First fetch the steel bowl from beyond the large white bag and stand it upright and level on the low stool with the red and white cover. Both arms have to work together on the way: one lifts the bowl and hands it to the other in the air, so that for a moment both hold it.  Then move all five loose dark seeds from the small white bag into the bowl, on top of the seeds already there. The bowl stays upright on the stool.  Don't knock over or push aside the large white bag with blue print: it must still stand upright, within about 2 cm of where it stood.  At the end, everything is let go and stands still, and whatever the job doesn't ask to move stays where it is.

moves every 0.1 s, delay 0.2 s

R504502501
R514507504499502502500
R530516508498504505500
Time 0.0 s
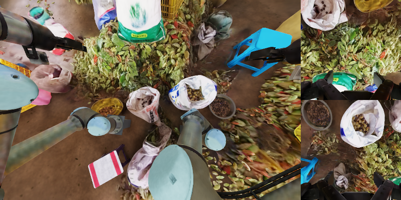C577 R612588313505589545401499512087 L408583335508587549401500515088

R546526511497506508500
R562535512497507509500
R575545509497509511500
R586556504497511514500
R594567495498512516500
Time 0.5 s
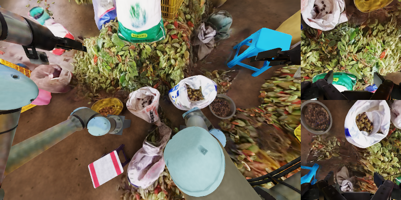C577 R630599316499591542403490520087 L408583335508587549401500515088

R599578484499513517500
R599588472500515518500
R596598459501517520500
R589605448503518520500
R579609438505518520500
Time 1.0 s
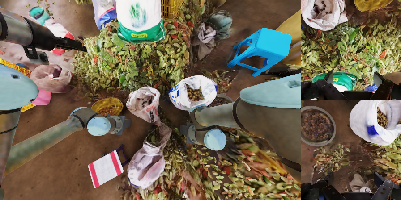C577 R673633310484589542415466540087 L408583335508587549401500515088

R565612432507518519500
R549613427508519519500
R534612427509520517500
R520608429510520516500
R507602435511519514500
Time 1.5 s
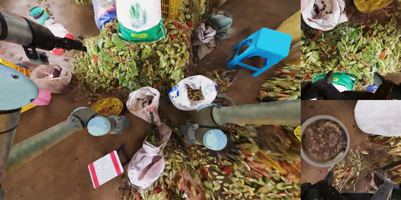C577 R702678283472579554441441555087 L408583335508587549401500515088

R495594442511518513500
R489583451510517511500
R484572461510515510500
R483560470509513508500
R483547478507511506500
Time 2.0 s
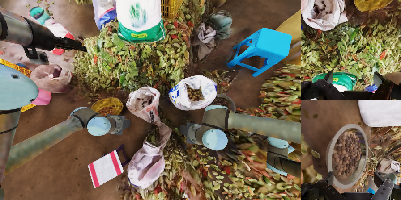C577 R705724255476562574473422557087 L408583335508587549401500515088

R487534485505508504500
R491520491503505503500
R497509496502502501500
R499503499
R498502499
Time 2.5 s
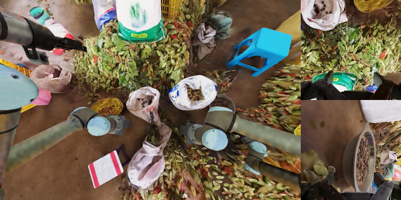C577 R698744245483552584490414551087 L408583335508587549401500515088

R498502500
R498502500
R499502500
R499501500
R498501500
R498501500
R498501500
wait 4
R498504504500500500465 L500500500499493496491
R498508510500500500465 L500500500499486492491
R497510514500500501465 L500500500498481489491
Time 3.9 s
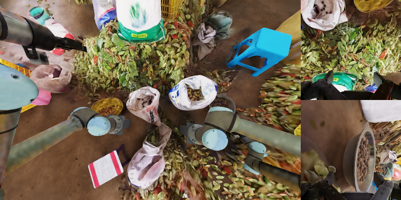C577 R698744245483551584490414550087 L408583335508587549401501514088

R498511516500500501480 L500500500499482490500
R498508512500500500495 L500500500499484491500
R498508513 L500499500499486493491
R497508513 L500499500499488493491
R497509515 L500500500499488493491
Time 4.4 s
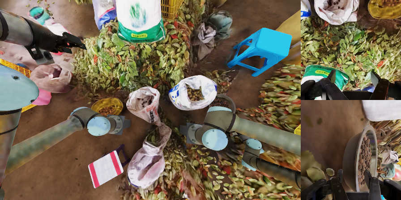C577 R697748250483551584490414550051 L408583335508587549402515488079

R497509514 L500500501499488493500
R497509513 L500500501499488493500
R497507512 L500499500499489494500
R497507511 L500499500499490495500
R497506511 L500500500499491495500
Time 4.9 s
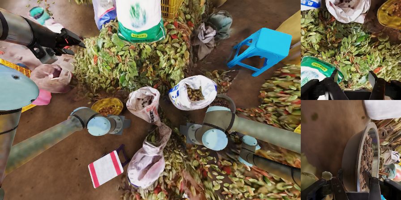C577 R696752256483551584490414550051 L408583335508587549408525470070

R498504507 L500499500500495497500
R498504506 L500500500499487492491
R499504506 L500500500499480489491
R498505507 L500500501498474485491
R499503505 L500500501499482490500
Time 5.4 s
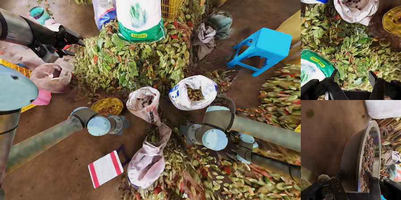C577 R695754260483551584490414550051 L408583335508587549417533455066

R499503504 L500500500498475486491
R499503505 L501499500497466481491
R499502504500500500460 L500500500496457476492
R499501502500500500460 L500500500496457476500
R500500500500500500460 L500500500496457476500
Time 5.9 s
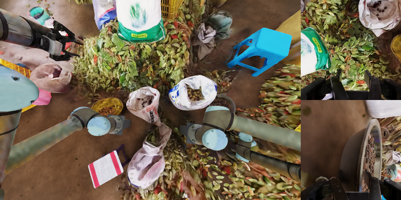C577 R695755262483551584490414550051 L408583335508587549449546427053

R500500500500500500463 L501499500497457476500
R500498500500500501473 L500499501497457476500
R500497500500501500477 L500499500497457476500
R501496500500501500477 L500500500497470482500
R501495500500500500477 L500500500498483490500
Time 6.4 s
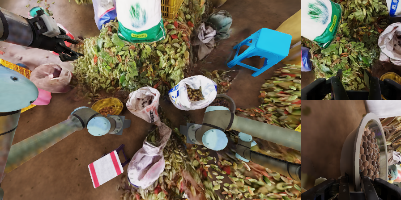C577 R695755262483552584490414551023 L408582335508587549525546415052

R502494500 L500499500499493496500
R501495500 L500499501500493496500
R502496500 L500499500500493496500
R501496500 L500500500500494497500
R501496500 L500500500499495497500
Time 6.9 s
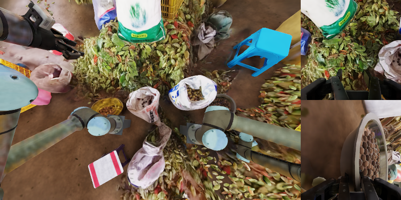C577 R695754262483552584490414551023 L408583335508587549558536427052

R501496500 L500500500499495497500
R501496500 L500500500500495497500
R501495500 L500499500500495497500
R500496500 L500500500500495497500
R500496500 L500500500499495497500
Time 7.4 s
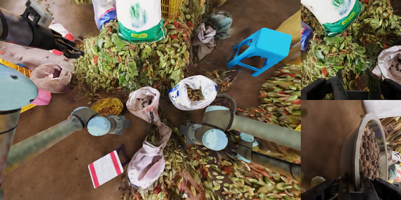C577 R695752262483552584490414551023 L408583335508587549566532432052

R501496500 L500500500500495497500
R501496500 L500500500500495498500
R501496500 L501499501500495497500
R501497500 L501499501500496498500
R501497500 L500499500
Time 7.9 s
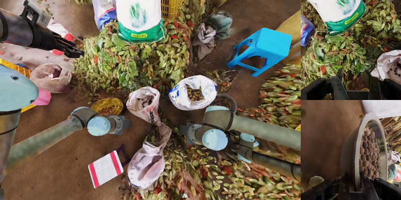C577 R695751263483552584490414551023 L408583335508587549573529438052

hold
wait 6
R502496500
R506483501500499500490
R512464504499497500490
R515443508498495501490
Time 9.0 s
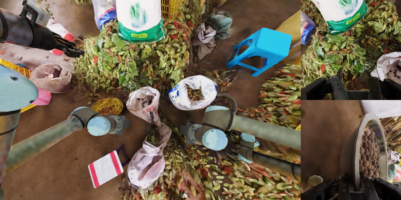C577 R695749263483551584490414551023 L408582335508587549575528439052

R515425513497494502490
R512410517497493502490
R506398523496492501490
R496390527496492501490
R484386531495492501490
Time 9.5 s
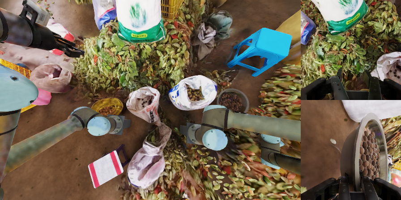C577 R701719268475554581488416552023 L408582335508587549575528439052

R472387532496492502490
R462393533496492501490
R456402530496492501490
R453415526496493500490
R455431520497494501490
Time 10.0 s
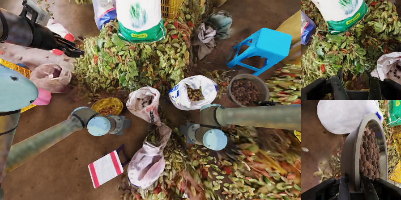C577 R692673281464557574484418555023 L408582335508587549575528439052

R464449515498496500490
R477470509
R491486503
R498497500
hold
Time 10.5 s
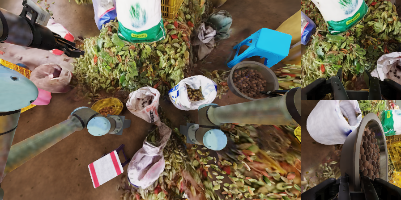C577 R674643290458560568479421557023 L408582335508587549575528439052

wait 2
R497500503500499500490
R488500512500496500490
R473499526500492500490
R457499538499488500490
R441498547499484500490
R425498552500481500490
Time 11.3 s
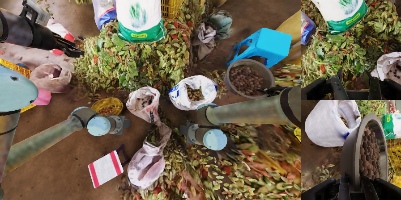C577 R667642296454560565476421556023 L408582335508587549575528439052

R410498553500478500490
R397498549500476500490
R386498541500474500490
R376499530500472500490
R370499517500471500490
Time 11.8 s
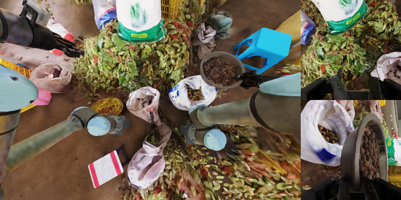C577 R629641319435560546459421545023 L408582335508587549575528439052

R368500503500471500490
R370500488500471500490
R376501475500472500490
R384501463500473500490
R396501455500475500490
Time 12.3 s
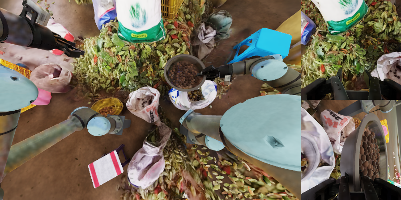C577 R570641323421560513443421522023 L408582335508587549575528439052

R408501449500476500490
R423501448501478500490
R437502450501481500490
R452501457500485500490
R466501466500489500490
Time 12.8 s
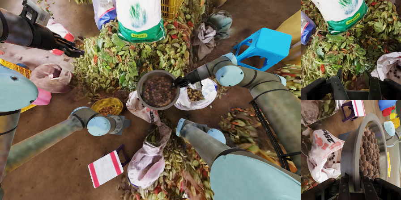C577 R529642304422561484439421501023 L408582335508587549575528439052

R480500479500494500490
R492501491
R498500499
hold
hold
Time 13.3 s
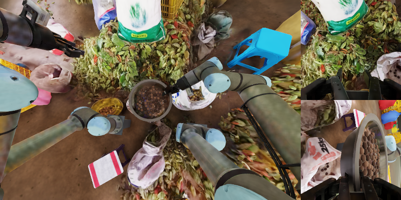C577 R515642291426561472439421490023 L408582335508587549575528439052

hold
L503504500498501500500
L509514498495502498500
L519529494490504495500
L528543490485505492500
L536553485481505490500
L541560479477505488500
L545563471474505485500
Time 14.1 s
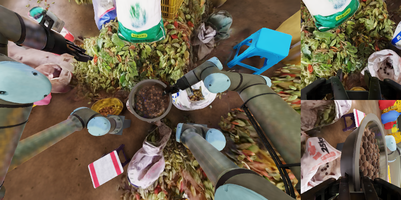C577 R515642291426561472439421491023 L415593332516592537573514433052

L546561466472504483500
L546555463471503481500
L545547462470501481500
L542539462470499480500
L539530464471497480500
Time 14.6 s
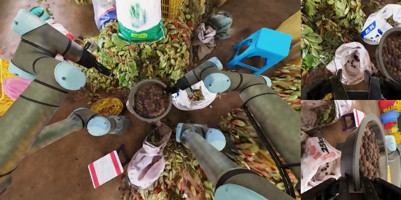C577 R515642291426561472439421491023 L436620318541591495566467432052

L534522469473495481500
L530514475475494482500
L524509481479493485500
L518505486482494487500
L513503491487495491500
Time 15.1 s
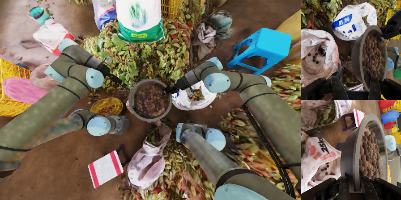C577 R515642291426561472439421491023 L451630305564568466554428456052

L508501495492497494500
L503501498497498497500
hold
hold
hold
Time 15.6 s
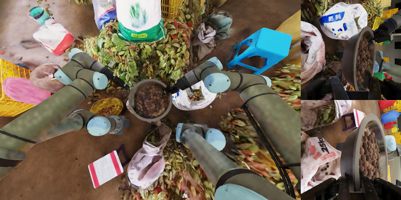C577 R515642291426561472439421491023 L457632301576551459545414475052

hold
L502502499
L507506499
L515512497500500501500
L521517495
L525518492
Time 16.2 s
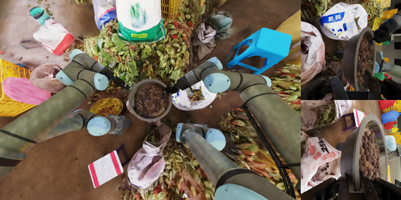C577 R515642291426561472439421491023 L458633301576551460545414475052

L525518489
L524515486
L521513485
L517509487500500499500
L510506491
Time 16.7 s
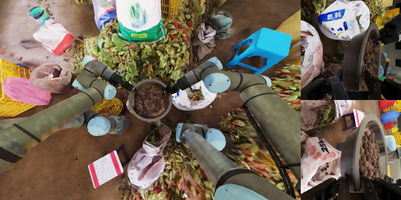C577 R515642291426561472439421491023 L468641296575552460545415475052

L504502495
hold
hold
hold
hold
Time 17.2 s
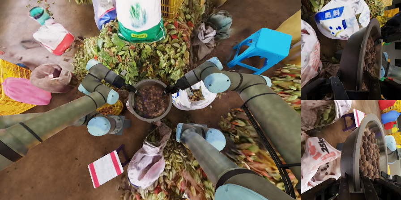C577 R515642291426561472439421491023 L472643293576551460545414475052

L500500500500501500460
L500500500500501500460
L500499500500500500460
L500499501500500500463
L501499500500500500470
L501499501500500500470
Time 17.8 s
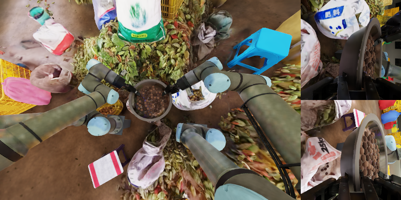C577 R515642291426561472439421491023 L472643293576551459545414475030

L501499500500500500470
hold
hold
hold
R500500500500500500530
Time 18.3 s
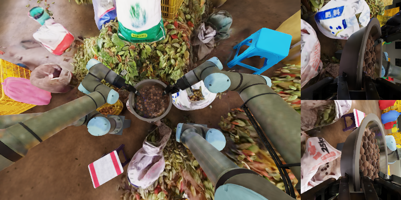C577 R515642291426561472439421491023 L472643293575552459545414474030

R500500500500500500530
R500499500500500500530
R501499500500499500522
R506496502500499500510
R510493503
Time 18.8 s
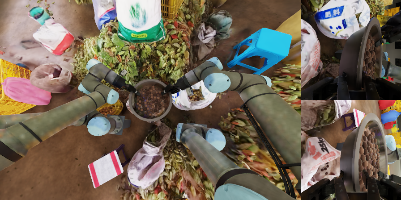C577 R515642291425561472439421491047 L472643293575552459545414475030

R513490505
R513490505
R513490505
R510492504
R510491504
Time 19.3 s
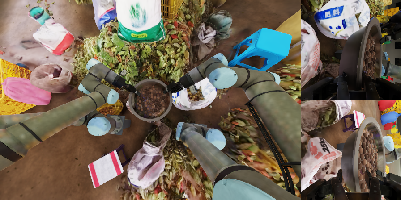C577 R519638292426561472439421490052 L472642293575551459545414474030

R511491504
R513490505
R513490504
R510492504
R506496502
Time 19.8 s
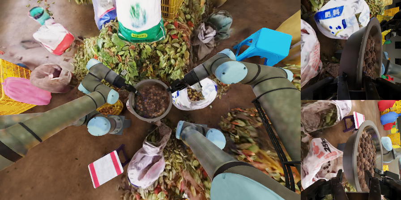C577 R524634294426561472439421490052 L472642293575551459545414474030

R502499501
hold
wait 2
R506499509500504500500
R522497532500512499500
R548495563500524499500
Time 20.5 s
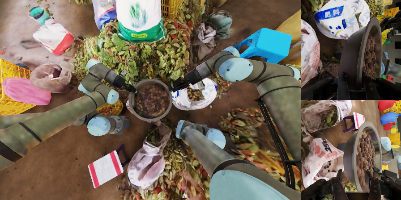C577 R526633295426561472439421490052 L472642293575551459545414474030

R577493587500534499500
R604491596500541499500
R626489591500544500500
R586492554500528500500
R589492542500526501500
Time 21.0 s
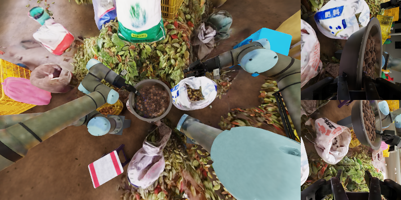C577 R557630327422562507440422518052 L472642293575551459545414474030

R594492535500526501500
R615490536501532501500
R575494518501520501500
R534497507500509501500
R508499502
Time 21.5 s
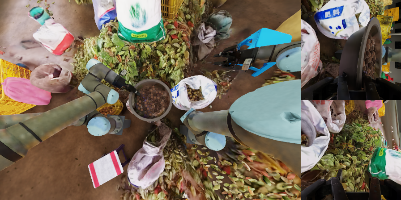C577 R599626345431561539454421541052 L472642293575551459545414474030

hold
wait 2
L502501498500501500490
L508503491500504500490
L517507480500510500490
L525512467500516500490
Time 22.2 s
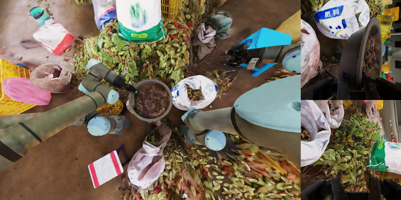C577 R608626347434560545458421544052 L472642293575551459545414474030

L530515455500521500490
L532517444500524500490
L531519434500527501490
L527521425500530501490
L521522419500531501490
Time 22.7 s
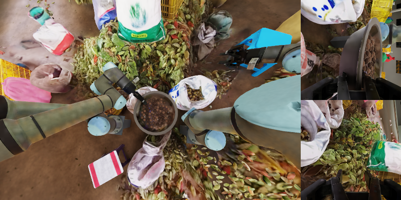C577 R608626347434560545458421544052 L485648274560551439535414462030

L513522416500532500490
L505522416500532500490
L496521418500531500490
L489520423500529501490
L483518430501526501490
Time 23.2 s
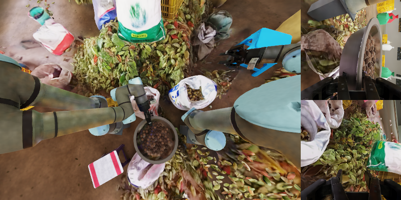C577 R608626347434560545458421544052 L492657237523552418513414450030

L481517440501524500490
L480514452501520500490
L484511466500515500490
L489507479500509501490
L495504491500503500490
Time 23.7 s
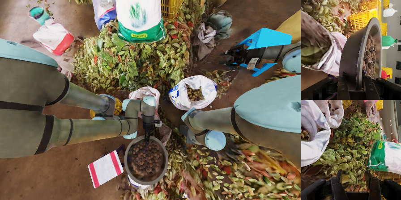C577 R608625347434560545458421544052 L484664209491552415493415448030

L498501498
hold
hold
hold
hold
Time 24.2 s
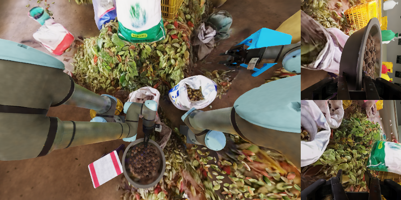C577 R608625347434560545458421544052 L482665205486552416490415449030

L499501498500501501490
L497503489500505501490
L493506476500510500490
L488510462500515500490
L482512452500518500490
L475515444500522500490
L466517439500525500490
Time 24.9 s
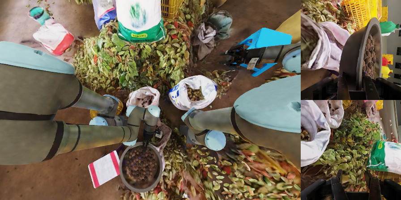C577 R608625347434560545458421544052 L479668196475552418484415450030

L456520435500528500490
L446522435500529500490
L437524438500530500490
L430525444500530500490
L424525451500530500490
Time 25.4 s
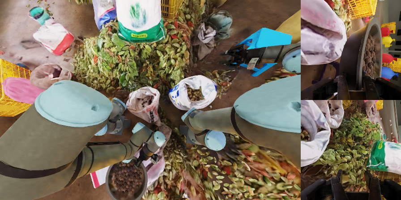C577 R608625347434560545458421544052 L463675171447552433467415459030

L422525460500529500490
L422524469500527500490
L427523477500524500490
L433520485500521500490
L444517491500518500490
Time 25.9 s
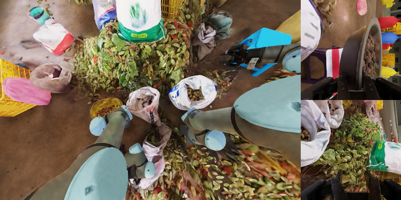C577 R608625347434560545458421544052 L425687149421552467452415480030

L458513496500514500490
L474508498500508500490
L489504499500503500490
L497501500
hold
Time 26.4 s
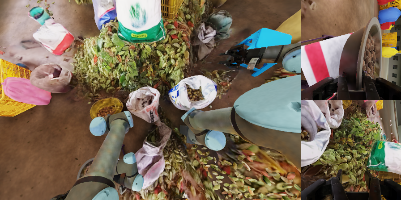C577 R608625347434560545458421544052 L405693146416552485449415491030

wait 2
L500504500
L500508500
L501510499
L501509498
L501507498
L501507499
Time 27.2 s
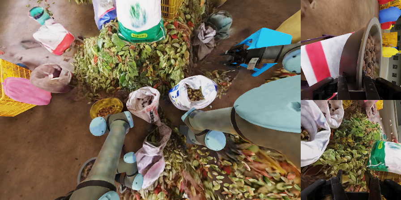C577 R608625347434560545458421544052 L405696146416552486449415491030

L501506499
L501506499
L501505499
L501505500
L501504500
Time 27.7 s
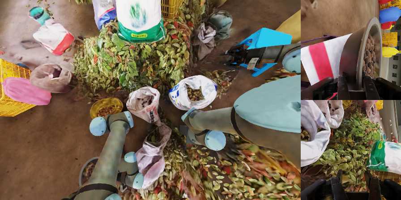C577 R608625347434560545458421544052 L405699145416552486449415491030

L500504500
L500504499
L500504499
L500503499
L500503500
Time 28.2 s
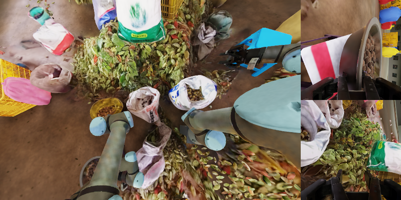C577 R608625347434560545458421544052 L405701146416552485449415491030

L500503500
L500503500
L500503499
L500503499
L500502499500500500522
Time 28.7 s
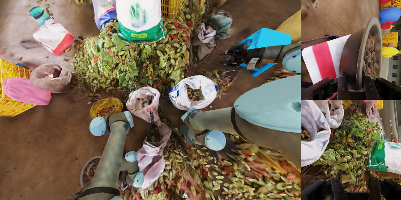C577 R608625347434560545458421544052 L405702146416552485449415491030

L501501500500500500522
L501500500500500500522
L501501500500500499517
L502500500500500499505
L502500500
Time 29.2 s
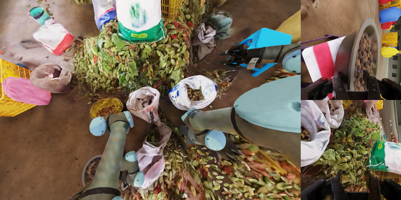C577 R608625347434560545458421544052 L405702145416552485449414491047

L502500501
hold
hold
hold
L506497501
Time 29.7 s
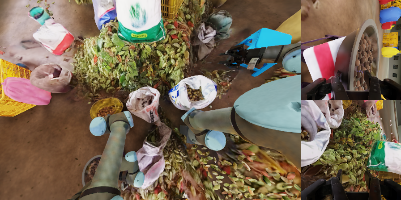C577 R608625347434560545458421544052 L406702145416552485448415492052

L511494502
L514491503
L514492503
L514492503
L514492502
L514491502
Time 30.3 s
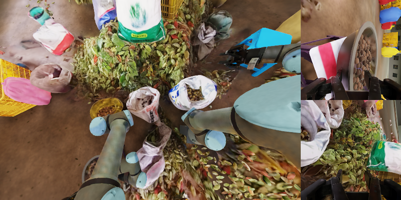C577 R608625347434560545458421544052 L410699146416552485448415491052

L509494501
L508494502500500500486
L509493502500500500486
L513490503500500500486
L509493502
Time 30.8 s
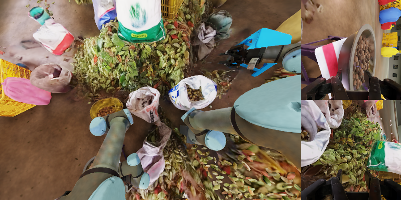C577 R608625347434560545458421544052 L415696147416552485448415491052

L504497501
hold
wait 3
L508500502502497499500
L530498507507489497500
L559495518514478494500
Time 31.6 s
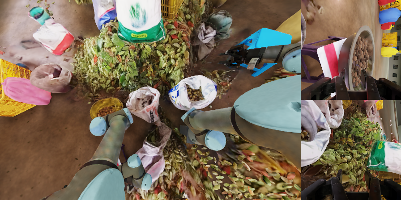C577 R608625347434560545458421544052 L418694148416553485448415491038

L584492532521467493500
L598490548525459493500
L600489563527454494500
L591488574526453495500
L574489577523457497500
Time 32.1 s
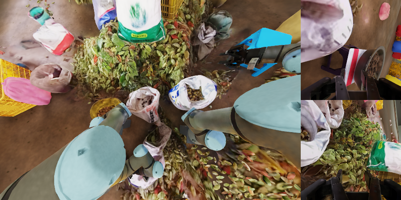C577 R608625347434560545458421544052 L450691160433566468455428447038

L554490568518464498500
L532494546512477499500
L513497521505489500500
L502500505
hold
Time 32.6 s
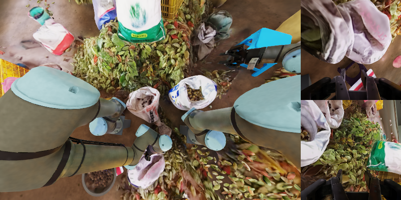C577 R608625347434560545458421544052 L478686188457580459492451413038

hold
hold
L502501504501498500500
L509503515504493500500
L518505533508485500500
L525507551511476500500
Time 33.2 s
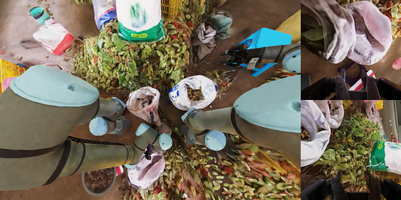C577 R608625347434560545458421544052 L479687190458581458495452412038

L528509568514468501500
L528511583516462501500
L524511596518456502500
L515510607518452502500
L504509613518449503500
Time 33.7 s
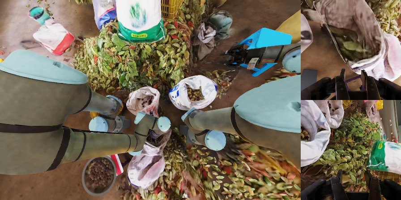C577 R608625347434560545458421544052 L490691217476589461536471412038

L491507617518447504500
L478506615518446505500
L466503610517447504500
L457502600516450504500
L452500588514454503500
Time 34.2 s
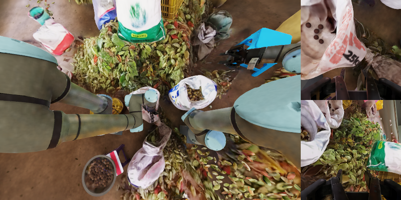C577 R608625347434560545458421544052 L490694264496597475589493455038

L451500574512459503500
L455499558510466502500
L464498542507474502500
L477498524504484501500
L489499511502493500500
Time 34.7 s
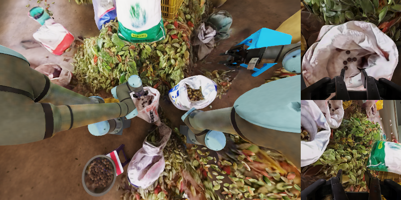C577 R608625347434560545458421544052 L470695303501600496597500524038

L497500503
hold
hold
hold
L501503500
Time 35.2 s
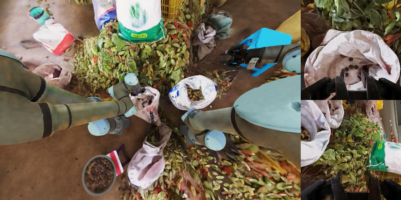C577 R608625347434560545458421544052 L464694309500600500593500537038

L503511502
L506524503
L508537504
L507547503
L504553502
L501555500
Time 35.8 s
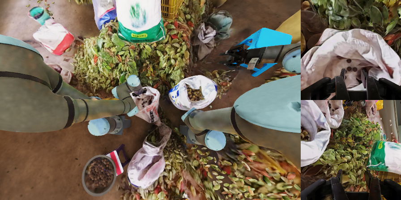C577 R608625347434560545458421544052 L466701310501600500593499537038

L497555498
L494551495
L492544494
L492534494
L494521496
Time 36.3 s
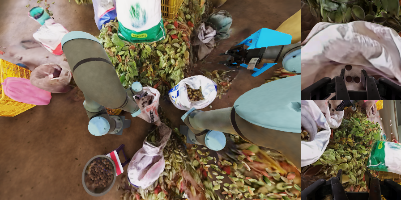C577 R608625347434560545458421544052 L466728310501600500593499537038

L497510498
L499502500
hold
hold
hold
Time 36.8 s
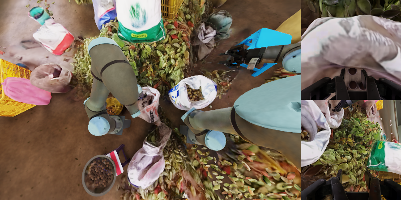C577 R608625347434560545458421544052 L464735308500600500593500537038

L501504500
L501508500
L501510499
L500509499
L500508499
L500506500
L501505500
L501505500
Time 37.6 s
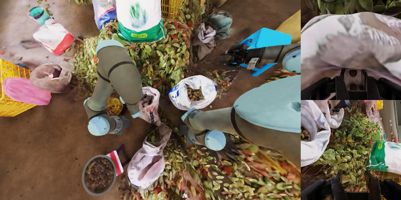C577 R608625347434560545458421544052 L464739308500600500593500537038

L500506500
L500506500
L500505500
L501504500
L501502500500500500462
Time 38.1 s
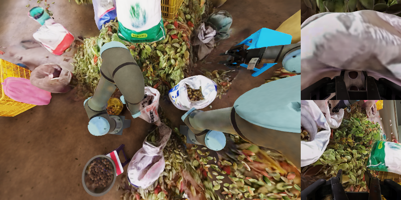C577 R608625347434560545458421544052 L464741308500600500593500537038

L501500500500500500462
L500500500500500500463
L500500500500500500477
L500494500500500500481
L500488500500500500481
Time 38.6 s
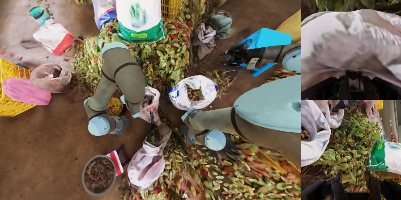C577 R608625347434560545458421544052 L464741308500600500593500537019

L500487499500500500481
L500494500
hold
hold
hold
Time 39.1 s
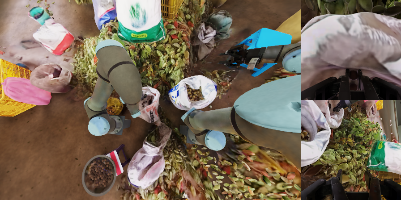C577 R608625347434560545458421544052 L464738308500600500593500537019

hold
L501496500
L504487502
L508473504
L510460505
L509449505
L507442504
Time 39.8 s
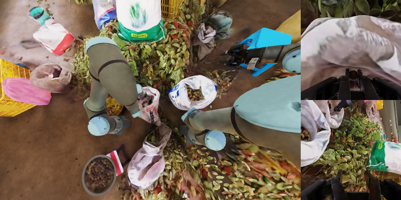C577 R608625347434560545458421544052 L465732309500600500593500537019

L503439501
L498440499
L494444496
L491452495
L491463495
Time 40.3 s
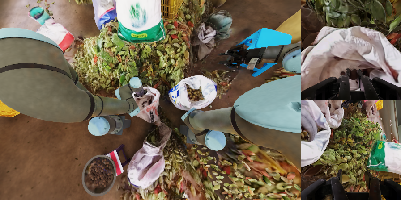C577 R608625347434560545458421544052 L467706310500600500593500537019

L494477496
L497490498
L499497499
hold
hold
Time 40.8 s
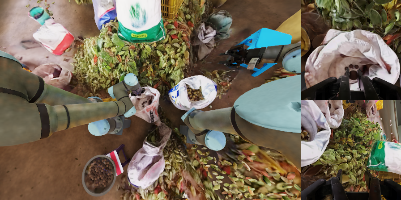C577 R608625347434560545458421544052 L464694308500600500593500537019

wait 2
L503500498500501500490
L509499494500504500490
L519497487500508500490
L530495479500512500490
L539493470500516500490
L544492461500519500490
L548491451500522500490
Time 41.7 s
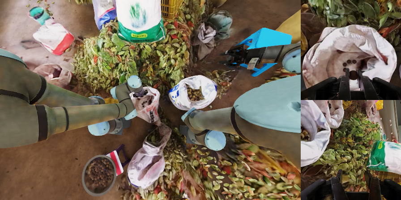C577 R608625347434560545458421544052 L469693304500600500596500529019

L549490442500524500490
L549489432500526500490
L545488422500528500490
L540487413500530500490
L532486407500531500490
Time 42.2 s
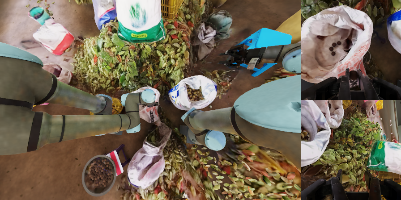C577 R608625347434560545458421544052 L492689277500600500600500490019

L523485403500531499490
L513485400500531499490
L502485399500531500490
L493485400500530500490
L483485404500529500490
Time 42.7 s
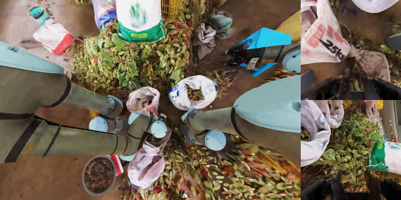C577 R608625347434560545458421544052 L503682234500600500583500445019

L476486411499528500490
L470487419500526500490
L467488428500524500490
L466489438500521500490
L468490449499518500490
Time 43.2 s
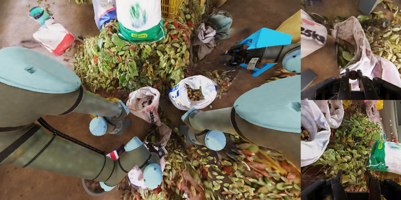C577 R608625347434560545458421544052 L493676193500600500551500414019

L472492460499515500490
L478493471500511500490
L486496482500507500490
L494498492
L499499497
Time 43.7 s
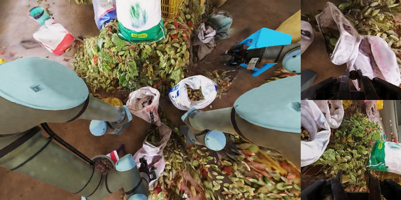C577 R608625347434560545458421544052 L480673174500600500529500404019

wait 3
L497501496500501500490
L490503487500505500490
L477508474500510500490
L464512461500515500490
L449517452500520500490
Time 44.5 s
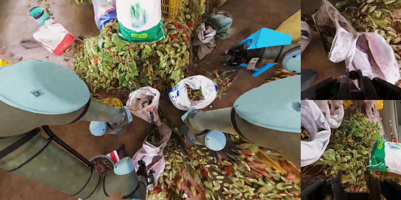C577 R608625347434560545458421544052 L477673170500600500524500403019

L436520448500524500490
L422523449500527500490
L411524453500529500490
L401526460500530500490
L395527469500531500490
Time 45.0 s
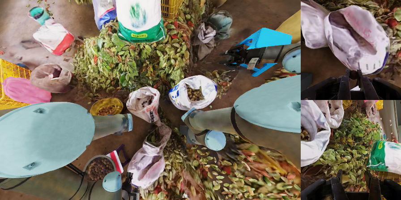C577 R608625347434560545458421544052 L450681148500600500489500401019

L392527480500531500490
L394526492501530499490
L400524502500528499490
L409522511500526499490
L421520516500523500490
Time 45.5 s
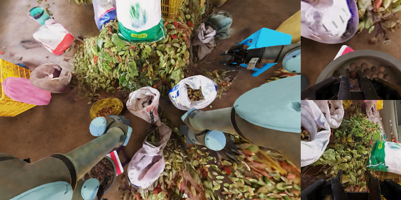C577 R608625347434560545458421544052 L402693138500600500444500417019

L435517518501519500490
L452513516500514500490
L471508511500509500490
L488504505500504500490
L498502501
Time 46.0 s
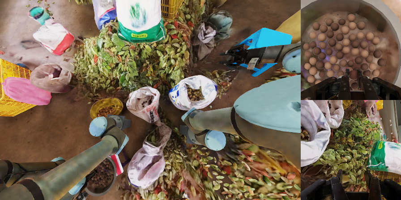C577 R608625347434560545458421544052 L371700144500600500421500439019

hold
hold
hold
L500500500500500500519
L500499500500500500519
L500499500500500500519
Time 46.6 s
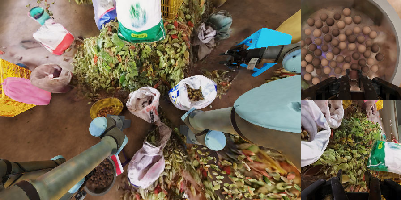C577 R608625347434560545458421544052 L369701145500600500420500440019

L500499500500500500513
L500493500
L500487500
L499488500
L500494500
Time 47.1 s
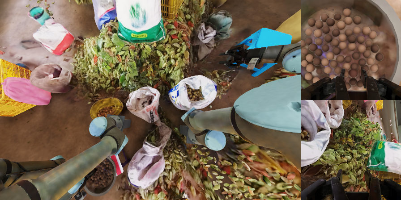C577 R608625347434560545458421544052 L369699145500600500420500440038

hold
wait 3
L504499499500499500500
L515497495500495500500
L531493490500490500500
L549489487501485501500
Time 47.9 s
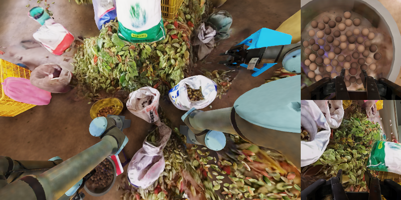C577 R608625347434560545458421544052 L370697145500600500420500440038

L565485486501481501500
L579482489501477501500
L589480495500474501500
L596478503500471501500
L601477513500469502500
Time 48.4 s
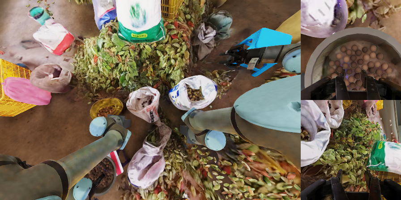C577 R608625347434560545458421544052 L396691139499600501440500420038

L602477524501468502500
L599477534500469502500
L593477542500469501500
L585478550500470501500
L574480554501472502500
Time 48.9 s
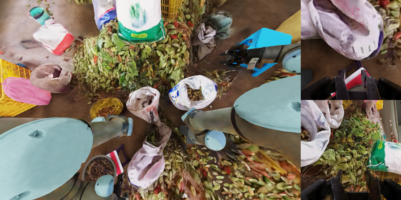C577 R608625347434560545458421544052 L442680148496600500484499401038

L562482554500475502500
L550484550500478501500
L538487545499481500500
L527491535500486501500
L516495523500491501500
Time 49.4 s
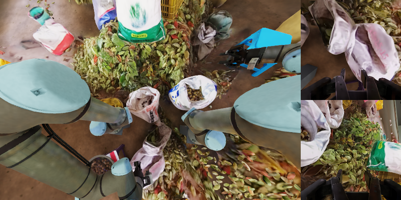C577 R608625347434560545458421544052 L472672171494600498525500403038

L506498510500496501500
L501500503
hold
hold
hold
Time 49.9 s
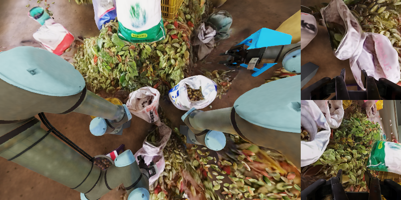C577 R608625347434560545458421544052 L478670178494600497535499406038

L501501502
L506503509500497500500
L513505519500493500500
L520508531500488500500
L525510541500484501500
L527512551500480501500
L527514560500478501500
L524515569500475501500
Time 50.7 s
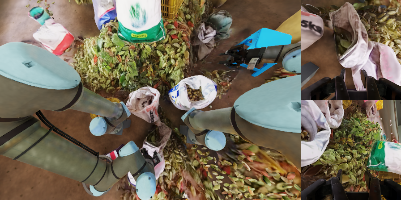C577 R608625347434560545458421544052 L486673190494600496550499413038

L520516577499473501500
L514516583499471501500
L507516586499471501500
L498517588499470501500
L489517587499469501500
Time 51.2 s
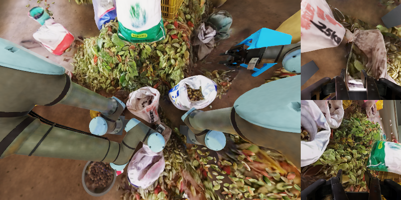C577 R608625347434560545458421544052 L495679220495600493578500437038

L481516585499469500500
L474515581499470500500
L467515575498471500500
L462514567498472501500
L460512559498474500500
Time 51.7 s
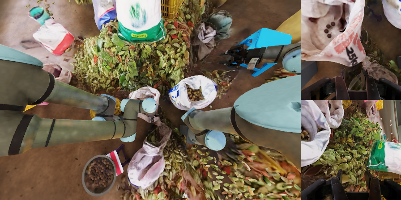C577 R608625347434560545458421544052 L489687263499599489599500485038

L460511551499476500500
L461510542499478500500
L464508533499481500500
L469506525499485500500
L477505518500489500500
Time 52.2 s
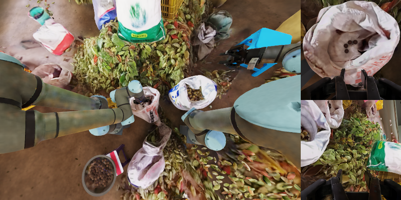C577 R608625347434560545458421544052 L471692287503599487597500524038

L486503510500494500500
L494502504
L498501501
hold
hold
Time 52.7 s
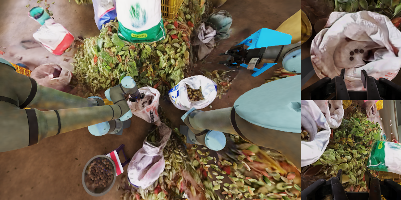C577 R608625347434560545458421544052 L463693294505599487593500536038

hold
L501503500
L504510501
L508522501
L511533500
L512542498
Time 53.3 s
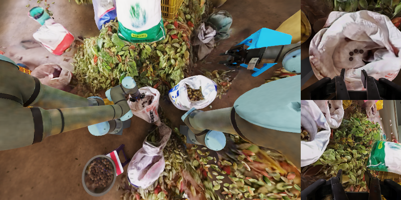C577 R608625347434560545458421544052 L464696294506599487593500536038

L510548496
L506552494
L501552492
L497550490
L494544489
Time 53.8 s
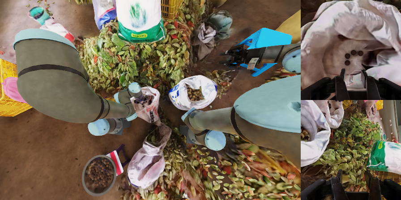C577 R608625347434560545458421544052 L469713293506599487593499536038

L493537490
L493528492
L495518494
L497508497
hold
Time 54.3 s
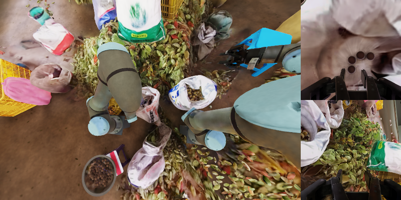C577 R608625347434560545458421544052 L466733289505599487593500536038

hold
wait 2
L500504499
L501507499
L501510499
L502509499
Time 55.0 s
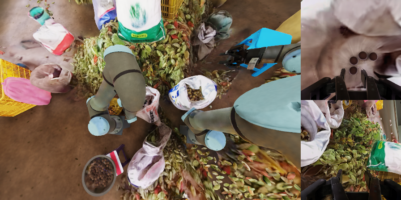C577 R608625347434560545458421544052 L466735288505599487593500536038

L501508499
L502505499
L501505500
L502505499
L501506499
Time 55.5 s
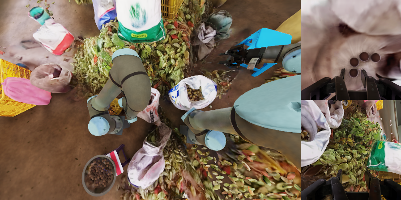C577 R608625347434560545458421544052 L466738288505599487593500536038

L501505499
L501505500
L501503500
L501502500500500500462
L501500500500500500462
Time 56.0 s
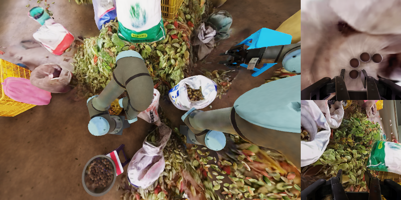C577 R608625347434560545458421544052 L466741287505599487593500536038

L501500500500500500462
L501500500500500500477
L501494501500500500481
L500488502500500500481
L500488501500500500481
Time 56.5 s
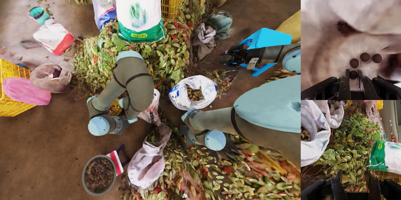C577 R608625347434560545458421544052 L466741288505599487593500536019

L499494501
hold
hold
hold
L500497501
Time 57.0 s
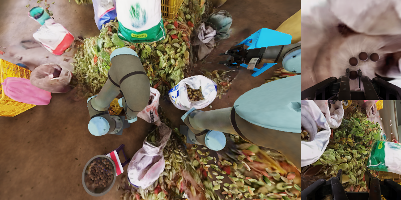C577 R608625347434560545458421544052 L466738288505599487593500536019

L502492502
L505484505
L508475507
L509467509
L508460510
L505455510
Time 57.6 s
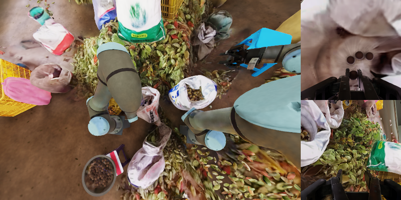C577 R608625347434560545458421544052 L467733289505599487593500536019

L502452509
L498451507
L494452505
L491454503
L490459502
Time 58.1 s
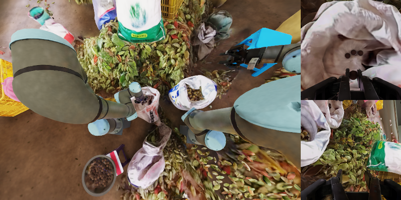C577 R608625347434560545458421544052 L469711293505599487593500536019

L490466501
L491474500
L494484500
L497493500
hold
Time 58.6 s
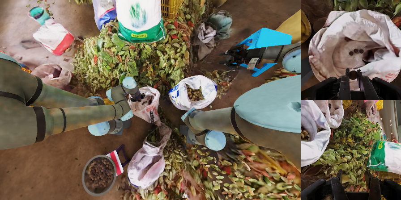C577 R608625347434560545458421544052 L464695294505599487593500536019

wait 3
L502500499
L507499495500503500490
L516498490501507500490
L524496483501511500490
L531495476501514500490
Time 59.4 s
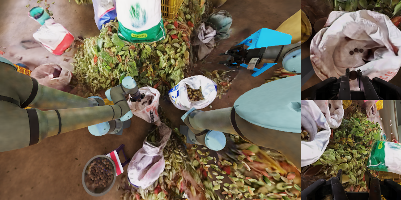C577 R608625347434560545458421544052 L465693292505599487594500535019

L537493468501517500490
L541492460501520500490
L543491451501523500490
L542491443501525500490
L541490434502527500490
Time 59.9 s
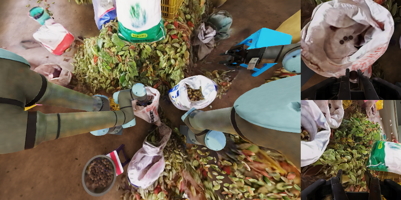C577 R608625347434560545458421544052 L478691281502599488599500513019

L537489426502528500490
L531488417502529500490
L523487412501529500490
L515487407501530499490
L506486405501530499490
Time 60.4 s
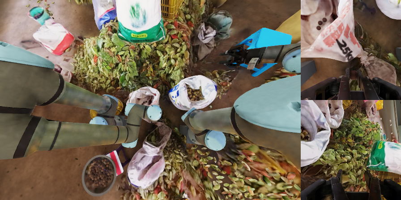C577 R608625347434560545458421544052 L495687250497599490596500471019

L496486404501530499490
L487486405501530499490
L478486408501529499490
L471487413501528499490
L465487421501526499490
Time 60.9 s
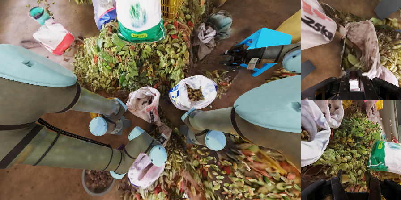C577 R608625347434560545458421544052 L495680203494600494569500427019

L461488429501524498490
L459489437501522498490
L460490446500519499490
L464491456500517500490
L469493466500514500490
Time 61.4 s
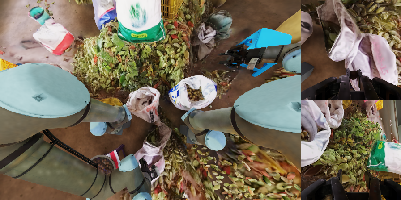C577 R608625347434560545458421544052 L478675170495600498536500407019

L476495475500510499490
L485497485500506499490
L493498493
L498499498
hold
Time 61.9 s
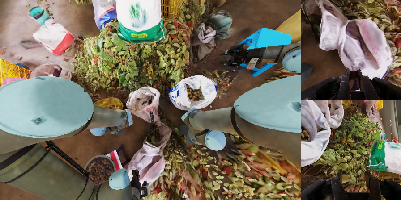C577 R608625347434560545458421544052 L467672158495600499519500402019

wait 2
L497501496500501500490
L486505486500505500490
L471511473500511500490
L453516461500517499490
L437521455500521499490
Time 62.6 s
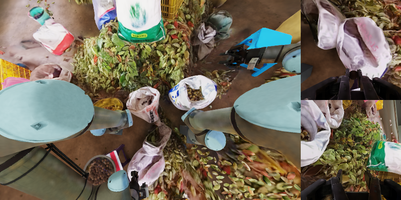C577 R608625347434560545458421544052 L465673156495600499517500401019

L422525453500524498490
L409528456500527499490
L399530462500529498490
L393531472500529499490
L393531483499528498490
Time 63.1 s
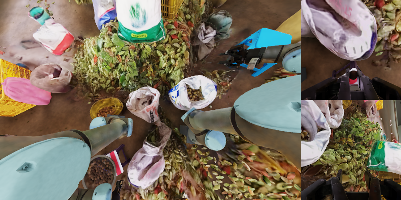C577 R608625347434560545458421544052 L431684135497600501479500402019

L398529494499526499490
L408527503499524499490
L423523509500520499490
L441518510500516499490
L464511507500510499490
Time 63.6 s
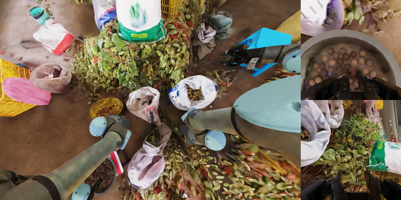C577 R608625347434560545458421544052 L388696130499600500443500418019

L484505503500504500490
L496501500
hold
hold
hold
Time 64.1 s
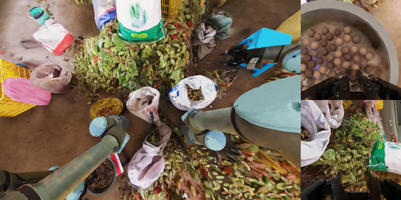C577 R608625347434560545458421544052 L372700133500600500432500427019

L500500500500500500519
L500500500500500500519
L500499500500500500519
L500499500500500500513
L500493500
L500487500
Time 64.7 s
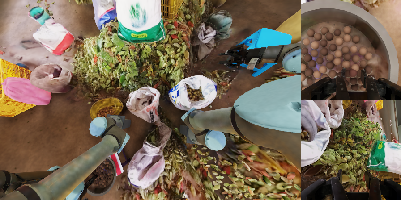C577 R608625347434560545458421544052 L372700133500600500432500427036

L500488500
L500494500
hold
hold
hold
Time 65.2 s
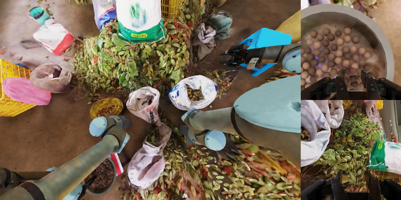C577 R608625347434560545458421544052 L372697133500600500432500427038

L504499499
L517496496500497500500
L535492492500493500500
L555488490501488500500
L571486491501485500500
L585483495501483501500
L596480502501481501500
L604479512501479501500
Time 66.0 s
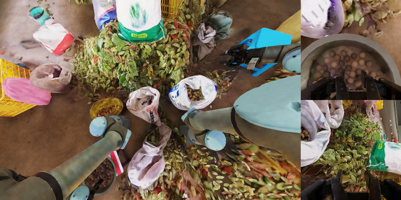C577 R608625347434560545458421544052 L390693130500600501442501419038

L608477522501477501500
L608477533501476501500
L604477545501476502500
L596477553501477502500
L587478559500478502500
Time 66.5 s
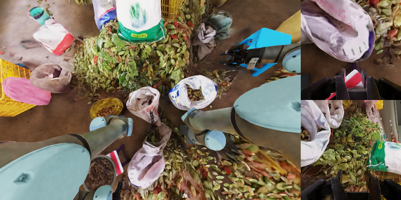C577 R608625347434560545458421544052 L442683138497600502476502403038

L576480563500479501500
L563482562500481501500
L550485559500483501500
L538488550500486501500
L526490539500490501500
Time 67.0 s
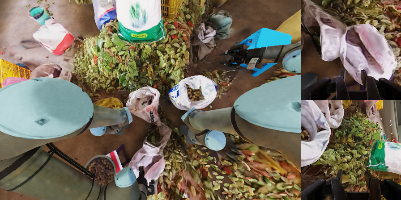C577 R608625347434560545458421544052 L476674162495600501507502400038

L514495525500494501500
L506497511
L501500503
L500500500
hold
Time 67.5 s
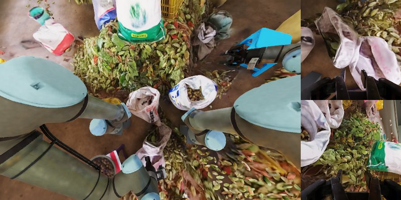C577 R608625347434560545458421544052 L487670177493600500522502402038

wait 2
L502501503
L507503512500497500500
L515506526500493500500
L522509541500489501500
L526512555500486501500
L527514567500483501500
L525516579500481501500
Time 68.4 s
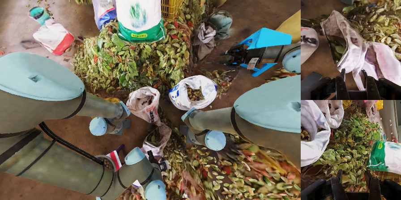C577 R608625347434560545458421544052 L493672188493600499531501405038

L520517588500479501500
L512518596499477501500
L503518601499475501500
L492518603498475501500
L481518602499475501500
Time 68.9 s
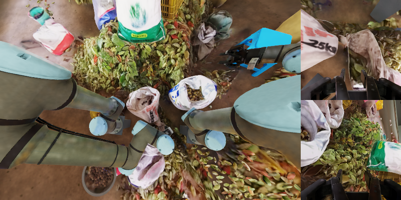C577 R608625347434560545458421544052 L503678221492600497557502418038

L471518598498475501500
L463517592499475501500
L455516583498476501500
L450515573499477501500
L448514562498479500500
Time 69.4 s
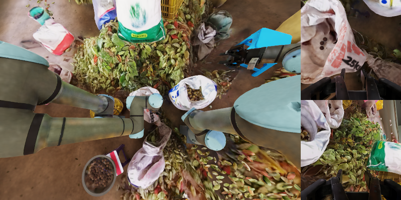C577 R608625347434560545458421544052 L495686267493599491584501446038

L450512551499481500500
L454510541499484500500
L461508531499487500500
L470507521499490500500
L481504512499494500500
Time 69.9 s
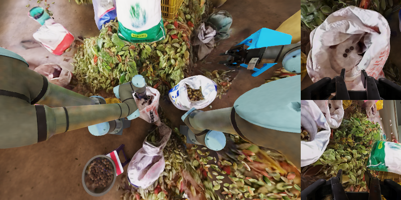C577 R608625347434560545458421544052 L471692296497599487598500478038

L491502505
L497501501
hold
hold
hold
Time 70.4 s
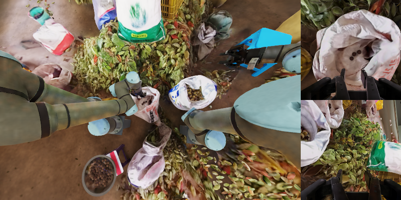C577 R608625347434560545458421544052 L464693301498599486599500485038

hold
L501504500
L504513500
L506526500
L507539499
L506549497
L504554495
L500556493
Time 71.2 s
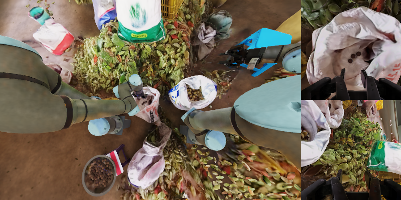C577 R608625347434560545458421544052 L467704300498599486599500485038

L496554491
L493549489
L491542489
L491532491
L493520494
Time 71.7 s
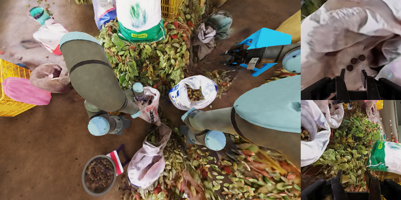C577 R608625347434560545458421544052 L466728297498599486599500485038

L497508497
hold
hold
hold
hold
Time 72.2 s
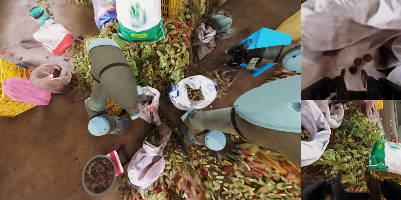C577 R608625347434560545458421544052 L464734295498599486599500485038

L500504500
L500507499
L500510499
L501509499
L501509499
L501505499
L500505500
L500505500
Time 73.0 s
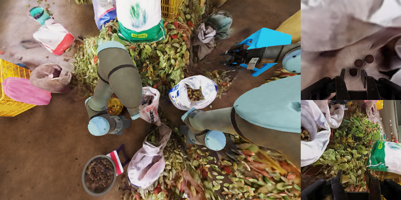C577 R608625347434560545458421544052 L464738294498599486599500485038

L500506500
L500505500
L501505500
L501504500
L501502500501500500462
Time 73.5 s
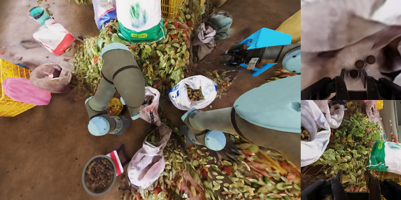C577 R608625347434560545458421544052 L463740294498599486599500485038

L500500500501500500462
L500500500500500500463
L499500500500500500477
L500494501500500500481
L500488503500500500481
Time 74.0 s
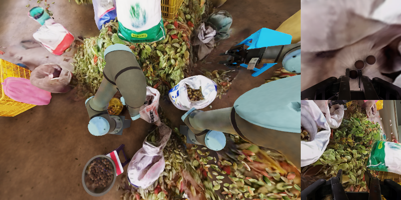C577 R608625347434560545458421544052 L464741294498599486599500485019

L501488502500500500481
L500494501
hold
hold
hold
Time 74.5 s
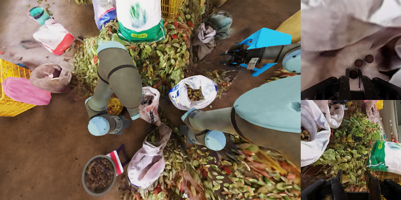C577 R608625347434560545458421544052 L464738294497599486599500485019

L501497501
L504490504
L507479507
L510468510
L510459511
L508452511
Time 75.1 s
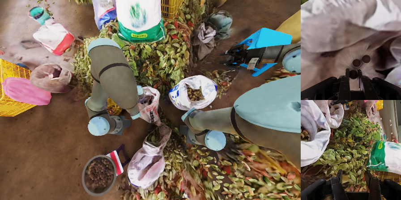C577 R608625347434560545458421544052 L465735295497599486599500485019

L505446510
L501444508
L497444506
L494449504
L493455502
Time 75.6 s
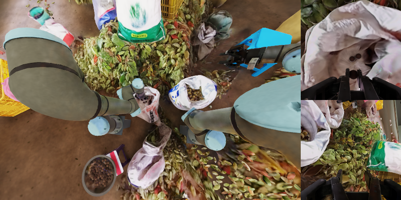C577 R608625347434560545458421544052 L468713300497599486599500485019

L493466501
L494478500
L497491500
L499498500
hold
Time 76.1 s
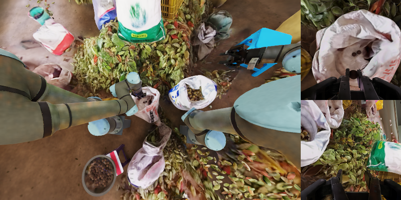C577 R608625347434560545458421544052 L465694301498599486599500485019

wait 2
L502499499
L507498495500503500490
L515496489500507500490
L523495481500511500490
L530493474501514499490
L535491466501516499490
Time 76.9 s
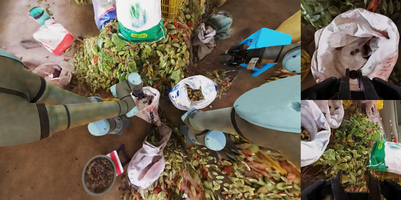C577 R608625347434560545458421544052 L467693299497599486598500482019

L538489458501519499490
L539488449501521500490
L539487441501524500490
L537485433501526500490
L533484426501527499490
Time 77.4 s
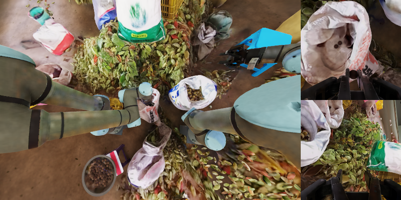C577 R608625347434560545458421544052 L482689283495599489590500457019

L527483420501528499490
L520483415501529499490
L512482411501530499490
L503482409501530498490
L494481409501530498490
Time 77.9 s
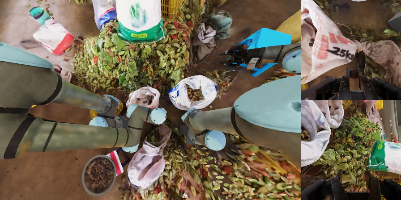C577 R608625347434560545458421544052 L496681245491599494560500420019

L485482411501530498490
L477482414500529499490
L469482419500528499490
L464482426500527499490
L460483433500525498490
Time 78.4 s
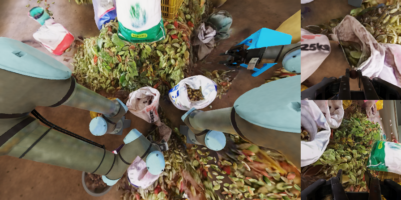C577 R608625347434560545458421544052 L491673204492600499517500401019

L459485441500523499490
L459486449500521499490
L461488458500519499490
L464489467499516499490
L470491474499513499490
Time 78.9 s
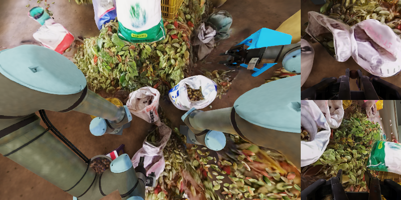C577 R608625347434560545458421544052 L472667176494600502479500402019

L477493482500509500490
L486496489500506500490
L494498496
L498499499
hold
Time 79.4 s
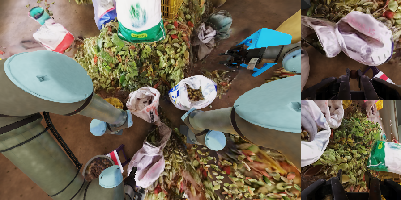C577 R608625347434560545458421544052 L462663167495600502464500407019

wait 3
L496502497500501500490
L487508488500505500490
L472516475500511499490
L456525465500517499490
L440532460500522499490
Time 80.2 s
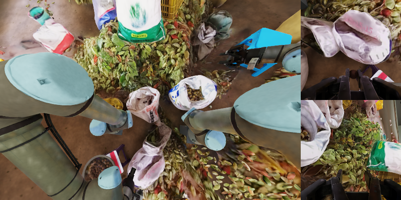C577 R608625347434560545458421544052 L458665164495600502459500409019

L427537461499525499490
L416539466499527499490
L408541475499529499490
L405541485499529499490
L406539497499529499490
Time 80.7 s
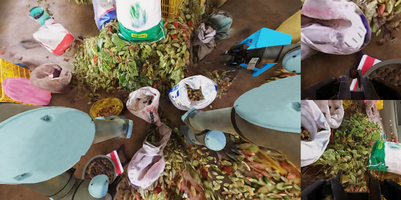C577 R608625347434560545458421544052 L427680148498600502429500429019

L413536506499527499490
L423532513499525499490
L437526516499520499490
L454519515499515500490
L472512510499509500490
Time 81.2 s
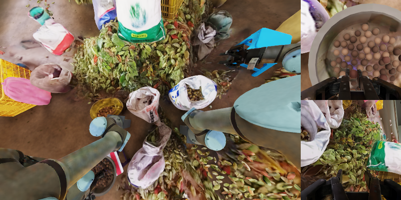C577 R608625347434560545458421544052 L388696149500600501406500466019

L488506505499505500490
L497501501
hold
hold
hold
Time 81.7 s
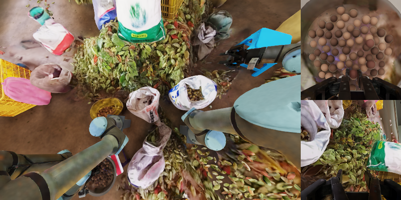C577 R608625347434560545458421544052 L378701153500600500403500477019

L500500499500499500519
L500500499500499500519
L500499499500499500519
L500499500500500500513
L500493500
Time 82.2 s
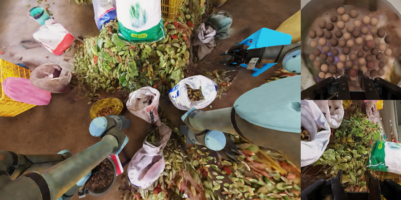C577 R608625347434560545458421544052 L378700153500600500403500477031

L500488500
L500488500
L500494500
hold
hold
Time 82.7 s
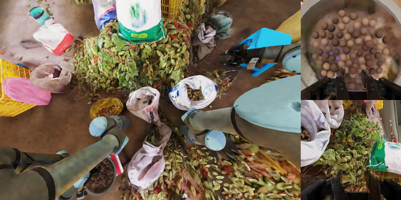C577 R608625347434560545458421544052 L378697153500600500403500477038

hold
L503499498
L511497495500498500500
L525493491500496500500
L539488488500493500500
L553484486500492500500
L564481487500490500500
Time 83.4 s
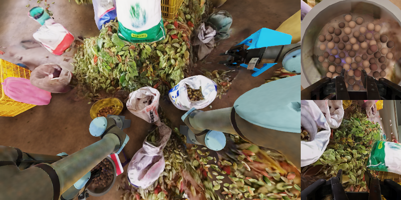C577 R608625347434560545458421544052 L382696151500600500403500475038

L575479491500488500500
L583476498500487500500
L589474506500486500500
L593472515500486500500
L593472525500485500500
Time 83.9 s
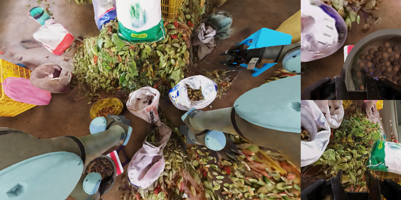C577 R608625347434560545458421544052 L411687146500600500409500459038

L591471535500485500500
L585471544500485500500
L578471551500486500500
L569473557500486500500
L559475558500487500500
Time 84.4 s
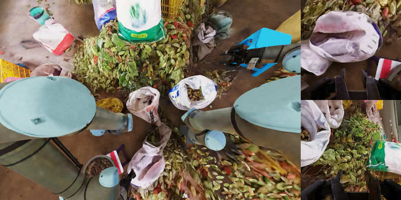C577 R608625347434560545458421544052 L457673161500600500422500437038

L548478557500488500500
L538481551500490500500
L528484544500492500500
L519488534500494500500
L511493521500497500500
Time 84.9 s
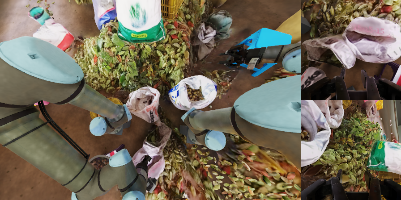C577 R608625347434560545458421544052 L481663185500600500436500424038

L505497509
L501499502
hold
hold
hold
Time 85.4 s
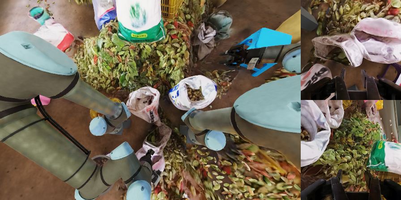C577 R608625347434560545458421544052 L485660193500600500439500421038

hold
L502502503
L506505510500498500500
L513509522500495500500
L519513534500493500500
L524517547500491500500
L525520558500490500500
L523523569500488500500
L518525578500487500500
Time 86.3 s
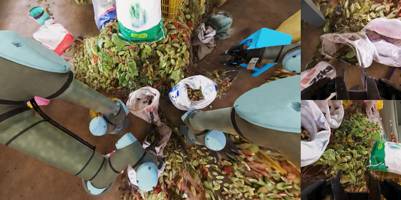C577 R608625347434560545458421544052 L492665206500600500446500416038

L511526586500486500500
L502527590500485500500
L493527592500485500500
L483527592500485500500
L474525589500485500500
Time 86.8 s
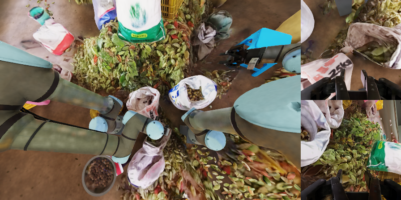C577 R608625347434560545458421544052 L498676243500600500466500406038

L466524583500485500500
L460522575500486500500
L456521565500487500500
L456518555500489500500
L459515545500490500500
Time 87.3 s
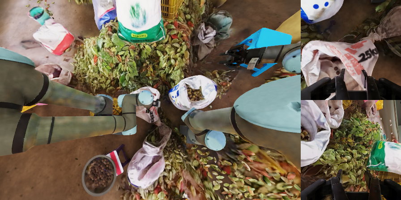C577 R608625347434560545458421544052 L485687281500600500488500401038

L464512535500492500500
L472509524500494500500
L482506514500496500500
L492503506
L498501502
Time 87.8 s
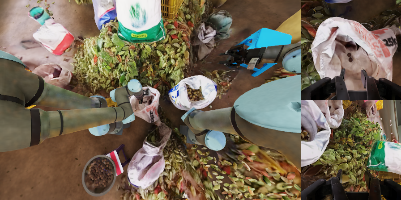C577 R608625347434560545458421544052 L469693299500600500502500400038

hold
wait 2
L501503500
L504512501
L508524503
L509537503
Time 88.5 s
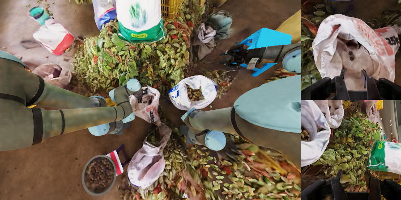C577 R608625347434560545458421544052 L468694300500600500503500400038

L509547503
L506554501
L502557499
L497556497
L493552496
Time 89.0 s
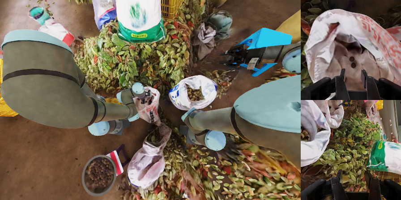C577 R608625347434560545458421544052 L472713301500600500503500400038

L490544495
L490534495
L493521496
L497509498
L499502500
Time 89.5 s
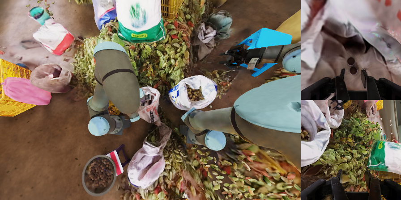C577 R608625347434560545458421544052 L469733300500600500503500400038

hold
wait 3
L500504500
L500508500
L500510500
L501509500
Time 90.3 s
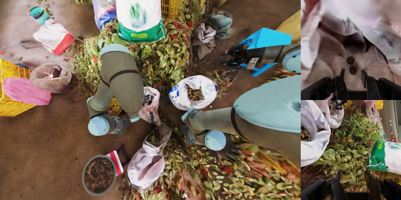C577 R608625347434560545458421544052 L468736299500600500503500400038

L501508500
L501506500
L500505500
L500505500
L500506500
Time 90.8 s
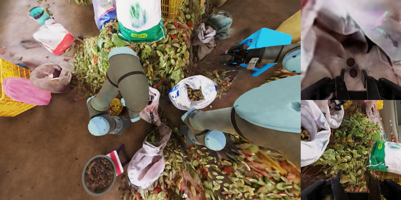C577 R608625347434560545458421544052 L468739300500600500503500400038

L500505500
L500505500
L500503500
L500501500500500500462
L501499500500500500462
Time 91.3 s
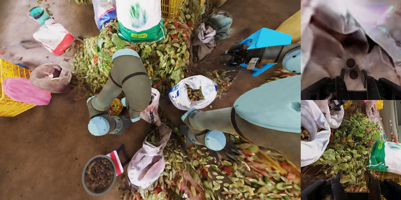C577 R608625347434560545458421544052 L468741299500600500503500400038

L501499500500500500463
L500500500500500500477
L500494500500500500481
L500488500500500500481
L500488500500500500481
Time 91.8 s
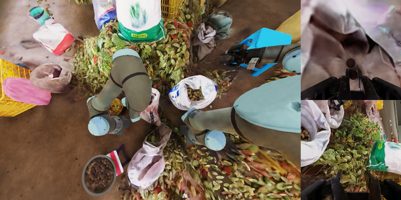C577 R608625347434560545458421544052 L468742300500600500503500400019

L500494500
hold
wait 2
L501497500
L504489501
L508477503
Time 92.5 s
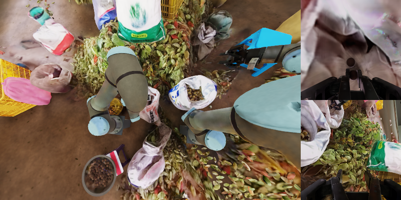C577 R608625347434560545458421544052 L468738300500600500503500400019

L510465504
L510456504
L508449503
L505445502
L500443500
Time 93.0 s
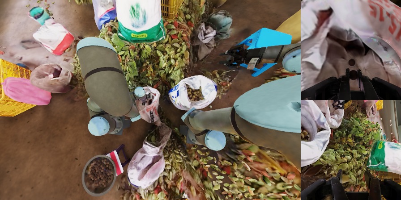C577 R608625347434560545458421544052 L471727301500600500503500400019

L495445498
L492450497
L490458496
L491468496
L494481497
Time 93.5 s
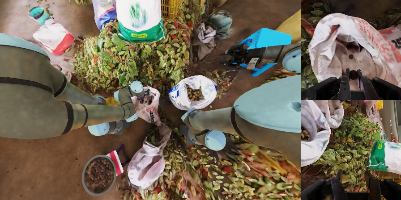C577 R608625347434560545458421544052 L470700300500600500503500400019

L497492499
hold
hold
hold
hold
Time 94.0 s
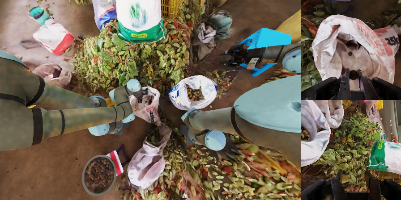C577 R608625347434560545458421544052 L468694300500600500503500400019

L503499498500501500490
L509498494500504500490
L520495486500508500490
L530492477500512500490
L538489467500516500490
L543487458500519500490
L547485448500523500490
L548482437500525500490
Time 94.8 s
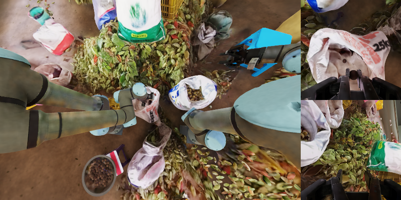C577 R608625347434560545458421544052 L479691290500600500486500401019

L546480426500527500490
L541478416500529499490
L534476408500530499490
L525474401500531500490
L514473396500532500490
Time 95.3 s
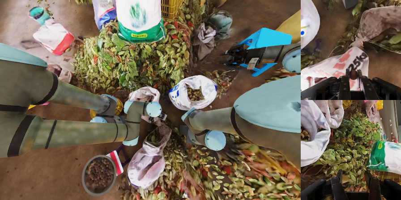C577 R608625347434560545458421544052 L499682258500600500448500415019

L502472394500532500490
L490472394500532500490
L480471398500531500490
L470472404500530500490
L463473412500529500490
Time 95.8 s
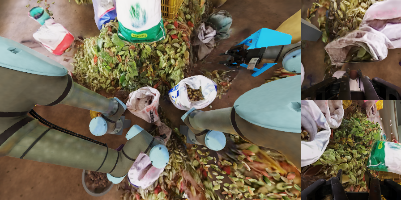C577 R608625347434560545458421544052 L501670211500600500413500451019

L457474421500527500490
L455476431500525500490
L455478442500521500490
L459482453500518500490
L464485465500515500490
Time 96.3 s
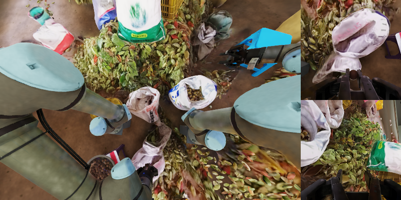C577 R608625347434560545458421544052 L485659177500600500401500489019

L473489475499511500490
L483493485500507500490
L492497493
L497499498
hold
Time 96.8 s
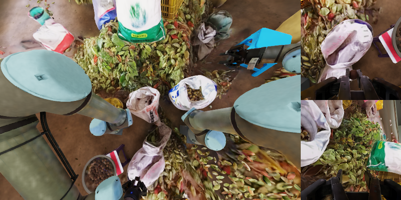C577 R608625347434560545458421544052 L470653161500600500401500511019

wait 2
L496503495500502500490
L484512481500507500490
L464525462500514500490
L442539448500521500490
L421549443500526500490
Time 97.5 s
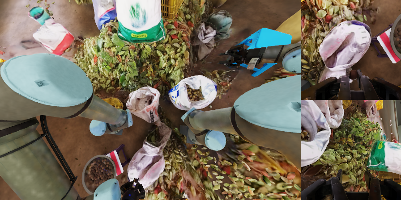C577 R608625347434560545458421544052 L466655157500600500401500516019

L404556446500530500490
L390560455500532500490
L384561470500532500490
L385559486500531500490
L395553500500529500490
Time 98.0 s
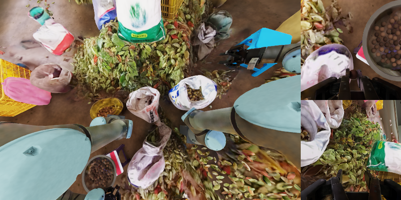C577 R608625347434560545458421544052 L426678134500600500418500557019

L411545510500525500490
L433535513500519500490
L458522511500512500490
L482510505500506500490
L496502502
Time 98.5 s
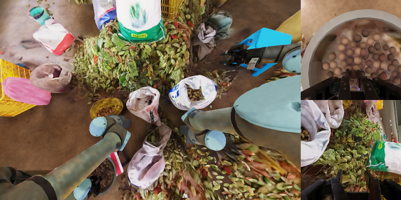C577 R608625347434560545458421544052 L385699135500600500446500584019

hold
hold
hold
hold
L500500500500500500519
L500500500500500500519
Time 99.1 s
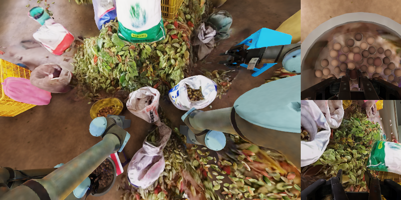C577 R608625347434560545458421544052 L382700136500600500449500586019

L500499500500500500519
L500499500500500500514
L500493500
L500488500
L499488499
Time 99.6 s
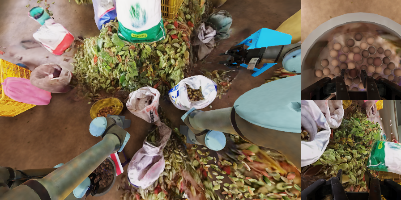C577 R608625347434560545458421544052 L382700136500600500449500586038

L499494499
hold
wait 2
L504498499500497500500
L516495496500492500500
L535490492500483500500
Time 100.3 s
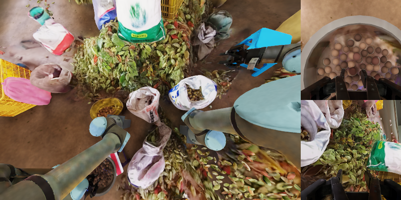C577 R608625347434560545458421544052 L382697136500600500449500586038

L554484490500474500500
L571479492500466500500
L584474497500460500500
L594471504500455500500
L601469514500451500500
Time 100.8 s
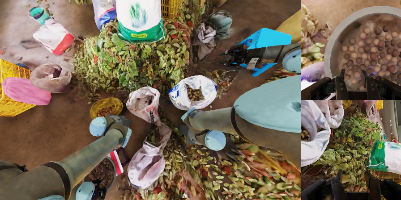C577 R608625347434560545458421544052 L403691133500600500422500563038

L605468525500448500500
L605467537500447500500
L599466547499447500500
L591467555499449500500
L579469560499452500500
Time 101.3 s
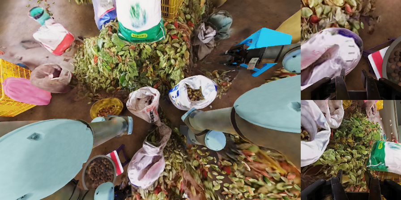C577 R608625347434560545458421544052 L449676143500600500401500488038

L568472562500456500500
L554476559500461500500
L542480552500468500500
L529485541500476500500
L517491526500485500500
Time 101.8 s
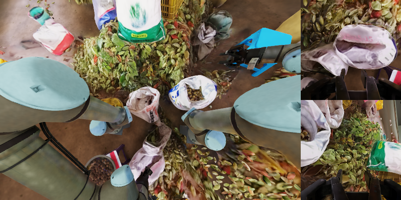C577 R608625347434560545458421544052 L482663169500600500433500426038

L507496511500493500500
L502499502
hold
hold
hold
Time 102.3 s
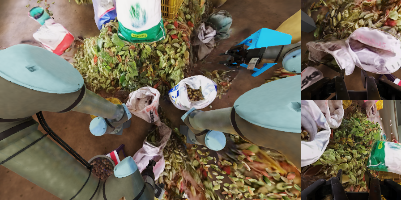C577 R608625347434560545458421544052 L488660178500600500447500415038

hold
L502501504500498500500
L508504512500493500500
L517509525500485500500
L525514540500476500500
L530518554500469500500
L532521567500462500500
L530523579500457500500
L525525590500452501500
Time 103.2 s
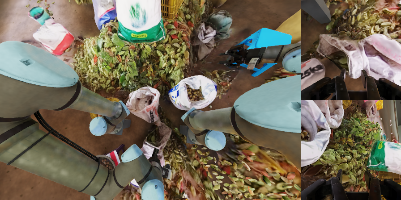C577 R608625347434560545458421544052 L498665193501600500477500403038

L517527599500449501500
L507528604500446500500
L496527606500445500500
L485526605500444500500
L474526602499445500500
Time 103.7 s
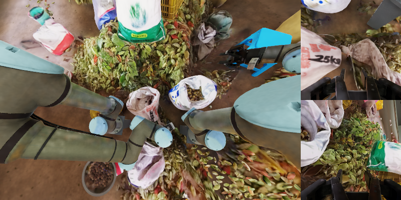C577 R608625347434560545458421544052 L507677236500600500553500415038

L464525595500447500500
L457523586500450500500
L453520575500453500500
L452518564500458500500
L455515551499463500500
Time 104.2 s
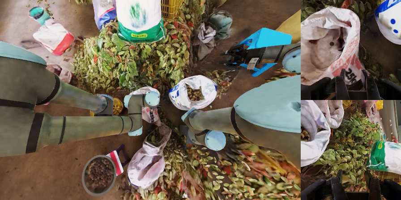C577 R608625347434560545458421544052 L494688280500600500599500484038

L461513538499470500500
L469509527500478500500
L480506515500487500500
L491502507500494500500
L498501501
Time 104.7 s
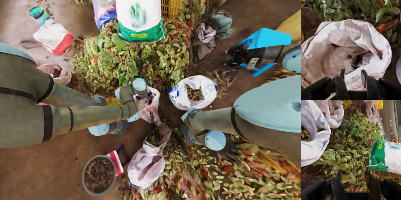C577 R608625347434560545458421544052 L476693300500600500594500534038

hold
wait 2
L501505500
L504517502
L508534503
L508550504
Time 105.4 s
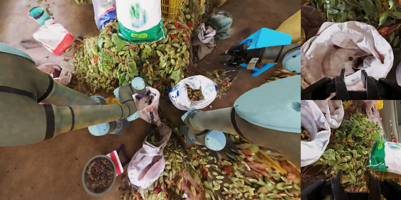C577 R608625347434560545458421544052 L475695302500600500593500537038

L505561502
L500567501
L495566498
L490559497
L489546496
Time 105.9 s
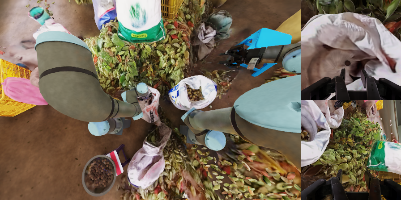C577 R608625347434560545458421544052 L478716303501600500593499537038

L491529496
L495513498
L498503499
hold
hold
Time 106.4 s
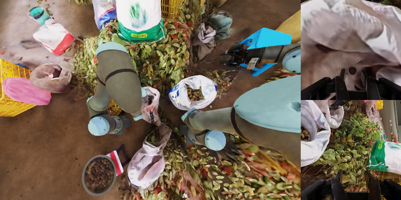C577 R608625347434560545458421544052 L474735302500600500593500537038

hold
L500504500
L500508500
L500510500
L501509500
L501508500
L501505500
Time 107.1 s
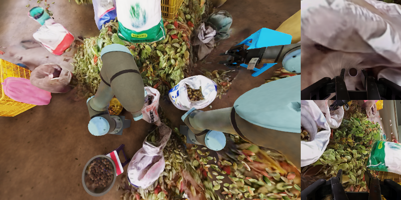C577 R608625347434560545458421544052 L474737301500600500593500537038

L500504500
L500505500
L500506500
L501506500
L501505501
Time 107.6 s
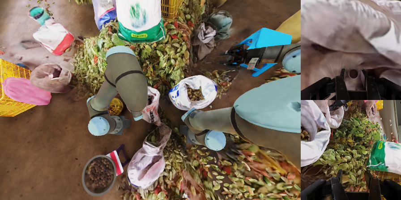C577 R608625347434560545458421544052 L474740301500600500593500537038

L501503500
L501501500500500500462
L500500500500500500462
L500500500500500500462
L500499500500500500476
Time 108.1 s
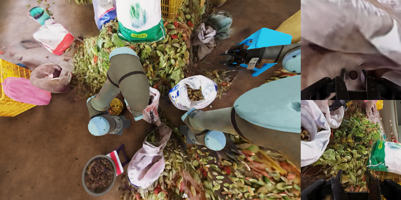C577 R608625347434560545458421544052 L474742301500600500593500537031

L500493500500500500481
L500487500500500500481
L500488500500500500481
L500494500
hold
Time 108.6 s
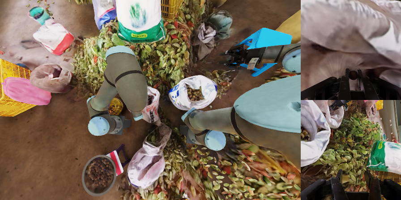C577 R608625347434560545458421544052 L474740301500600500593500537020

hold
hold
L501496501
L504487502
L508474503
L510460504
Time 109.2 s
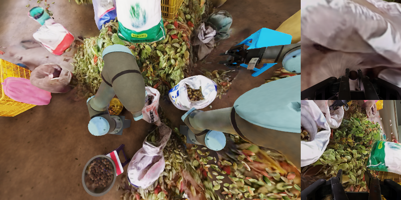C577 R608625347434560545458421544052 L474738301500600500593500537020

L510450504
L507443503
L502440501
L498439499
L493444497
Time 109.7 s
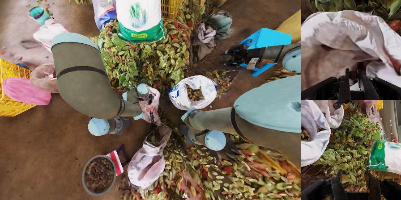C577 R608625347434560545458421544052 L478717303500600500593500537020

L491452497
L491463496
L494477498
L497490499
L499498500
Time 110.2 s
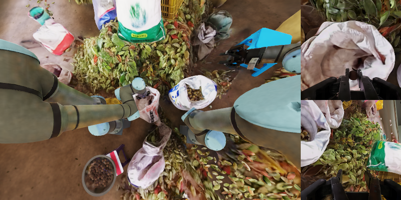C577 R608625347434560545458421544052 L475695302500600500593500537020

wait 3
L503499498500501500490
L509497493500504500490
L519494484500508500490
L529490475500512500490
L537486464500515500490
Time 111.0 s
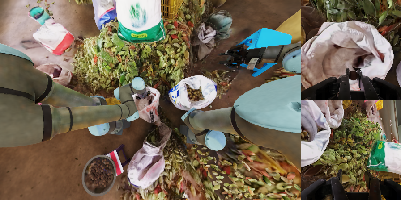C577 R608625347434560545458421544052 L476693300500600500594500534020

L543483454500519500490
L545480443500522500490
L545477432500524500490
L541474421500526500490
L536472412500528500490
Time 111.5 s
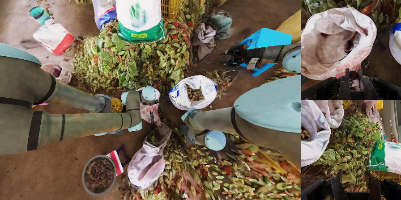C577 R608625347434560545458421544052 L493686280500600500600500507020

L528470405500530499490
L518468399500531499490
L506466396500531499490
L495465395500531500490
L483465398500531500490
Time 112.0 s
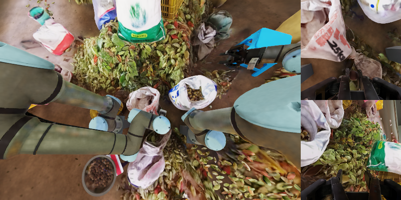C577 R608625347434560545458421544052 L505673239500600500593500462020

L473466403500530500490
L464466410500529500490
L458467418500528500490
L453469428500526500490
L452472439500524500490
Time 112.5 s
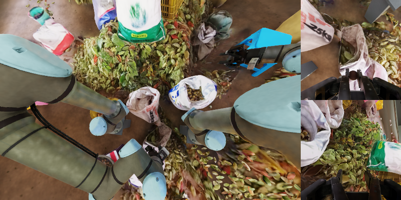C577 R608625347434560545458421544052 L497659198500600500568500427020

L454474450500521500490
L458478460500518500490
L464482470500515500490
L472487479500511500490
L483491487499507500490
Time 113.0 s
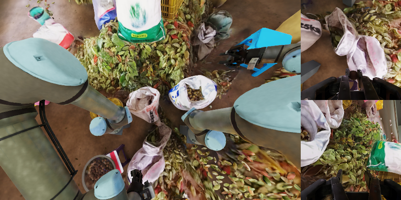C577 R608625347434560545458421544052 L474646170500600500535501406020

L493496494
L498498498
hold
hold
hold
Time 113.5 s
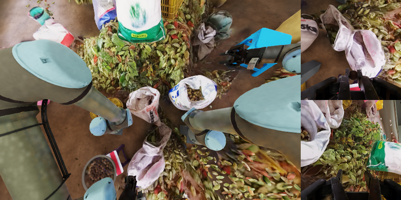C577 R608625347434560545458421544052 L468643166499600500527500404020

hold
L496504494500501500490
L485516480500506500490
L467533462500513500490
L446550449501521500490
L426561445501526500490
L408570450500529499490
L397574462500531499490
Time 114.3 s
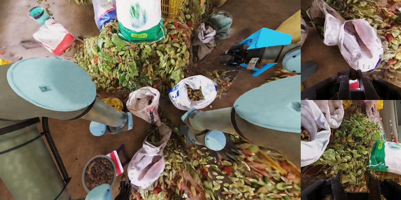C577 R608625347434560545458421544052 L454656152499600500509500400020

L392574478500532500490
L396568494501531500490
L406560509500528500490
L422550517500524500490
L443538519500519500490
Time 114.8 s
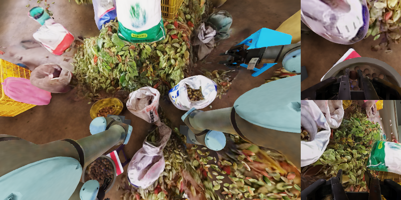C577 R608625347434560545458421544052 L408687140500600500461500408020

L465523514500512500490
L485510507500505500490
L497503502
hold
hold
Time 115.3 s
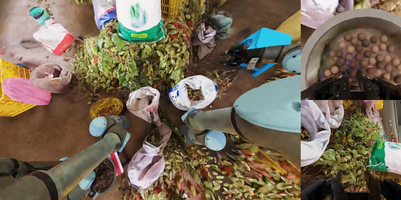C577 R608625347434560545458421544052 L388700146500600500442500419020

hold
L500500500500500500519
L500500500500500500519
L500499500500500500519
L500499500500500500513
L500493500
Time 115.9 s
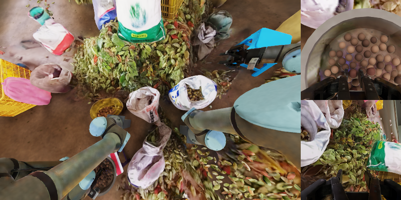C577 R608625347434560545458421544052 L388700146500600500442500419031

L500487500
L500488499
L500494499
hold
hold
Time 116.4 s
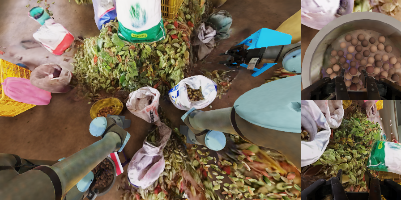C577 R608625347434560545458421544052 L388697146500600500442500418038

hold
L496493498
L487478497
L475457496
L468440499
L468433504
L475438508
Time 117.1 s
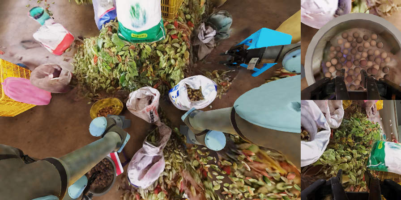C577 R608625347434560545458421544052 L382687145500600500442500418038

L484456507
L493480504
L498495501
hold
hold
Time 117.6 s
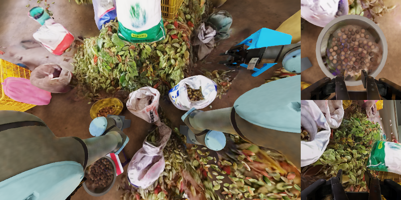C577 R608625347434560545458421544052 L374667147500600500442500418038

hold
hold
hold
hold
hold
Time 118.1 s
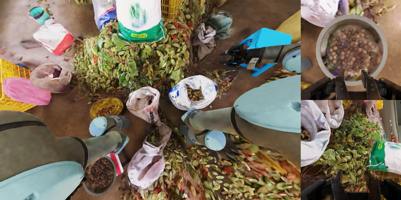C577 R608625347434560545458421544052 L374667147500600500442500418038

hold
hold
hold
hold
hold
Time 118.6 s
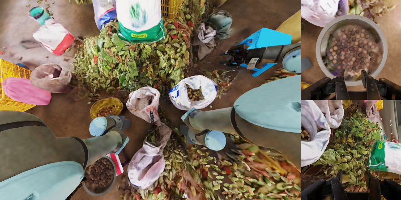C577 R608625347434560545458421544052 L374667147500600500442500418038

hold
hold
hold
hold
hold
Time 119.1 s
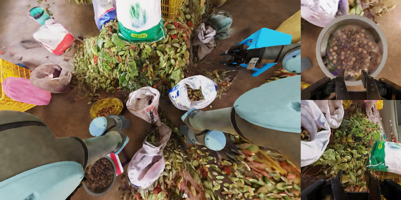C577 R608625347434560545458421544052 L374667147500600500442500418038

done
